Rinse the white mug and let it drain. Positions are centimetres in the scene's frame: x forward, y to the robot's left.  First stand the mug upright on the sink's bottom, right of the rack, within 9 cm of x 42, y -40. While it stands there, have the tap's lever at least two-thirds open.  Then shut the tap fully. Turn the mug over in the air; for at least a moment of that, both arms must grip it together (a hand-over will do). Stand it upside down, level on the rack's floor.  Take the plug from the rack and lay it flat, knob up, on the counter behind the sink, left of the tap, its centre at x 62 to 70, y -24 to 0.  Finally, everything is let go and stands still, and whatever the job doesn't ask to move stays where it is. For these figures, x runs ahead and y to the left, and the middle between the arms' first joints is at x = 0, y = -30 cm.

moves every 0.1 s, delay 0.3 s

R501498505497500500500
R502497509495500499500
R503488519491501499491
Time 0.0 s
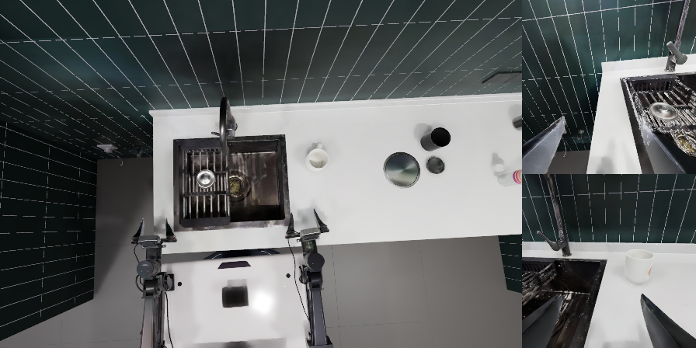C581 R546812264484501599599502516088 L400817257496505600600507504088

R503482527487500498491
R504480533484501498487
R505483535482501498492
R505488534480501497488
R506490533479501497492
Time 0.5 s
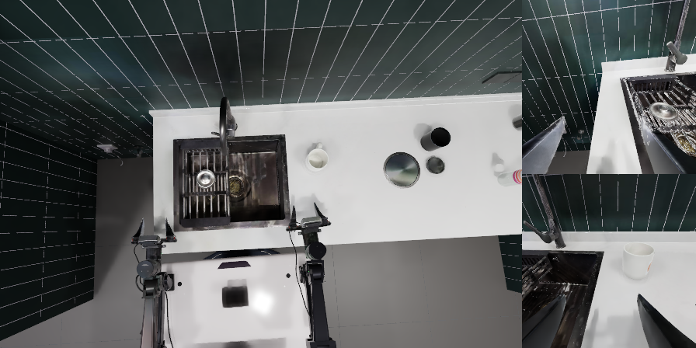C581 R547810272486519597599503513079 L400817257496505600600507504088

R506495533478501497489
R507500532478501497493
R507508531478501497491
R507511531478501497495
R507513529479501497492
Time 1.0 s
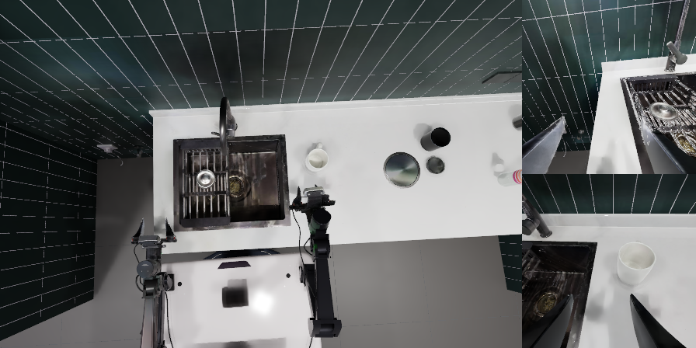C581 R549805290489550586599503511062 L400817257496505600600507504088

R507511525482501498495
R505509517486501498500
R504506514488501498495
R503505512490501498495
R503505511491501499500
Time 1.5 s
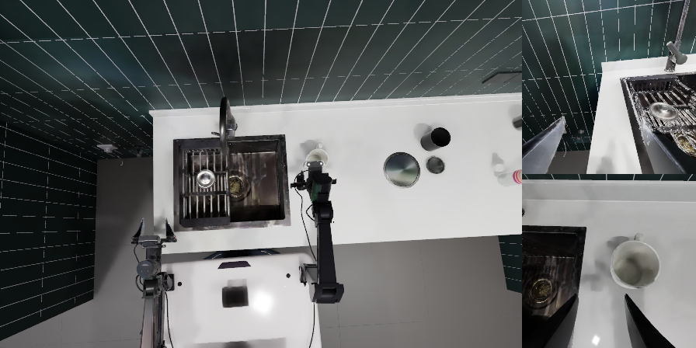C581 R552809305493574567600502508052 L400817257496505600600507504088

R502504508492500499500
R501502506494500499500
R501501504496500499500
R501501504496500500500
R501501505495500500500
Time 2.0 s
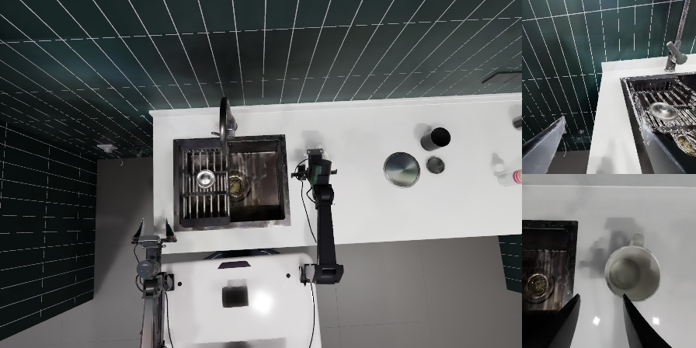C581 R553812311496583555600501506048 L400817257496505600600507504088

R501502505495500500500
R501502503496500499500
hold
hold
R500498499
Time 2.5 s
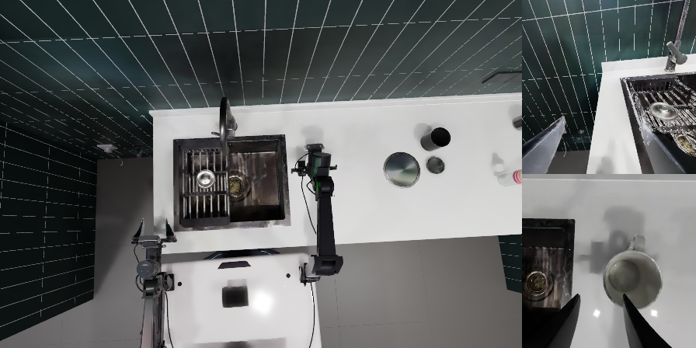C581 R553813314497587550600500506048 L400817257496505600600507504088

R500498499
hold
hold
hold
R500505502
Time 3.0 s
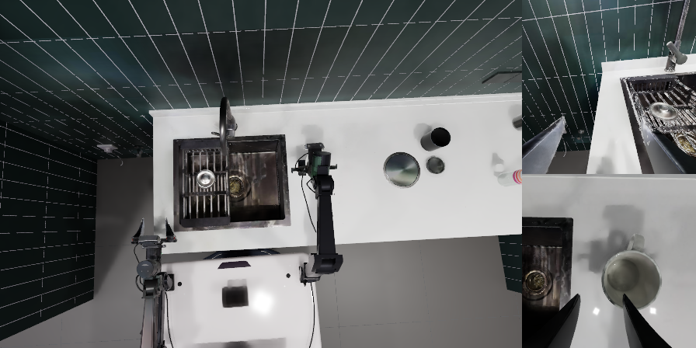C581 R554813314497587549600500506048 L400817257496505600600507504088

R501511505
R501523512
R500532517
R500531518
R500526516
R500516512
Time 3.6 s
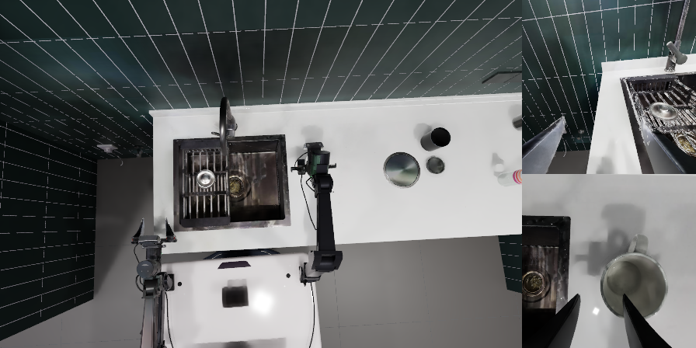C581 R554818316497588548600500506048 L400817257496505600600507504088

R499511508
R499505505501500501460
R500502502501500501460
R500501501500500501466
R499501501500500501485
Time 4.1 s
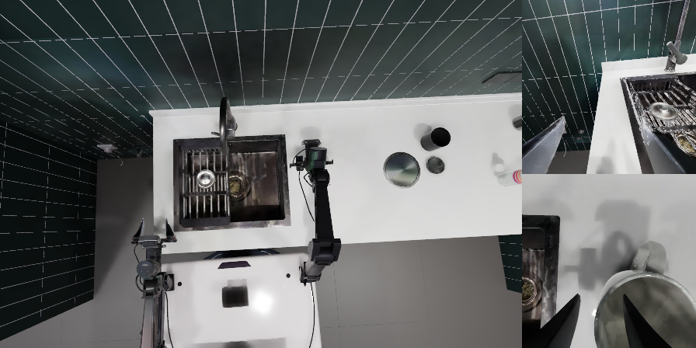C581 R554828321497588548600500506041 L400817257496505600600507504088

R499500500500500501492
R499500500501500501492
R499501500500500501492
R498501501
hold
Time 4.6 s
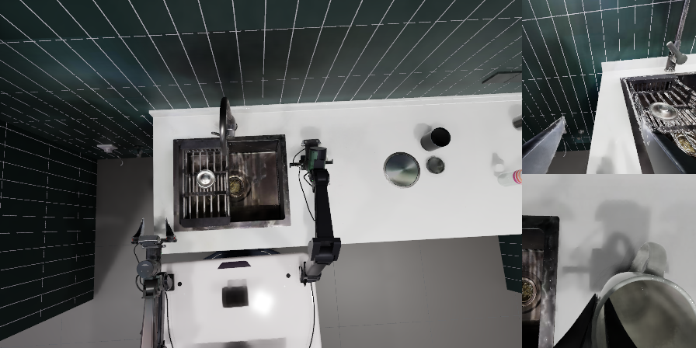C581 R554828322497588548600500506009 L400817257496505600600507504088

R498496499
R498492497
R497480493
R496469490
R495459490503500500492
R496455493505500500492
R498465495505500500492
R499475496504501500492
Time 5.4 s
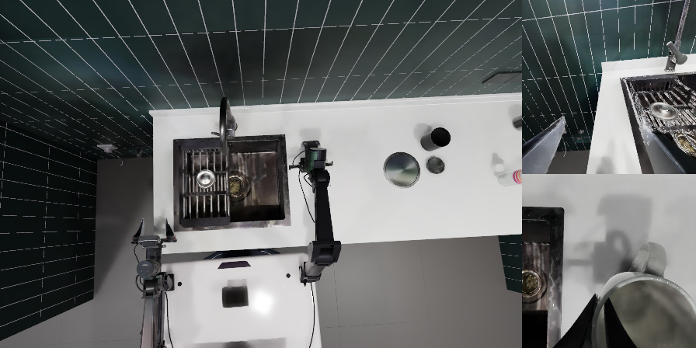C581 R553826318496590544600501507009 L400817257496505600600507504088

R499484499503501500492
R500487502504501500492
R501488504504501500492
R501488505504501500492
R501488505504500500492
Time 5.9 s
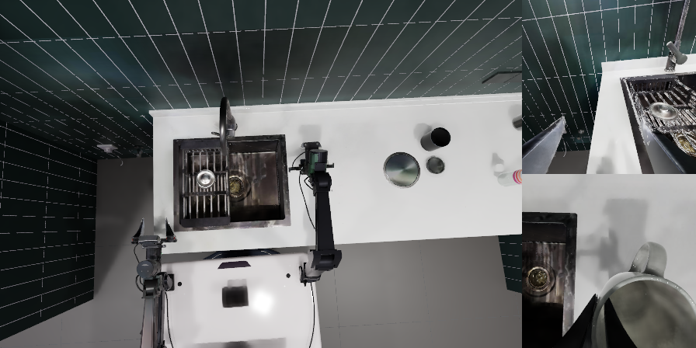C581 R551815314496589545600501507009 L400817257496505600600507504088

R501490505504500499492
R501491504504500500492
R501491504504501500492
R501491505504501500492
R501491504504500500492
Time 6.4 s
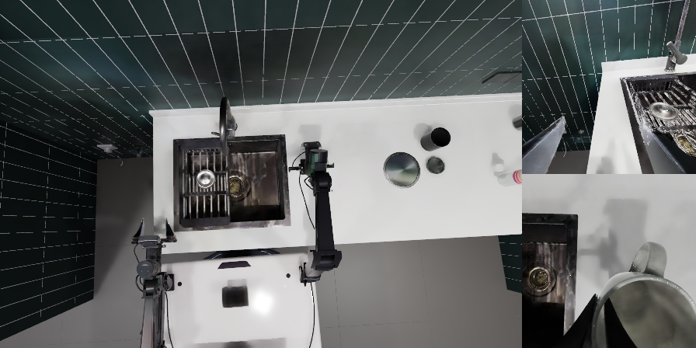C581 R551814314495589545600501507009 L400817257496505600600507504088

R501491504504500500492
R500491505504500500492
R501491504504501500492
R501491504504501500492
R500491505504500500492
R500491505504500500492
R494491504504500500492
R487491503504501500492
R474490502504501500492
R466490502504501500492
R472489502504501500492
R473489502504502499492
R471488502505503499492
R465489502504502499492
R462491502504502500492
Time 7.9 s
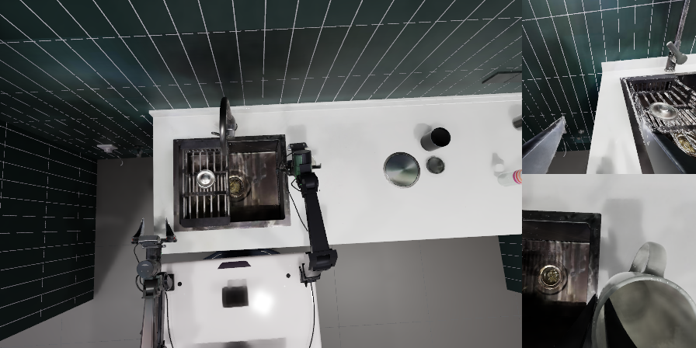C581 R537814313494589545600502509009 L400817257496505600600507504088

R464492503504503500492
R466492502504503499492
R466495502503503500492
R466498502503503499492
R472500503503503499492
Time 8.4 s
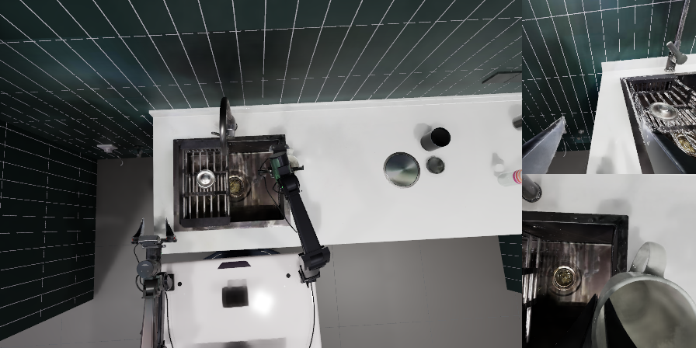C581 R522813312495589546600501509009 L400817257496505600600507504088

R473504503504503499492
R472507503504503500492
R478505505505503500492
R479511505505502500492
R481517507505503500492
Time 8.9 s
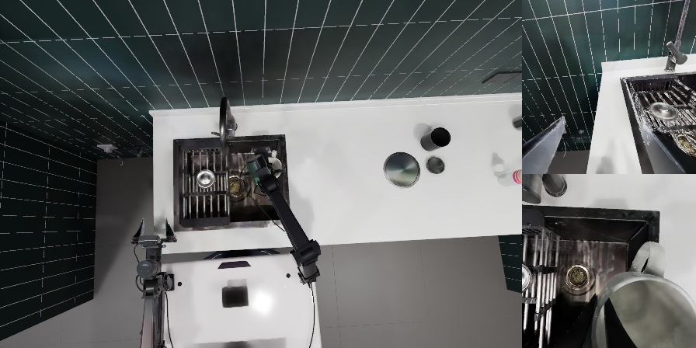C581 R504817309496589545600500509009 L400817257496505600600507504088

R487517507505503499492
R493521506504502500492
R498523507505502500492
R499526508505502500492
R500528508505502500492
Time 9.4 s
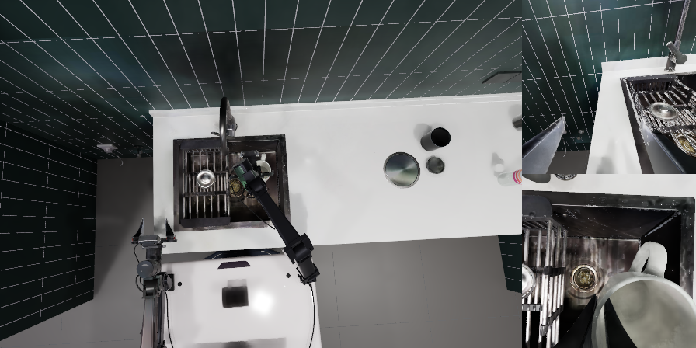C581 R494827308496590544600500508009 L400817257496505600600507504088

R500529509505502500492
R500530509506502500492
R501531509505502500492
R501530509505502500492
R500530509506502500492
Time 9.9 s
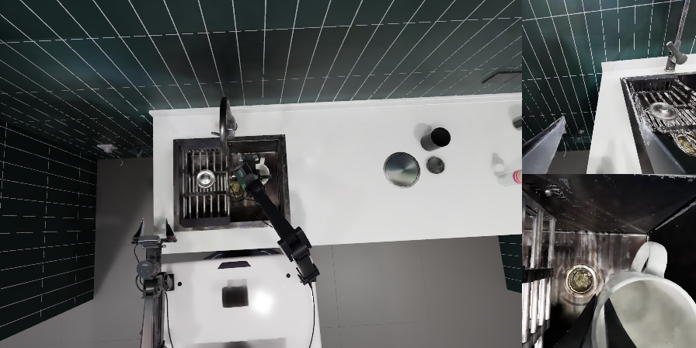C581 R493844308497590544600500508009 L400817257496505600600507504088

R501530509506502500492
R501531509505502500492
R500527509505502500492
R500528509505502500492
R501529509505502500492
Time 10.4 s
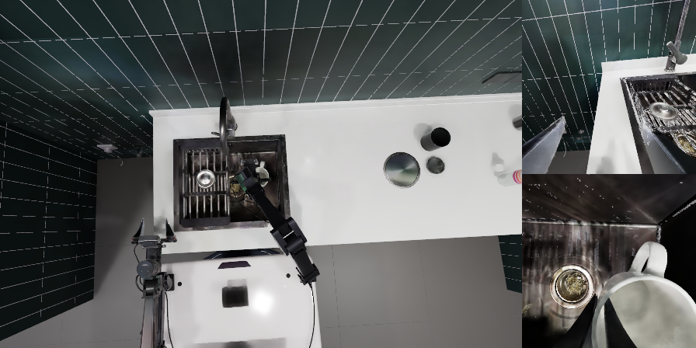C581 R493861307497589545600499508009 L400817257496505600600507504088

R501524508505502500492
R502518508505502500492
R501508509505502500492 L504499505499500498500
R501503510505502500492 L507498509499501497500
R502498508504502500537 L513491519499501494500
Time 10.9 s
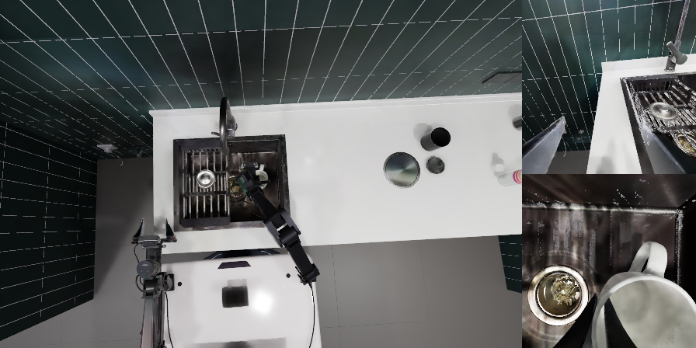C581 R493879307497589545600500508009 L400817257496505600600507504088

R502497507503502500537 L518484526500501491500
R501497504502501500529 L513483520502500493500
R501498502502501500509 L513483521503499492493
R502499502 L517486526500500490493
R502499502 L522485530499501489495
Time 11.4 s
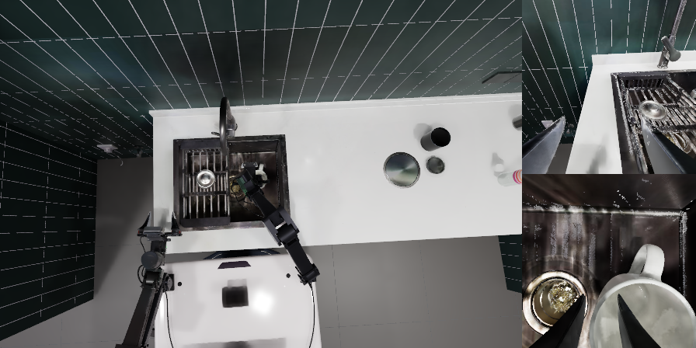C581 R493881309497588548600500507040 L406819264500513599600500500088

R502496499 L521484530500500488500
R502493497 L522486531499501488500
R503490496 L522487531499501488500
R502483493 L522487530498501488493
R502479489 L522488530498501488493
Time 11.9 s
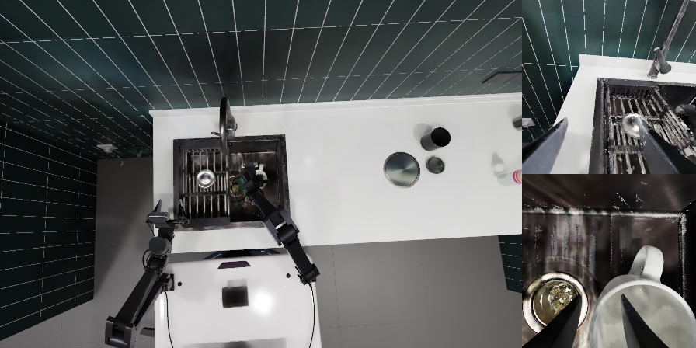C581 R493881309497588548600500507044 L415815277505517598599486498081

R502476487 L522489530497501489500
R503478488500498500500 L523491530496502489500
R505481489499496499500 L524491530496502489500
R505482490499495499500 L524492529496502489500
R504486492499491500500 L524493529496503489492
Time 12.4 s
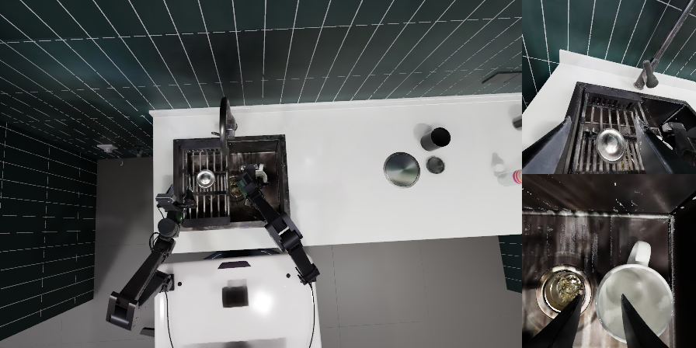C581 R493872305496587549600500507044 L426811292510521597595469497074

R504490495499489500500 L524492529496503489492
R505492497500487500500 L525492529496503489500
R504492498500486500500 L525492529496503489500
R503491498500485500500 L525492529496502489500
R503491499500486500500 L524492529496502489500
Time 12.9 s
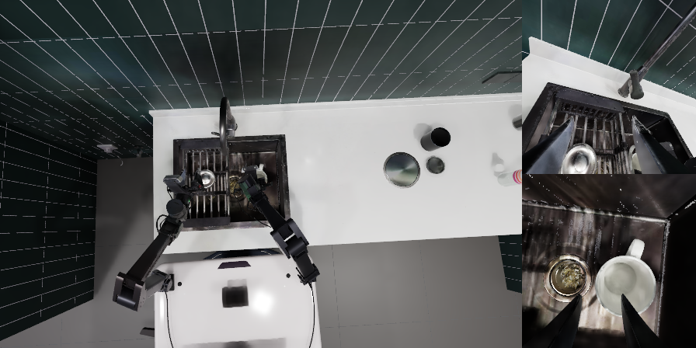C581 R495866302491588547598500519044 L437808306517525595588453496067

R503492498500485500500 L523492527496503489494
R503494496500485500500 L520493523496502491494
R504496495500486500500 L517494519497502492500
R502497496500491501500 L510495511498501495500
R502499496500488501500 L508496508499501496500
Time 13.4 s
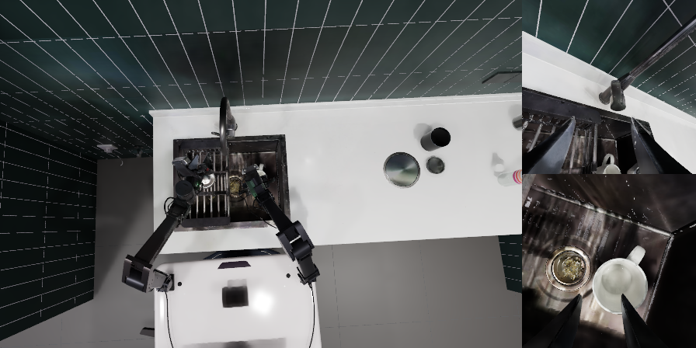C581 R497863302482588544592499539044 L448806321525527593579438497063

R503500495500484501500 L507494509499501497500
R502500495500487501500 L506495507
R502500494500486501500 L503496502
R502501494500485501500 L501497500
R502501494500486501500 L501496500
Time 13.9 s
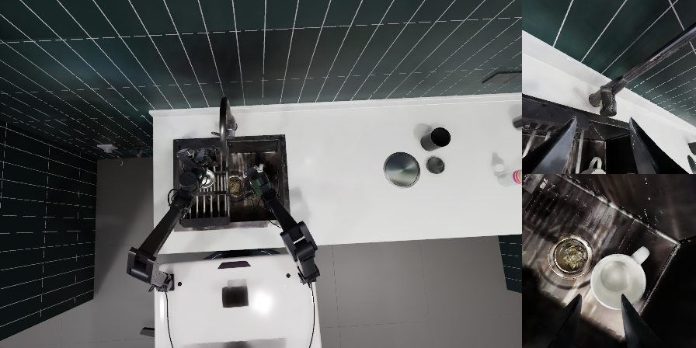C581 R499863300474589538583500556044 L453805326528528592574433498061

R503502493500487500500 L501495500
R503503492499486500500 L501496500
R502502492499487501500 L500496500
R502502494499490501500 L500495500
R501502494499492501500 L500496500
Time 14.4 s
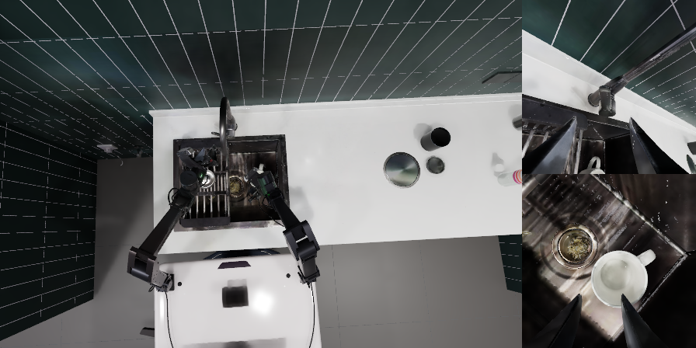C581 R500864298467589532570500571044 L453805327529529591574432498061

R501502494499495501500 L500496500
R500502495499497501500 L500496500
R500501496 L500496500
R499500497 L500496500
R499501497 L500496500
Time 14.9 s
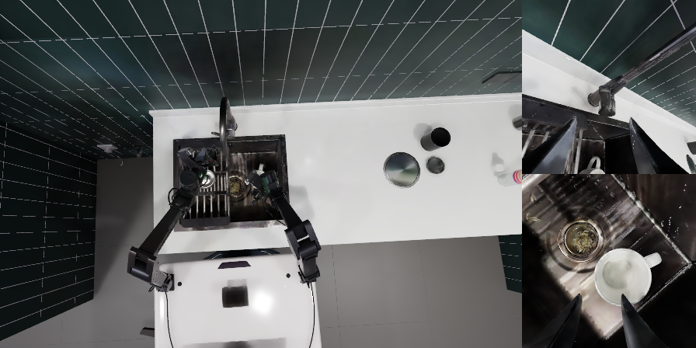C581 R501865297463589528561500579044 L453805327529529591574432498061

R499501497 L500496500
R499500497 L500496500
R499500497 L500496500
R499500497 L500497500
R499500497 L500497500
R499501497 L500498500
R500501498
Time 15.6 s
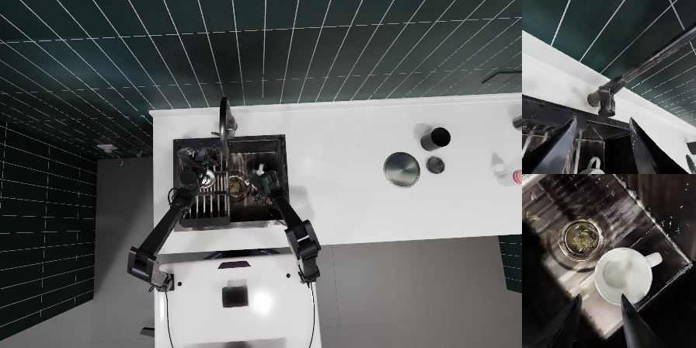C581 R501865297463589528560500580044 L453805327529529591574432498061

hold
hold
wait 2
L501500505
L503502510
L506507521
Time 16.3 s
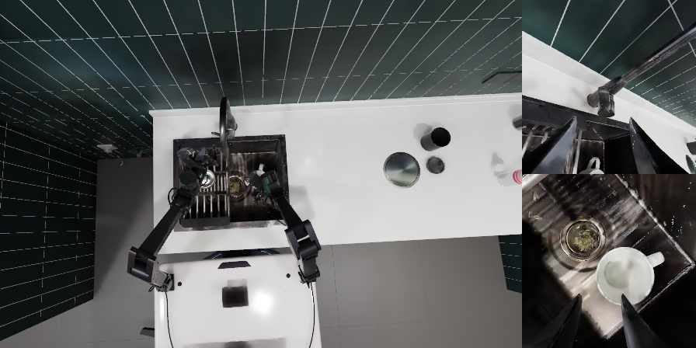C581 R501865296463589527560501580044 L453804327529528591574432498061

L507513530
L508515533
L508514533
L508513528
L507512524
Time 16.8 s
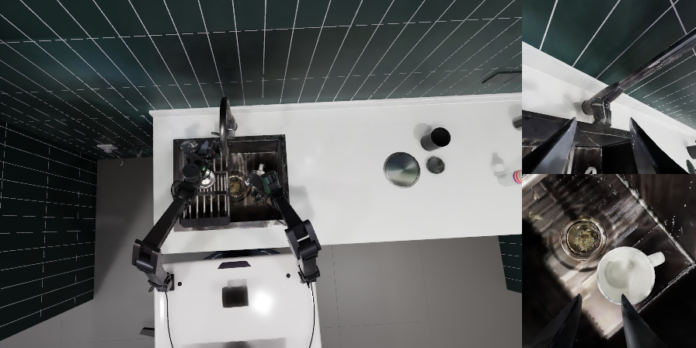C581 R501865296462589527560501580044 L456805335529527592573432497061

L505510516
L503509510
L501506505499500500460
L500505503499500500460
L499505501499500500460
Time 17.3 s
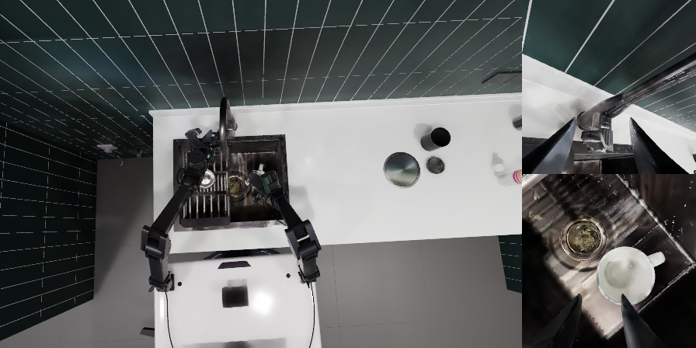C581 R501865296462589527560501580044 L459808346529527592573432497061

L500502501500500499471
L504499500501501499481
L504499500501501499481
L504499500501501499481
L504499500
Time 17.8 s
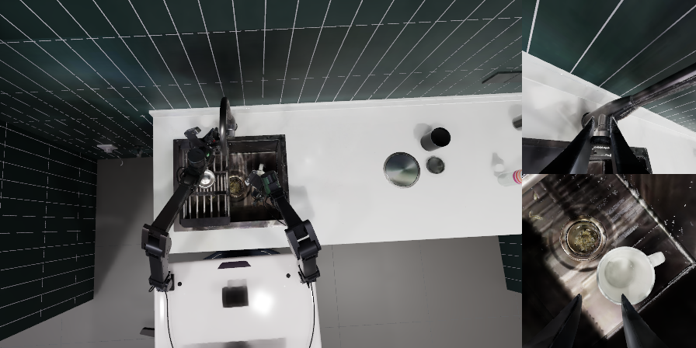C581 R501865296462589527560501580044 L458810348528530591574433499019

L504499500
L505500496
L505501492
L508505485
L511509479
L510507483
L511508485
L512509484498503500490
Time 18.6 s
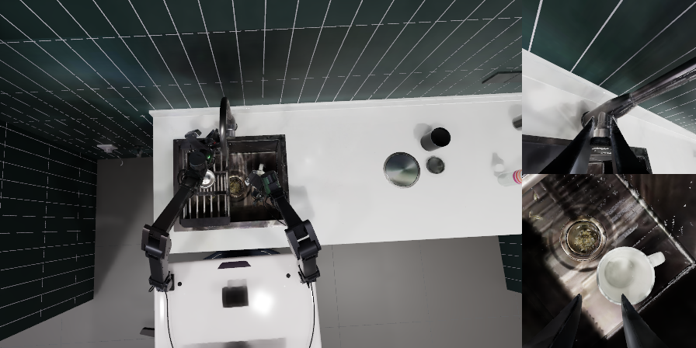C581 R501865296462589527560501580044 L458811346526527593574432499019

L512508485498503500490
L512508487498503500490
L511508488498503500490
L512508488498504500490
L509505492498504500490
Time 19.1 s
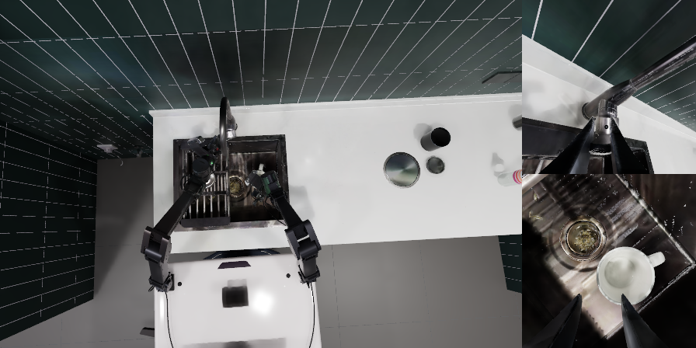C581 R501865296462589527560501580044 L460813341526527593574432499019

L508504493497504500490
L507502495497504500490
L505501497497504500490
L505501497497504500490
L505501497498504500490
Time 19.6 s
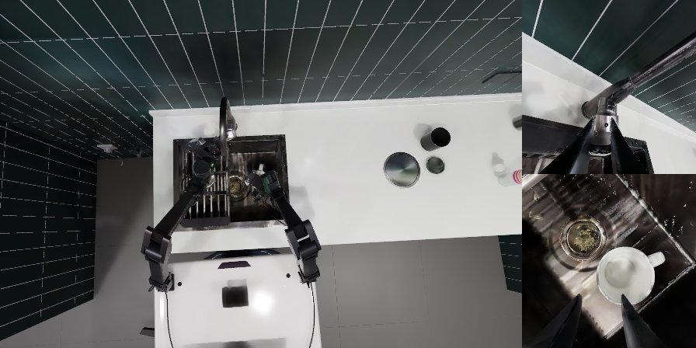C581 R501865296462589527560501580044 L461814340525525593573432499019

L505501496498503500490
L505501496498503500490
L505501496498503500490
L505501496498503500490
L505501496498503500490
L505501496498503500490
L505501497498503500490
L505501497
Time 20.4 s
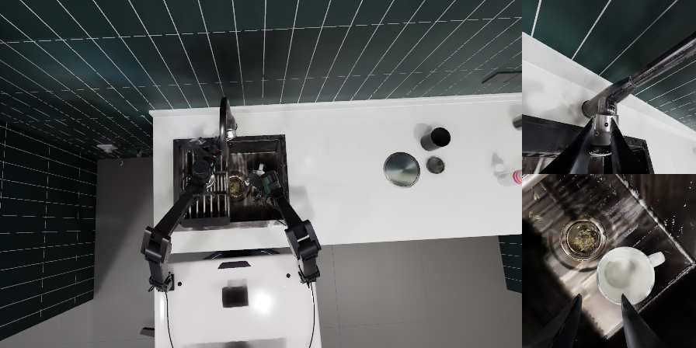C581 R501865296462589527560501580044 L461814340526527593573432499019

L505501497
L505501497
L505501497
L503499500500502500506
L502497503
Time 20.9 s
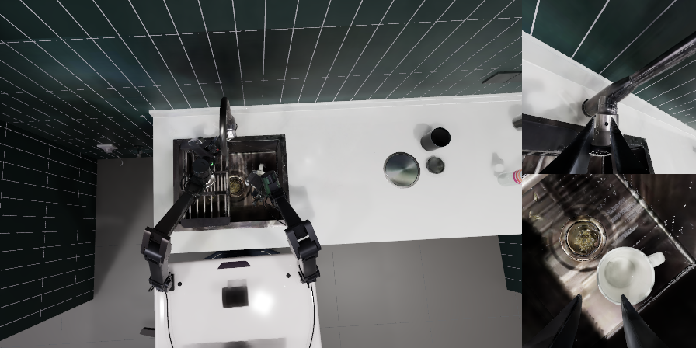C581 R501865296462589527560501580044 L461814340527528592574432499019

L499493509
L496490516
L494487520
L496489520503500499500
L498492518
L499493516
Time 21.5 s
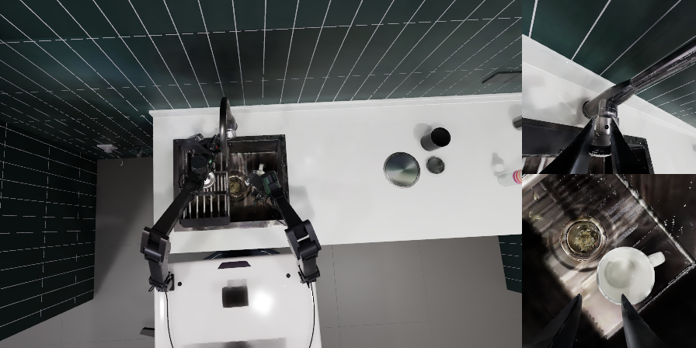C581 R501865296462589527560501580044 L459813342528531591574433500019

L501495514502500499506
L501495514
L501496511
L502497509
L502497507503501499506
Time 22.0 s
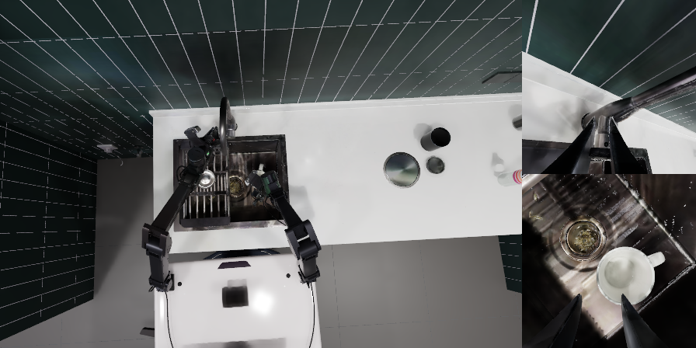C581 R501865296462589527560501580044 L457810349527530591574433500017

L502496506504500499500
L502496505504500499540
L501496505504500499540
L496498505502498500537
L489502507501495501517
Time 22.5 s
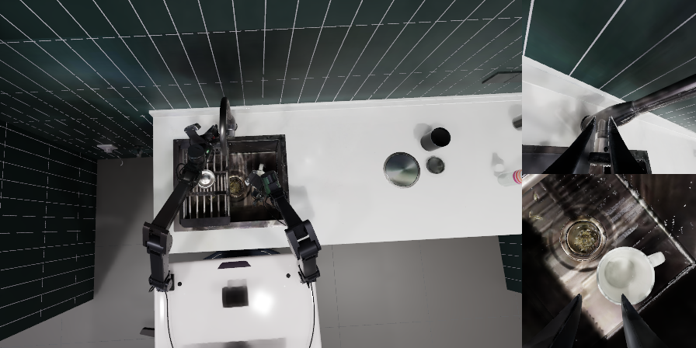C581 R501865296462589527560501580044 L458810350529531591573432499022

L487503508501494501506
L486504507501494501500
L486504508501494501500
L486504508501494501500
L486504508501494501500
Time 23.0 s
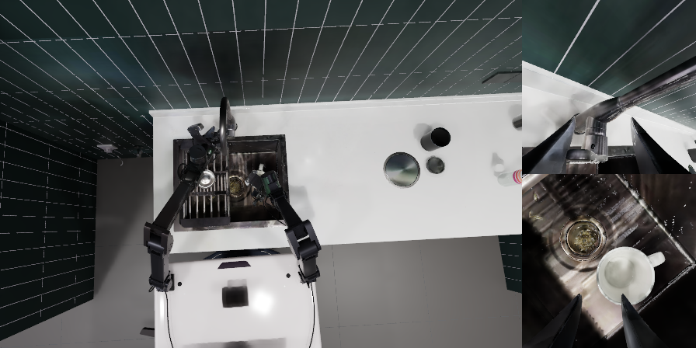C581 R501865296462589527560501580044 L462808350534528590572431494064

L486504507501494501500
L485503502501494501500
L487502496500496501500
L486497483500496501500
L484490474502496501500
L484490468502497503500
L484495467500499505500
L486498479500498505500
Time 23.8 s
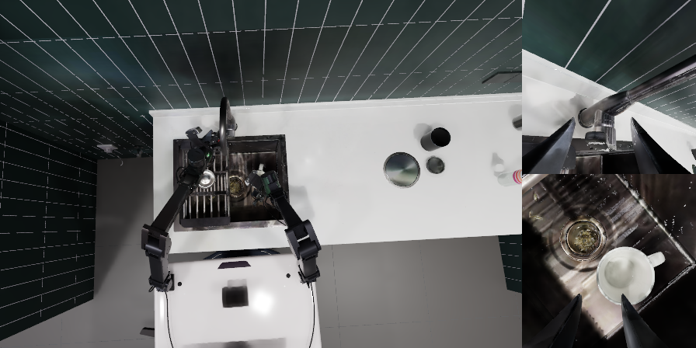C581 R501865296462589527560501580044 L459810345532530590573432497064

L487504480497500509496
L486511475494502513500
L484516469491504517493
L484517468491505518495
L485520468490506519494
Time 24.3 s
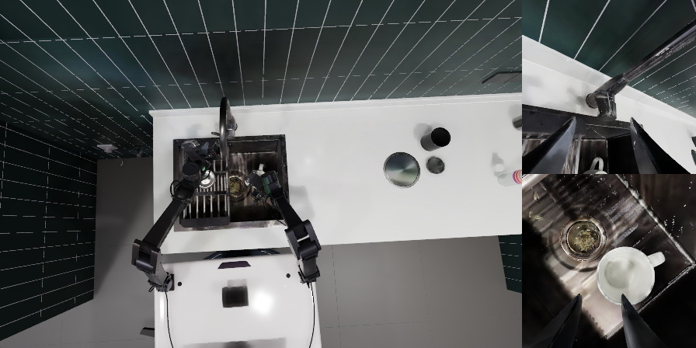C581 R501865296462589527560501580044 L456808331533535588577437496062

L485520468490506520500
L484523469490506520495
L483526469490506520500
L481531472490506521500
L480533474490506521500
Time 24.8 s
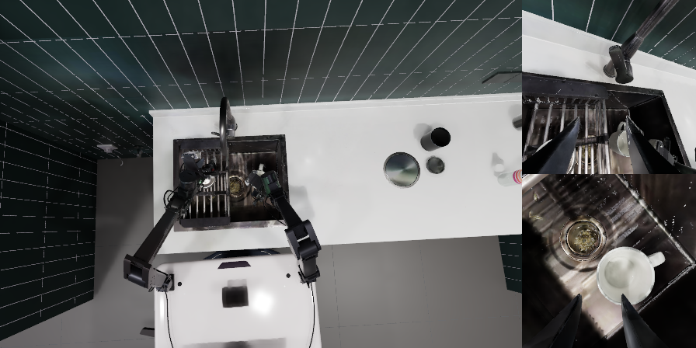C581 R501865296462589527560501580044 L452814315532555577590457494053

L484524485494503515500
L485523486494502514500
L485523487495502514500
L484524485494502514500
L484521488495502512500
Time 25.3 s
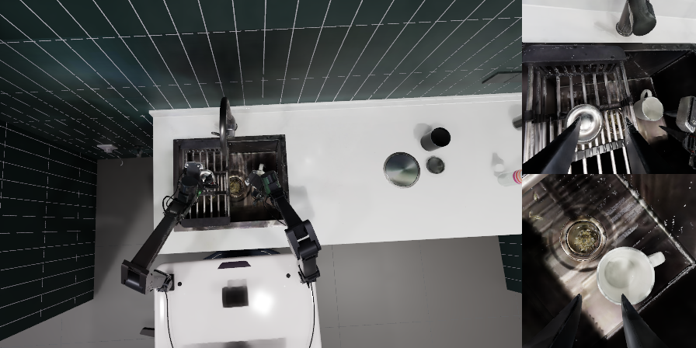C581 R501865296462589527560501580044 L448824303525572565597478487051

L486517491496502511500
L487515492497501509500
L488513494497500508500
L489512495497500508500
L490509497498499507500
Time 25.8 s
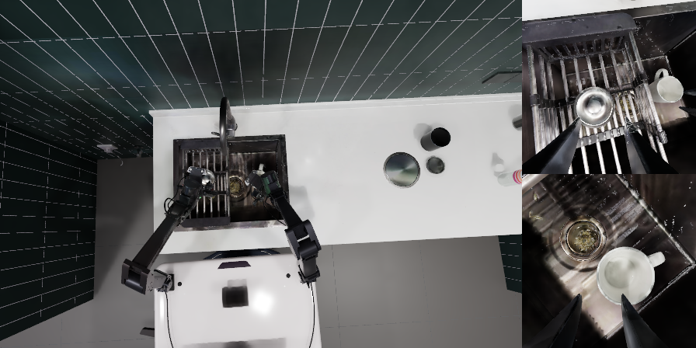C581 R501865296462589527560501580044 L445832298520579558598489482051

L490510497499499507500
L489511497498499507500
L489512496498499507500
L490510498498499506500
L491508499499499505500
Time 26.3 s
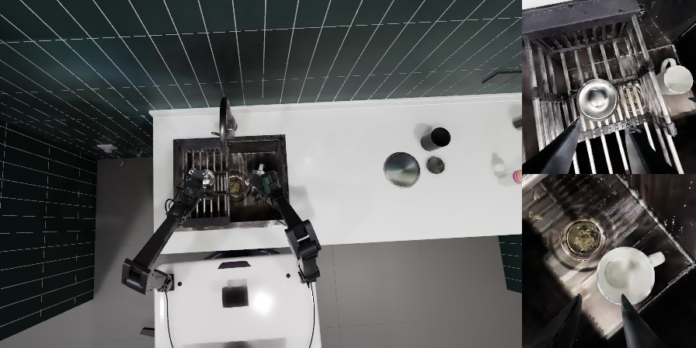C581 R501865296462589527560501580044 L444835295516582555598494479051

L491506500499498504500
L491505501500498504500
L491505501500498504500
L492505501500498504500
L492504501500498503500
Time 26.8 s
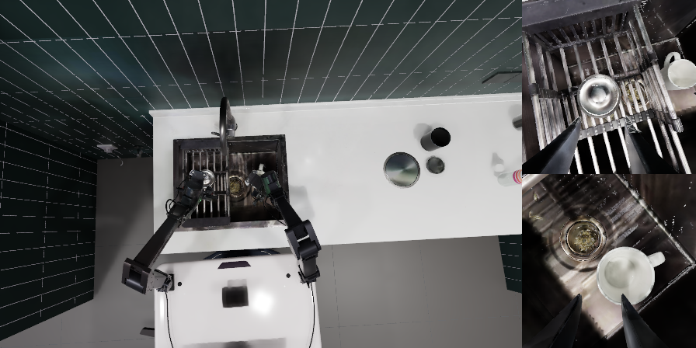C581 R501865296462589527560501580044 L443837293514584553598497478050

L492504501500498503500
L492504501500498503500
L492504502500498503500
L492504502500498503500
L494503502500498503500
L494503501500498503500
L494503501500498503500
L495503501
L495503501
L494503501
L495503501
L495503501
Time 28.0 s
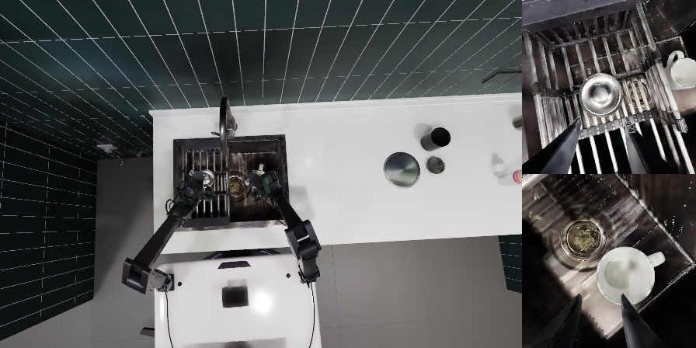C581 R501865296462589527560501580044 L442837294513584553598498478050

L495503501
L495503501
R496506501 L495507505
R492512502 L496512509
R487524504 L499519517
R483531507 L500523525501499501500
R488522507 L500516519
R490519508 L501515516
R490520511 L501518517502499501500
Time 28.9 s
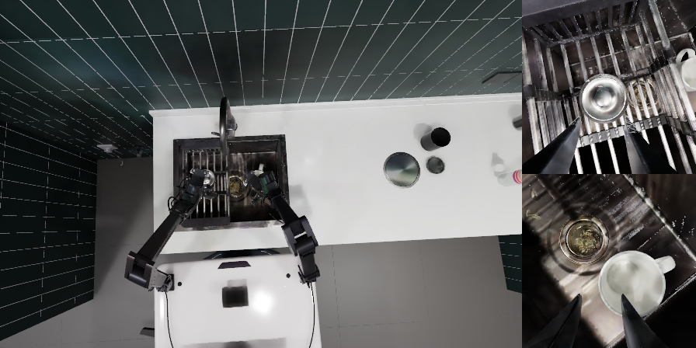C581 R498871296462589526559502581044 L441843297510585552598500480050

R493520508 L501522514
R495514505 L499520508
R497505505 L499512506
R499502503 L498510504
R500501502 L498505502
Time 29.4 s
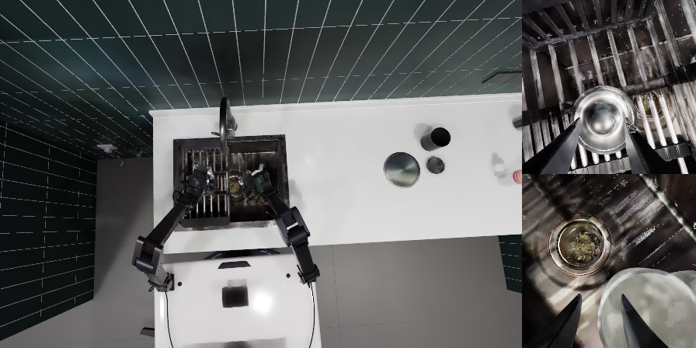C581 R494880299462589526559502581044 L442853303509585552598502481050

R500501501 L498502502
R500502501500501499460 L498501501500500500460
R500502501500501499460 L498501501500500500460
R500502501500501499468 L498501501500500500462
R500502500500500499488 L499501500500500500475
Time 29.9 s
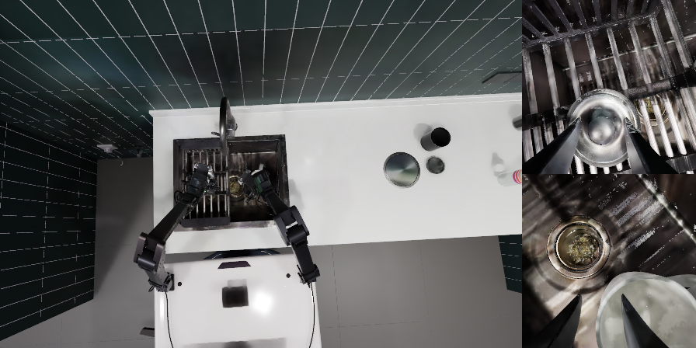C581 R493881299462589527559501581038 L442856304509584553598501481044

R500502500500500499493 L499501500500500500475
R500502500500500499493 L499501500500500500475
R501502500500500499493
hold
hold
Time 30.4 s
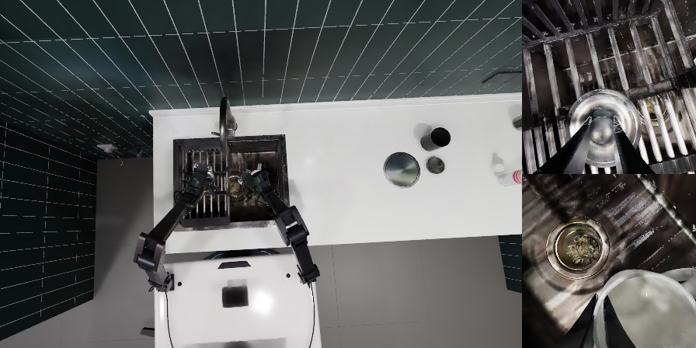C581 R493881300462589527560501580008 L442856304509584553598501481026

R500496500 L500495500
R500491499 L500490500
R501477499 L499476500
R500463501 L500462501
R498453505503501501493 L500450502
R497452506504501501493 L498447500
R497463505503500501493 L497458498
R498473505 L497469498
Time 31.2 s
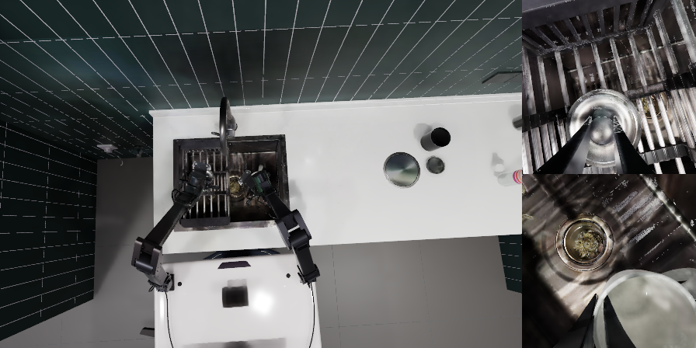C581 R494874297464590524560503580008 L442847304509585553598501481026

R498484505 L498485497
R498489505 L499492498
R497490507503500501493 L500495500
R496490508504500501493 L501494501
R496490508504500502493 L501494501
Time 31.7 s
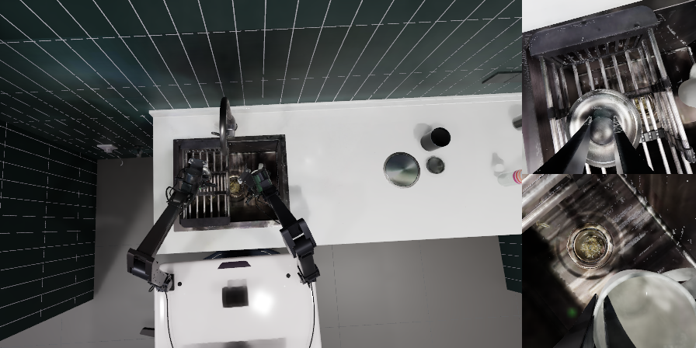C581 R494864297464590524560503580008 L441834304509585552598502481026

R496490508504501502493 L501494501
R496490508504501502493 L501494501
R496490509504500502493 L500494501
R496490509504500501493 L500494501
R496490508504500501493 L501494501
R497491508504500501493 L501494501
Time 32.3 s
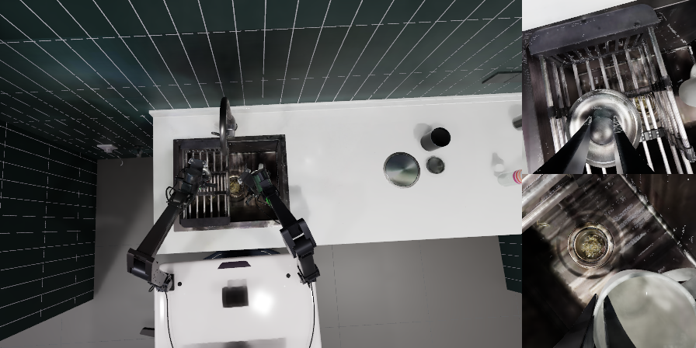C581 R494864296464590523560503580008 L441834304509585552598502481026

R497491508504500501493 L501494501
R497491508504500501493 L500494501
R497491508504500502493 L501494501
R497491508504500502493 L500495501
R497491508504500502493 L500496501
R496491508504500502493 L500496501
R496491508504500502493 L501496501
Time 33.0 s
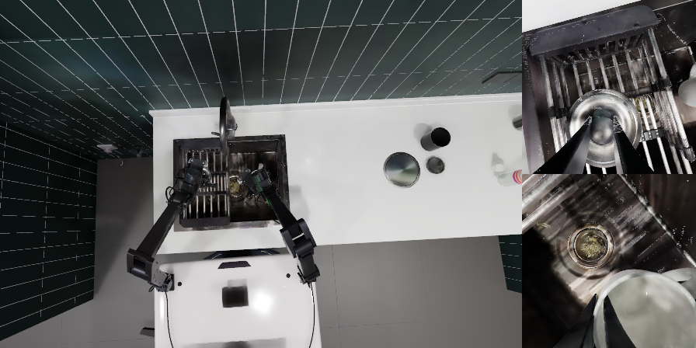C581 R494864297464590523560503580008 L441833304509585552598502481026

R497492506503500501493 L501496501
R497493505 L500496501
R498493505 L500496500
R498493506 L500496500
R498493506 L500496500
R498493506 L500497500
R498494505 L501497500
R498494505 L500497500
R499495505 L500498501
R499495505 L500498501
R499495504 L500498500
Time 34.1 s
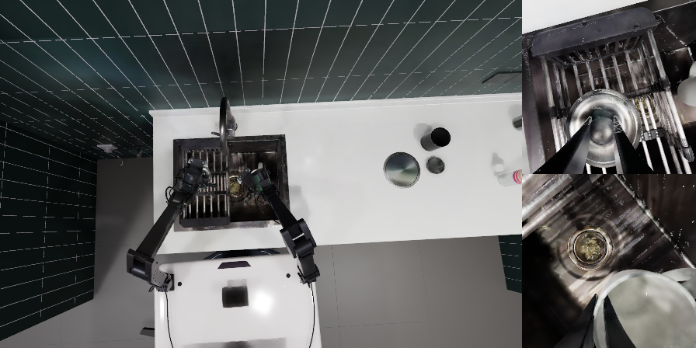C581 R494863297464590525560502580008 L441833304509585552598502481026

R498495504 L500498500
R498495504 L500498500
R499495504 L500498501
R499496504 L500498501
R499496504 L500498500
R499496504 L501498500
R499495504 L501498500
R499496504
R499496504
R499496504 L499498501
R499497503
R499497503
R499497503
R499497503
R499491502501501501493 L499498506501500500490
R499486502500502501493 L496498511502499500490
R500474499498502502493 L492498523504499500490
R500466496496503503493 L488500533504498500490
R499473495496502503493 L491499527504499499490
R499473494495502503493 L492499526504499499490
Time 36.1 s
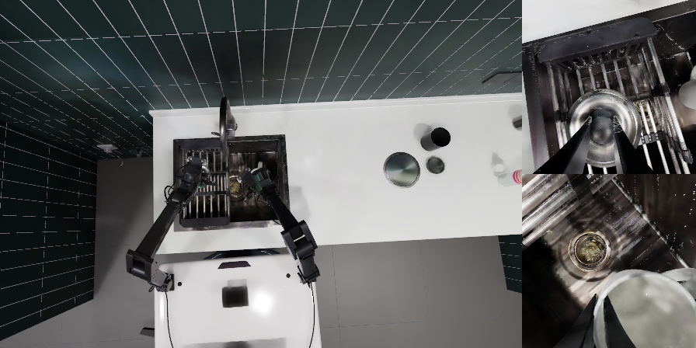C581 R493860298463589526560502580008 L440831306509584554598502481026

R500470492493503502493 L493498530504499499490
R500463491493503503493 L491498535505499499490
R499461493494503504493 L487498537506499499490
R499465491492504504493 L488497537506499499490
R500470491491504504493 L490497536506499499490
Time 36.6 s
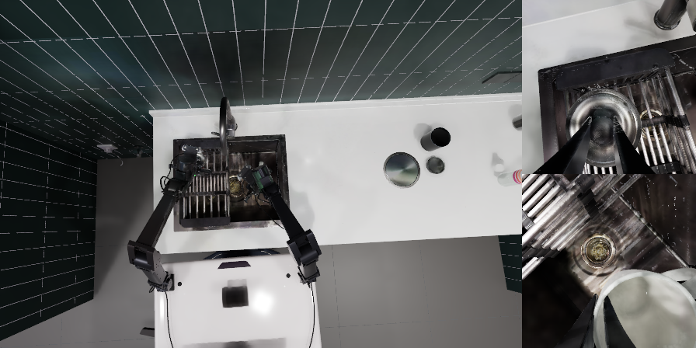C581 R493845296461590522564509576008 L435830321507580560599502485026

R499474491489504505493 L490498536505499499490
R498477492488505506493 L489500537505499499490
R497481492489505506493 L489501533505499499490
R496488491487506506493 L488505532504499499490
R495490491484507507493 L489507535504499499490
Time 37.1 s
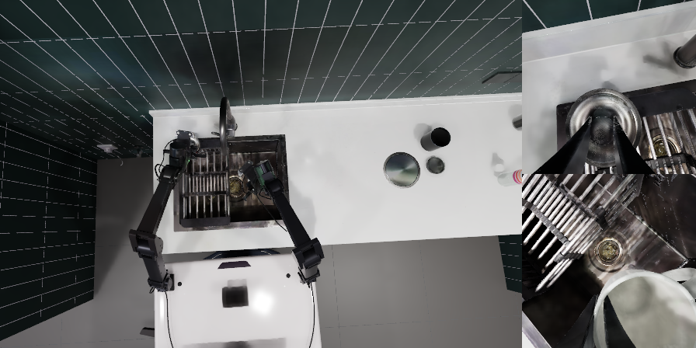C581 R493829295457589516568520571008 L428827337506574567599502488026

R495493493486506507493 L492508528
R495491493485507508493 L492514524501500500490
R494489492483508509493 L491517525501500500490
R493485491480509510493 L493520522
R492485490479509511493 L495522515
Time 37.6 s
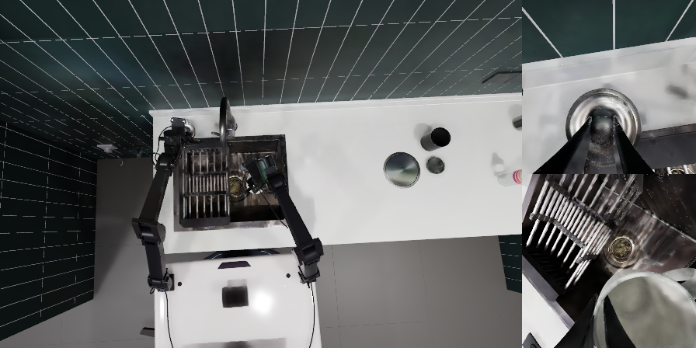C581 R492822294451587507572536559008 L422829352505570571600502491026

R492485489479509511493 L498518509499500499490
R492485489479509511493 L500516505
R492484489478509512493 L501512503
R491483489478510512493 L501512502499500500490
R491482489478510512493 L501512500498500500525
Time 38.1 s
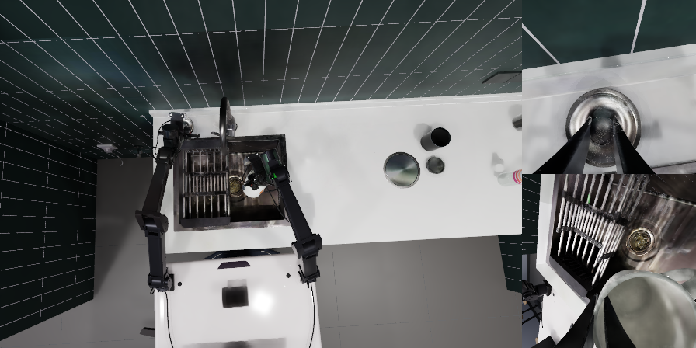C581 R491815293441581495574556537008 L419837360505570572600502492026

R491481489478510513493 L501512499497500500525
R490481489477509514493 L500512498497500500521
R490482490477509514493 L500507499
R489484490477510513493 L500501498
R488484490477510514493 L500497495
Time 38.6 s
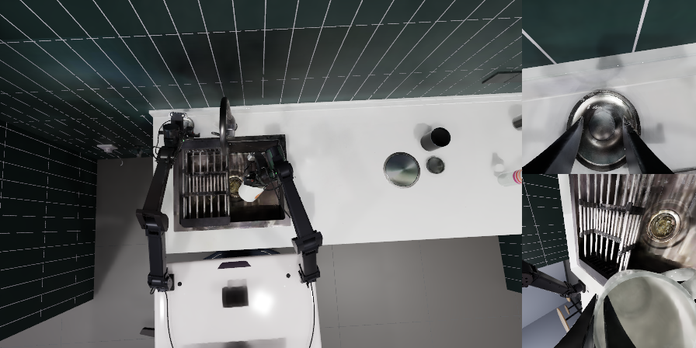C581 R489808291430570487570571509008 L419838360505570571600502491047

R488485490477510514493 L500488489
R487483491478510515493 L500478484
R487483492479509515493 L501472477501502497500
R487484492480508515493 L503474472501504496500
R490485493484506513493 L504481478501504496500
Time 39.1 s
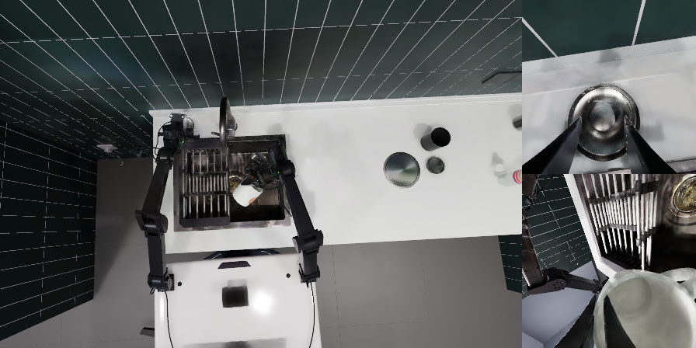C581 R486806290421558482561577481008 L419838358504571570600502491049

R491485493484506512493 L505484477501505494500
R491484492484506513493 L506487471500506493500
R491484492484505513493 L506487469500507492500
R491484493484504513493 L508485469501507491500
R491484492484504513493 L508488467501508491500
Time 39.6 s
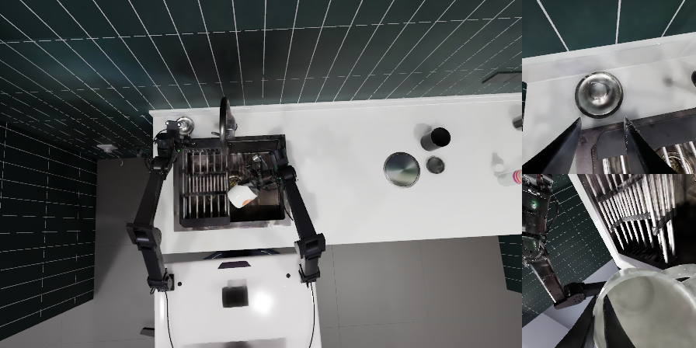C581 R483803289412545485547577456008 L420827345512571570599496486049

R491484491484504513493 L508489466501509491500
R491483491484504514493 L508488465501509490500
R491483492485503514493 L509488465501509490500
R491485492485502513493 L509488465501509491500
R492485492485502512493 L510489465501509491505
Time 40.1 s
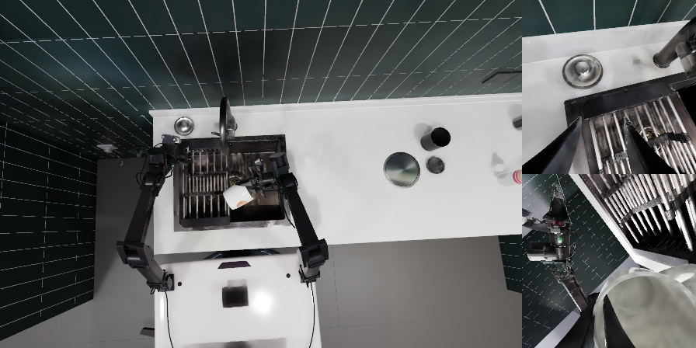C581 R480802288406533490532571438008 L423820329529568567596483476049

R493486491485502511493 L510489464501509491505
R493486491486502511493 L510489465500509490500
R493487491487502510493 L511489465500510490500
R494488492487502509493 L512490463500510490500
R494490495488503508493 L512492462499510490500
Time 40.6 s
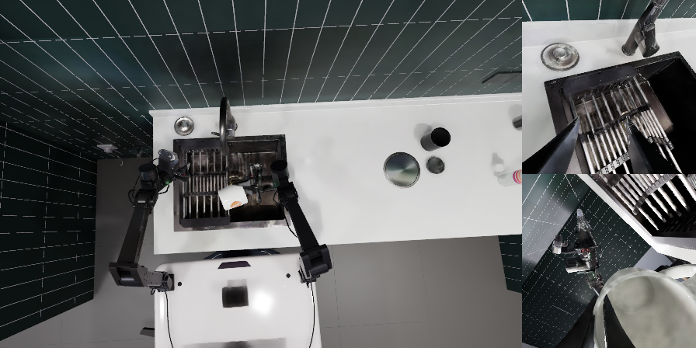C581 R477799288402520497515561422008 L426814312546562563589471464054

R494492497488504507493 L514492463499510490500
R494493497488505507493 L515493463499511489500
R495492497488505507493 L516493463499511489500
R496492498490505507494 L515492463498511489500
R496493499491505506494 L516491462498511489500
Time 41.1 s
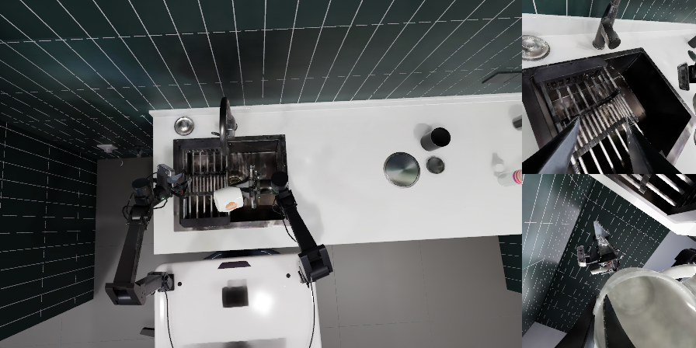C581 R475796286400508501503547412008 L431808296563553557578459453054

R496494500492505505494 L516492463498510489500
R497495500493504504494 L517493462498510489500
R498496500495503503494 L517492463498510489500
R499496500497502503494 L515492466499510490500
R499497500 L511495477499508492500
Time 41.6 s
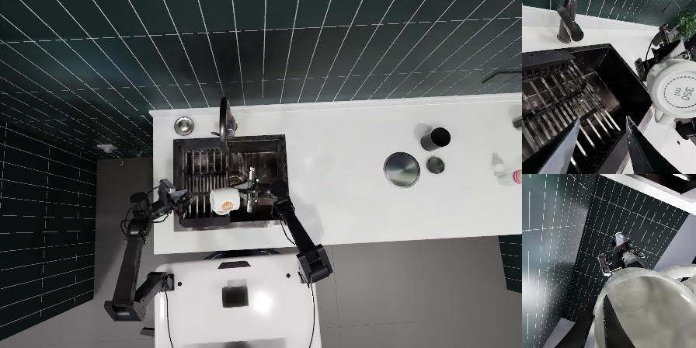C581 R473794285400501508492533406007 L437803279578542547563448442054

R500497501 L509497482498506493500
R500498501 L509497483498506494500
L508496483499506494500
L507497485499505495500
L506499488498504496500
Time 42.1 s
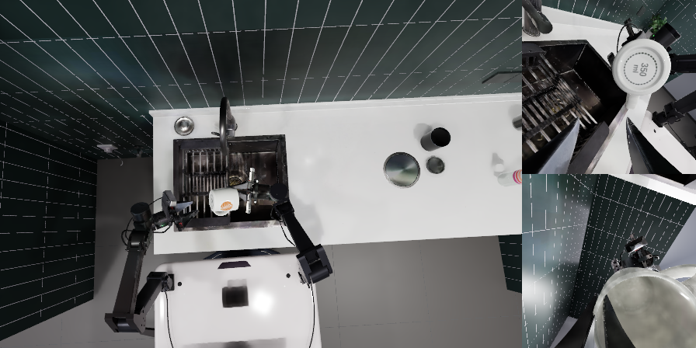C581 R472793284400499510490530405007 L442800268586534539551442437054

L505499490499504496500
L505500491499503496500
L505500491499503496500
L505499492499503497500
L505499492498504497500
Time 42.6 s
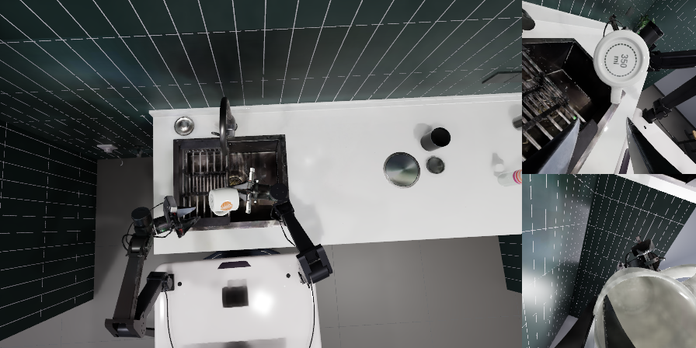C581 R472793284400499510490530405007 L445798262590529534544439434054

L503500494498503498500
L502502496498502498500
L502502498498502498500
L502502498
L501502499
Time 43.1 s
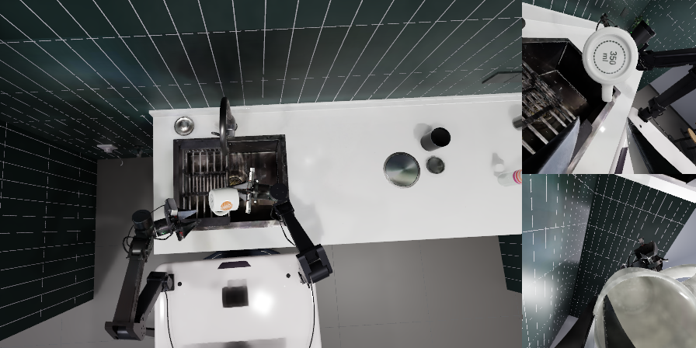C581 R472793284401499510490529405007 L446796259591526532541439433054

L501502499
L501502499
L501502499
L501502499
L502502499
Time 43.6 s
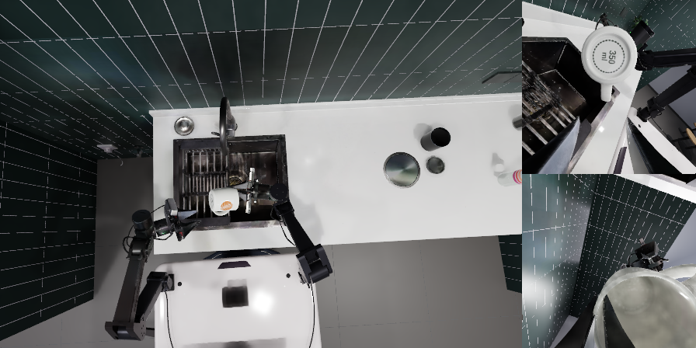C581 R472793284401499510490529405007 L446797259591526531541438433054

L502502499
L501502499
L501502499
L501502499
L507504500501501498500
L513506501502501496500
L524509506506501493500
L532510509508500491500
L522505508506499494500
L519500509504499496500
L521502509502500497500
L523506508
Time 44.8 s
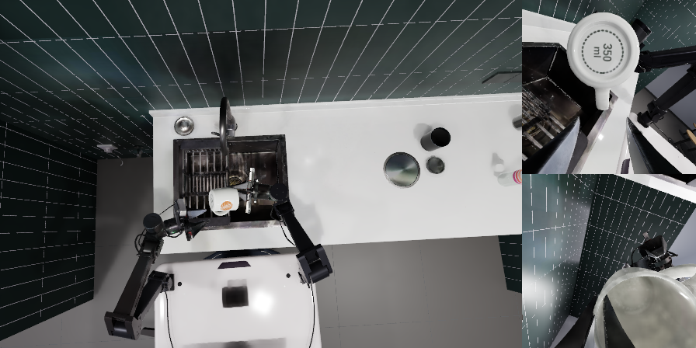C581 R472793284401499510490529405007 L455800260593517531535440428054

L514505506
L511503505
L511503505
L511503505
L509502504
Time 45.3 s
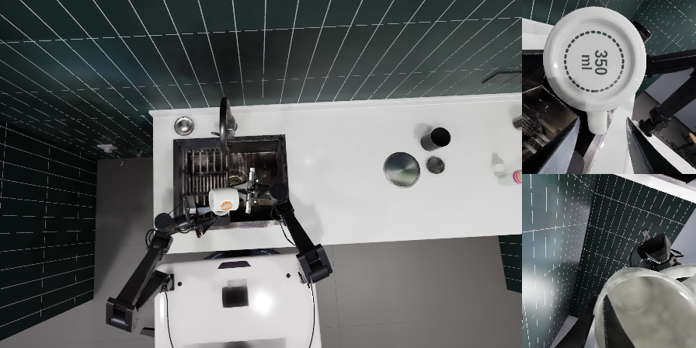C581 R472793284401499510490529405007 L463801263594513532534441426054

L508501504
L507501503
L507502503
L508502503
L506502503
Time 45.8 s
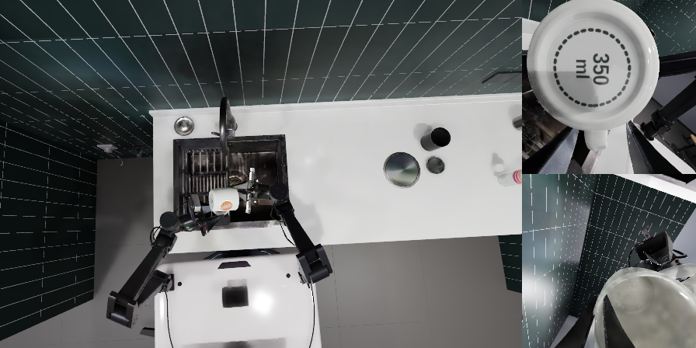C581 R472793284401499510490529405007 L467802265594513532534441426054

L504501502501500499460
L502501501501500499460
L501501501500500500460
L501503500499500500478
L502502499500501500489
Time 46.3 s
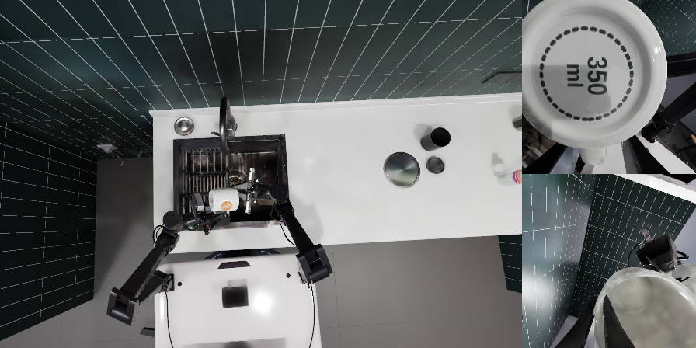C581 R472793284401499510490529405007 L469802266594513532534441426041

L501502499500501500489
L501502499500501500489
L502502499
L502502499
L501502499
L501502499
L502501499
L502502499
L502502498
L501502499
L501502499
L502502499
L502501499
L502501499
L501501499
R500500501500501500540 L501501499
R500500501500501500540 L502501499
R500500497499498500540 L502500498
R499500492499495500540 L502497499
R499501491499495500527 L502495500503501498490
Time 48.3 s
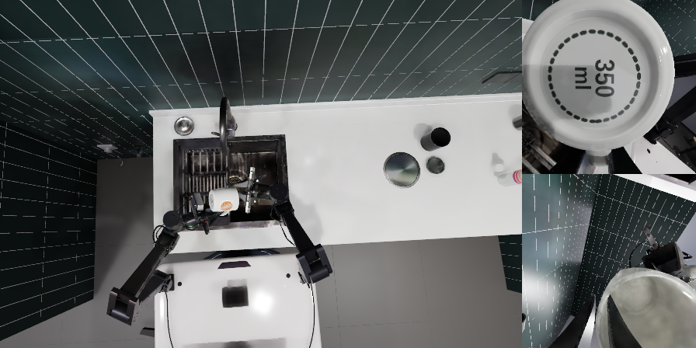C581 R472793286401499513487529405025 L469803266593514534535441427011

R498501491499495500513 L502494500503501498490
R498501489499494500500 L501494501503501498490
R498501489499494499500 L501494501503501498490
R498501489499494499500 L502494501503501498490
R497501489498494500500 L502494500504501498490
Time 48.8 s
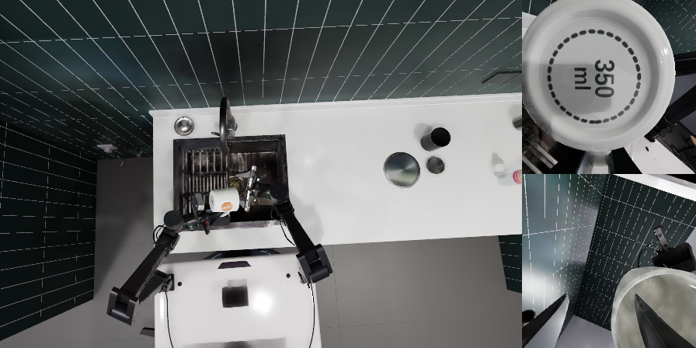C581 R473793287401498517484529406074 L469804266593515533535440428011

R497501489498493500500 L501494501504501499490
R498501489499494500500 L501494501504500499490
R505501488499494500500 L502495501503501499490
R512502488499494500500 L501495501503501499490
R524502486499493500500 L501494501504500498490
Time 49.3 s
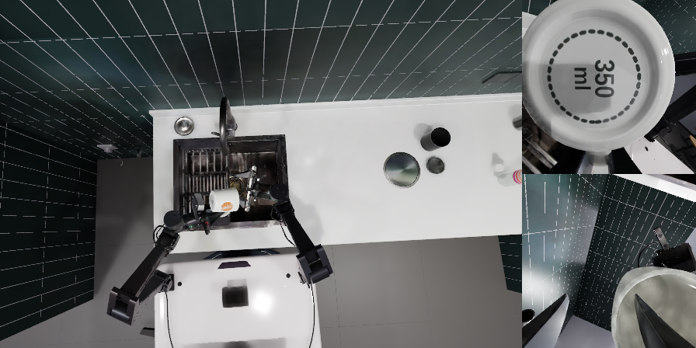C581 R473793287401499517484530406074 L469804265593515533535440428011

R533503485499493499500 L502492501505501498490
R529503485498493499500 L502491501505501498490
R528504485502493497500 L501491502504501500490
R530505485505493495500 L499492504504501502490
R530506486509493491500 L496495509503500506490
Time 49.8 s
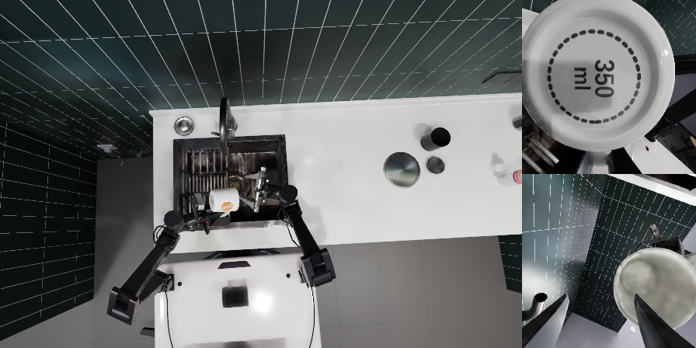C581 R483792286401498516484532407074 L469805266593516533536439429011

R524508486512492489500 L493496513502499510490
R521508486514491488505 L490499517501498514490
R520508486515491489505 L489503518499498517490
R521507485515491490505 L488506518498498519490
R521506484515491491500 L487506518498498519490
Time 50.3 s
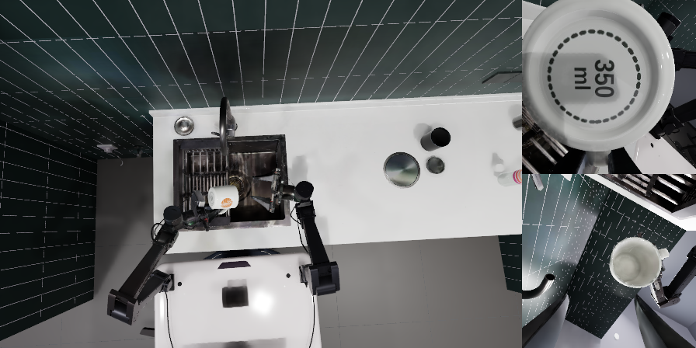C581 R495792285401505516488545411074 L467806268591525534542440432011

R521504484515492491500 L487505519498498518490
R520503485515492492500 L488505519497498518490
R520501487515493493500 L489505519497499518490
R519501488515494494500 L489505519497499518490
R519500489515494494505 L488505519497498518490
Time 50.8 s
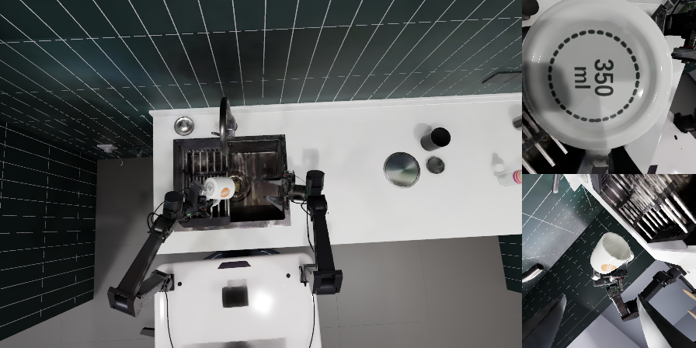C581 R507794284404525514508570429080 L460810277574557536565453441011

R519498491515495494505 L488506520497498518490
R519498491515495494505 L488511517496498517490
R519497492515495495500 L488518514496498517490
R516496493514496496500 L486525508496497517490
R512496494511497498500 L488527505497498515490
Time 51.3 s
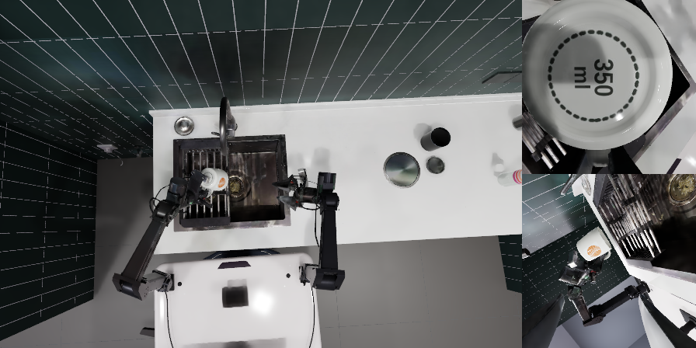C581 R519796282409538517526584452084 L452815286549580533581472448011

R508495494509497499500 L491522504498499511490
R504494494505498502500 L494518504500499508490
R500493495502498504500 L496515504500499506490
R498493495501499505500 L498513504500499504490
R498493496500499505500 L499510504500499503490
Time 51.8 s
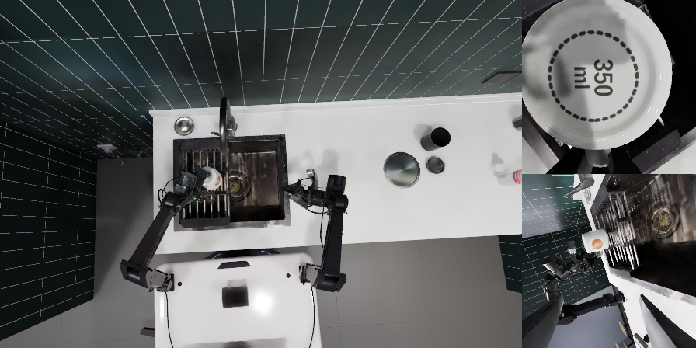C581 R527797281414546522540587472086 L445826288526593528588489454011

R497494496500499506500 L499508504501499502490
R496494496499499506500 L500506504501500502490
R496494496498499506500 L500506504501500502490
R495494496497500507500 L501506504
R495494497497500507500 L500507504501499502490
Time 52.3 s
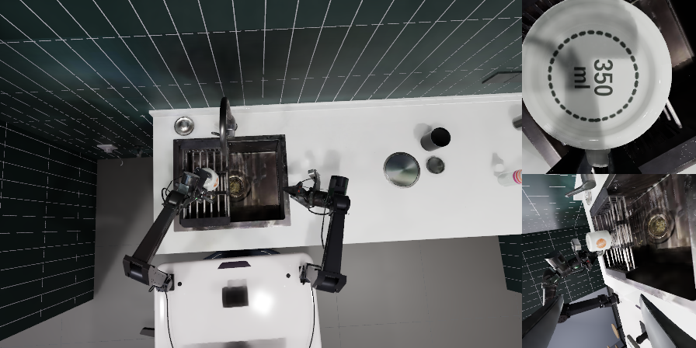C581 R529797281415548523543587477086 L442832287518595526589496455011

R495494497497500507500 L501506504
R495494497497500507500 L502503504
R495494497497500507500 L503500504
R495494497497500507500 L503499505
R495494497497500507500 L503499504
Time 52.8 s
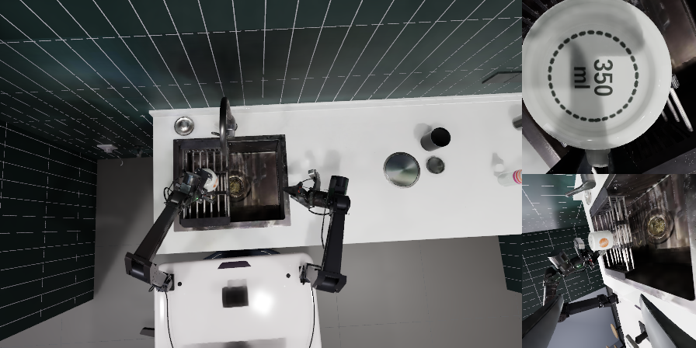C581 R529797281415548523543587478086 L441835287514596524589499455011

R495494497497500507500 L503499503
R495494497498500507500 L502500503
R497496498499500505500 L502500503
R498498499 L502500503
R498498499 L502499503
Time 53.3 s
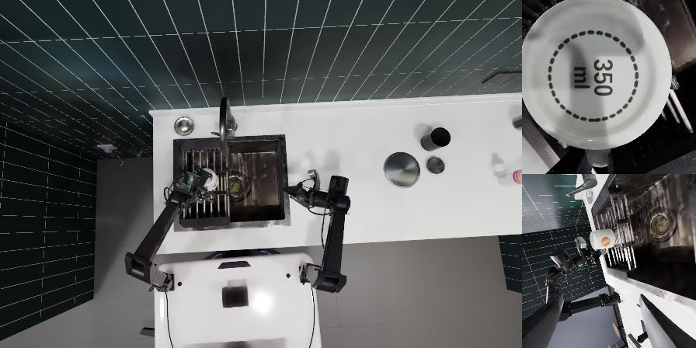C581 R528796280414546523541588477086 L442835288514596525589499455011

R498497499 L502500503
R498497499 L501499502
R498497499 L501499502
R499497499 L501499502
R499497499 L501499502
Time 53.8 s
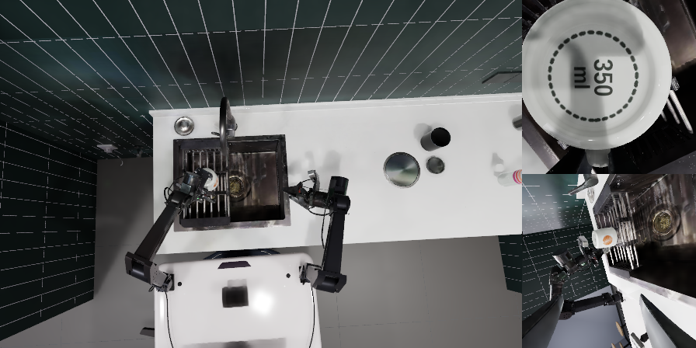C581 R528796280413545523539589476086 L442835288514596525589499455011

R498497499 L501499502
R498497499 L502499502
R498497499 L501499502
R498497499
R498497499 L501499501
R498497499 L501499501
R498498499 L501499501
L501499501
L501499501
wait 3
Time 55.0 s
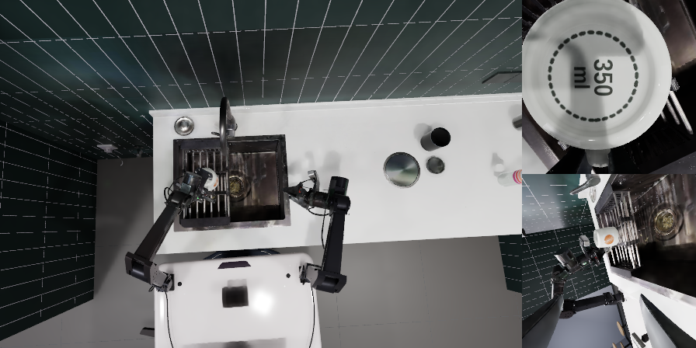C581 R528796280413543523538589476086 L442835288514596526590499455011

hold
L500504501
L500509501501501500490
L499518502502501500490
L498524503503501500490
L498523504503501500490
L499521504
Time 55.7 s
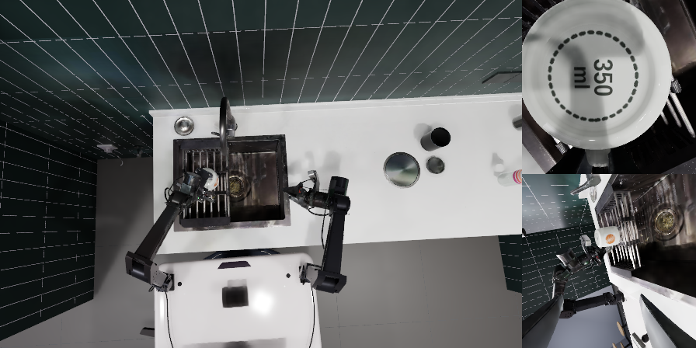C581 R528796280413543523538589476086 L442837288514595527590499456011

L500518503
L500516502
L500511502
L500508502
L500504501
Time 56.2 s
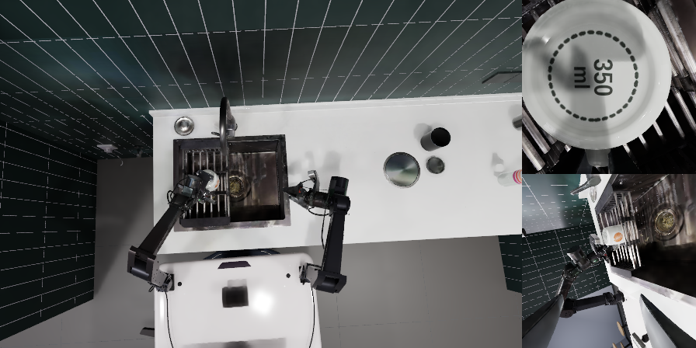C581 R528796280413543523538589476086 L442847288515595529589500455011

L500503501
L500502500500501500540
L500502500500501500540
L499502499500501501536
L497504496498501501516
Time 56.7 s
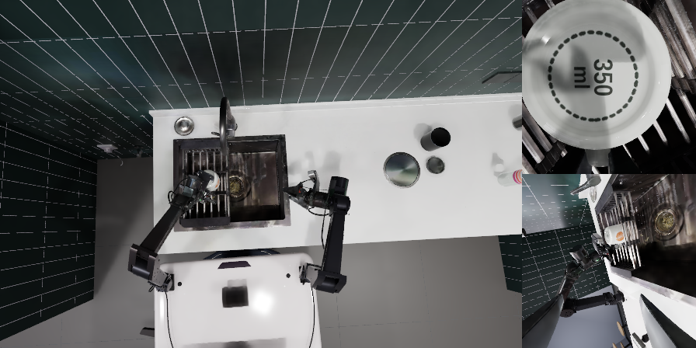C581 R528796280413543523538589476086 L442849289515594529589500455011

L497504495497501501500
L497505494497501501500
L497505494497501502500
L497505494497500502500
L497501493497500502500
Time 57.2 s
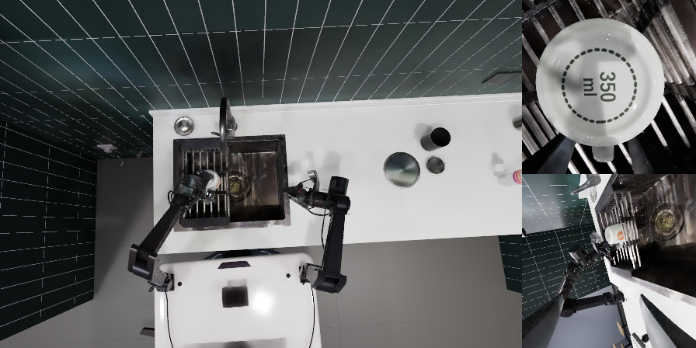C581 R528796280413543523538589476086 L442848290516593532589500455054

L496497492497500502500
L493487489497501502500
L492479486497501502500
L490470483497500502500
L489467481497500502500
L486464479497500501510
L484463477498499501510
L482461476499499500517
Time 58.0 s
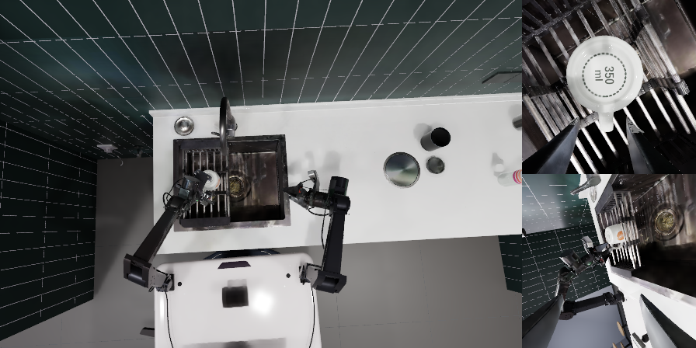C581 R528796280413543523538589476086 L441837288517593534589500455054

L482460475499499500512
L482465477499499500516
L484470478498500500510
L488482482497500501509
L492490486497500501500
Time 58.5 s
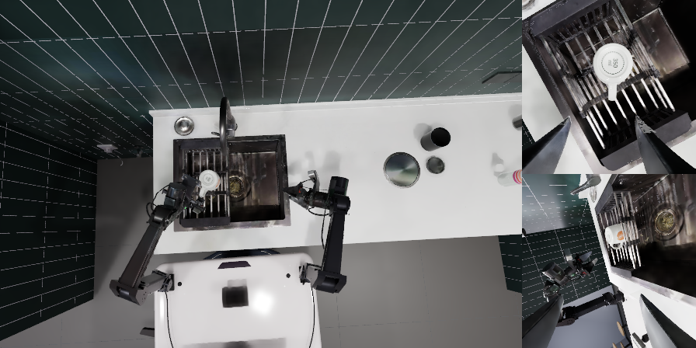C581 R528796280413543523538589476086 L435814281518590539590500457077

L495500490496500502500
L496504493496501502500
L497506494496501502500
L497506495496501502500
L498506495496500502500
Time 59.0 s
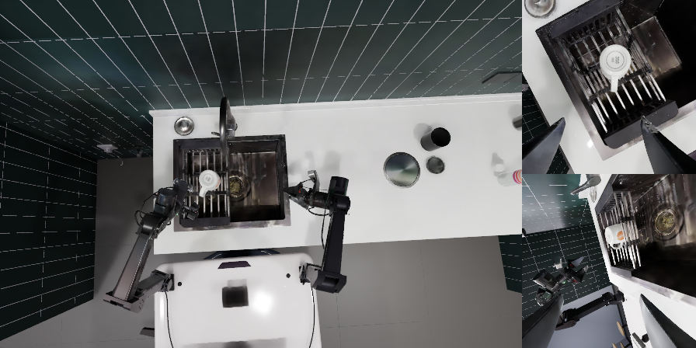C581 R528796280413543523538589476086 L432805277519589541591500458087

L498506495496500502500
L498507495496500501500
L498508495496501501500
L498508495496501502500
L498508495496500502500
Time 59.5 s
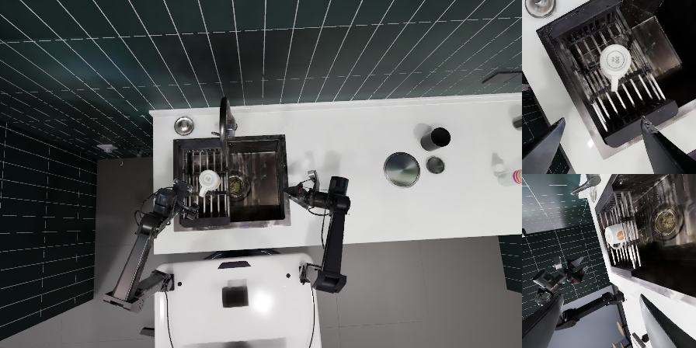C581 R528796280413543523538589476086 L431805277519589541591500458087

L498507495496500502500
L498507495496501502500
L498508495496501502500
L498508495496500502500
L498507495496500501500
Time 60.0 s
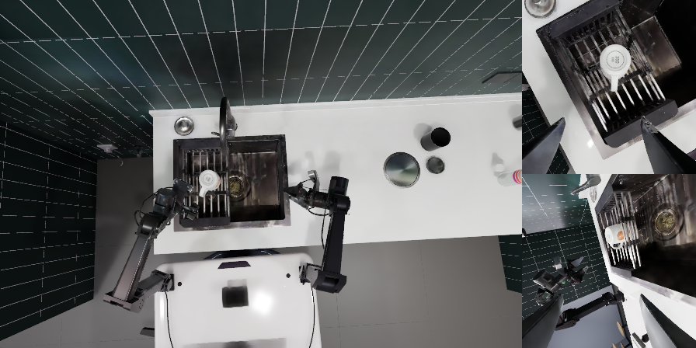C581 R528796280413543523538589476086 L431805277519589541591500458087

L498507495496500501500
L498507495496501502500
L498507495497501502500
L498508495496501502500
L498507495496500502500
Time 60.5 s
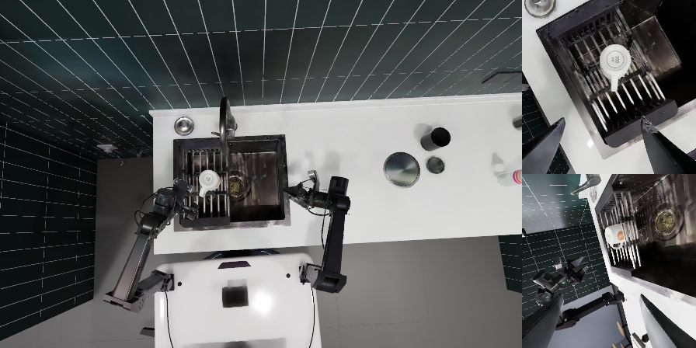C581 R528796280413543523538589476086 L431805277519589541591500458087

L498507495496500502500
L498507495496501501500
L498507495496501502500
done
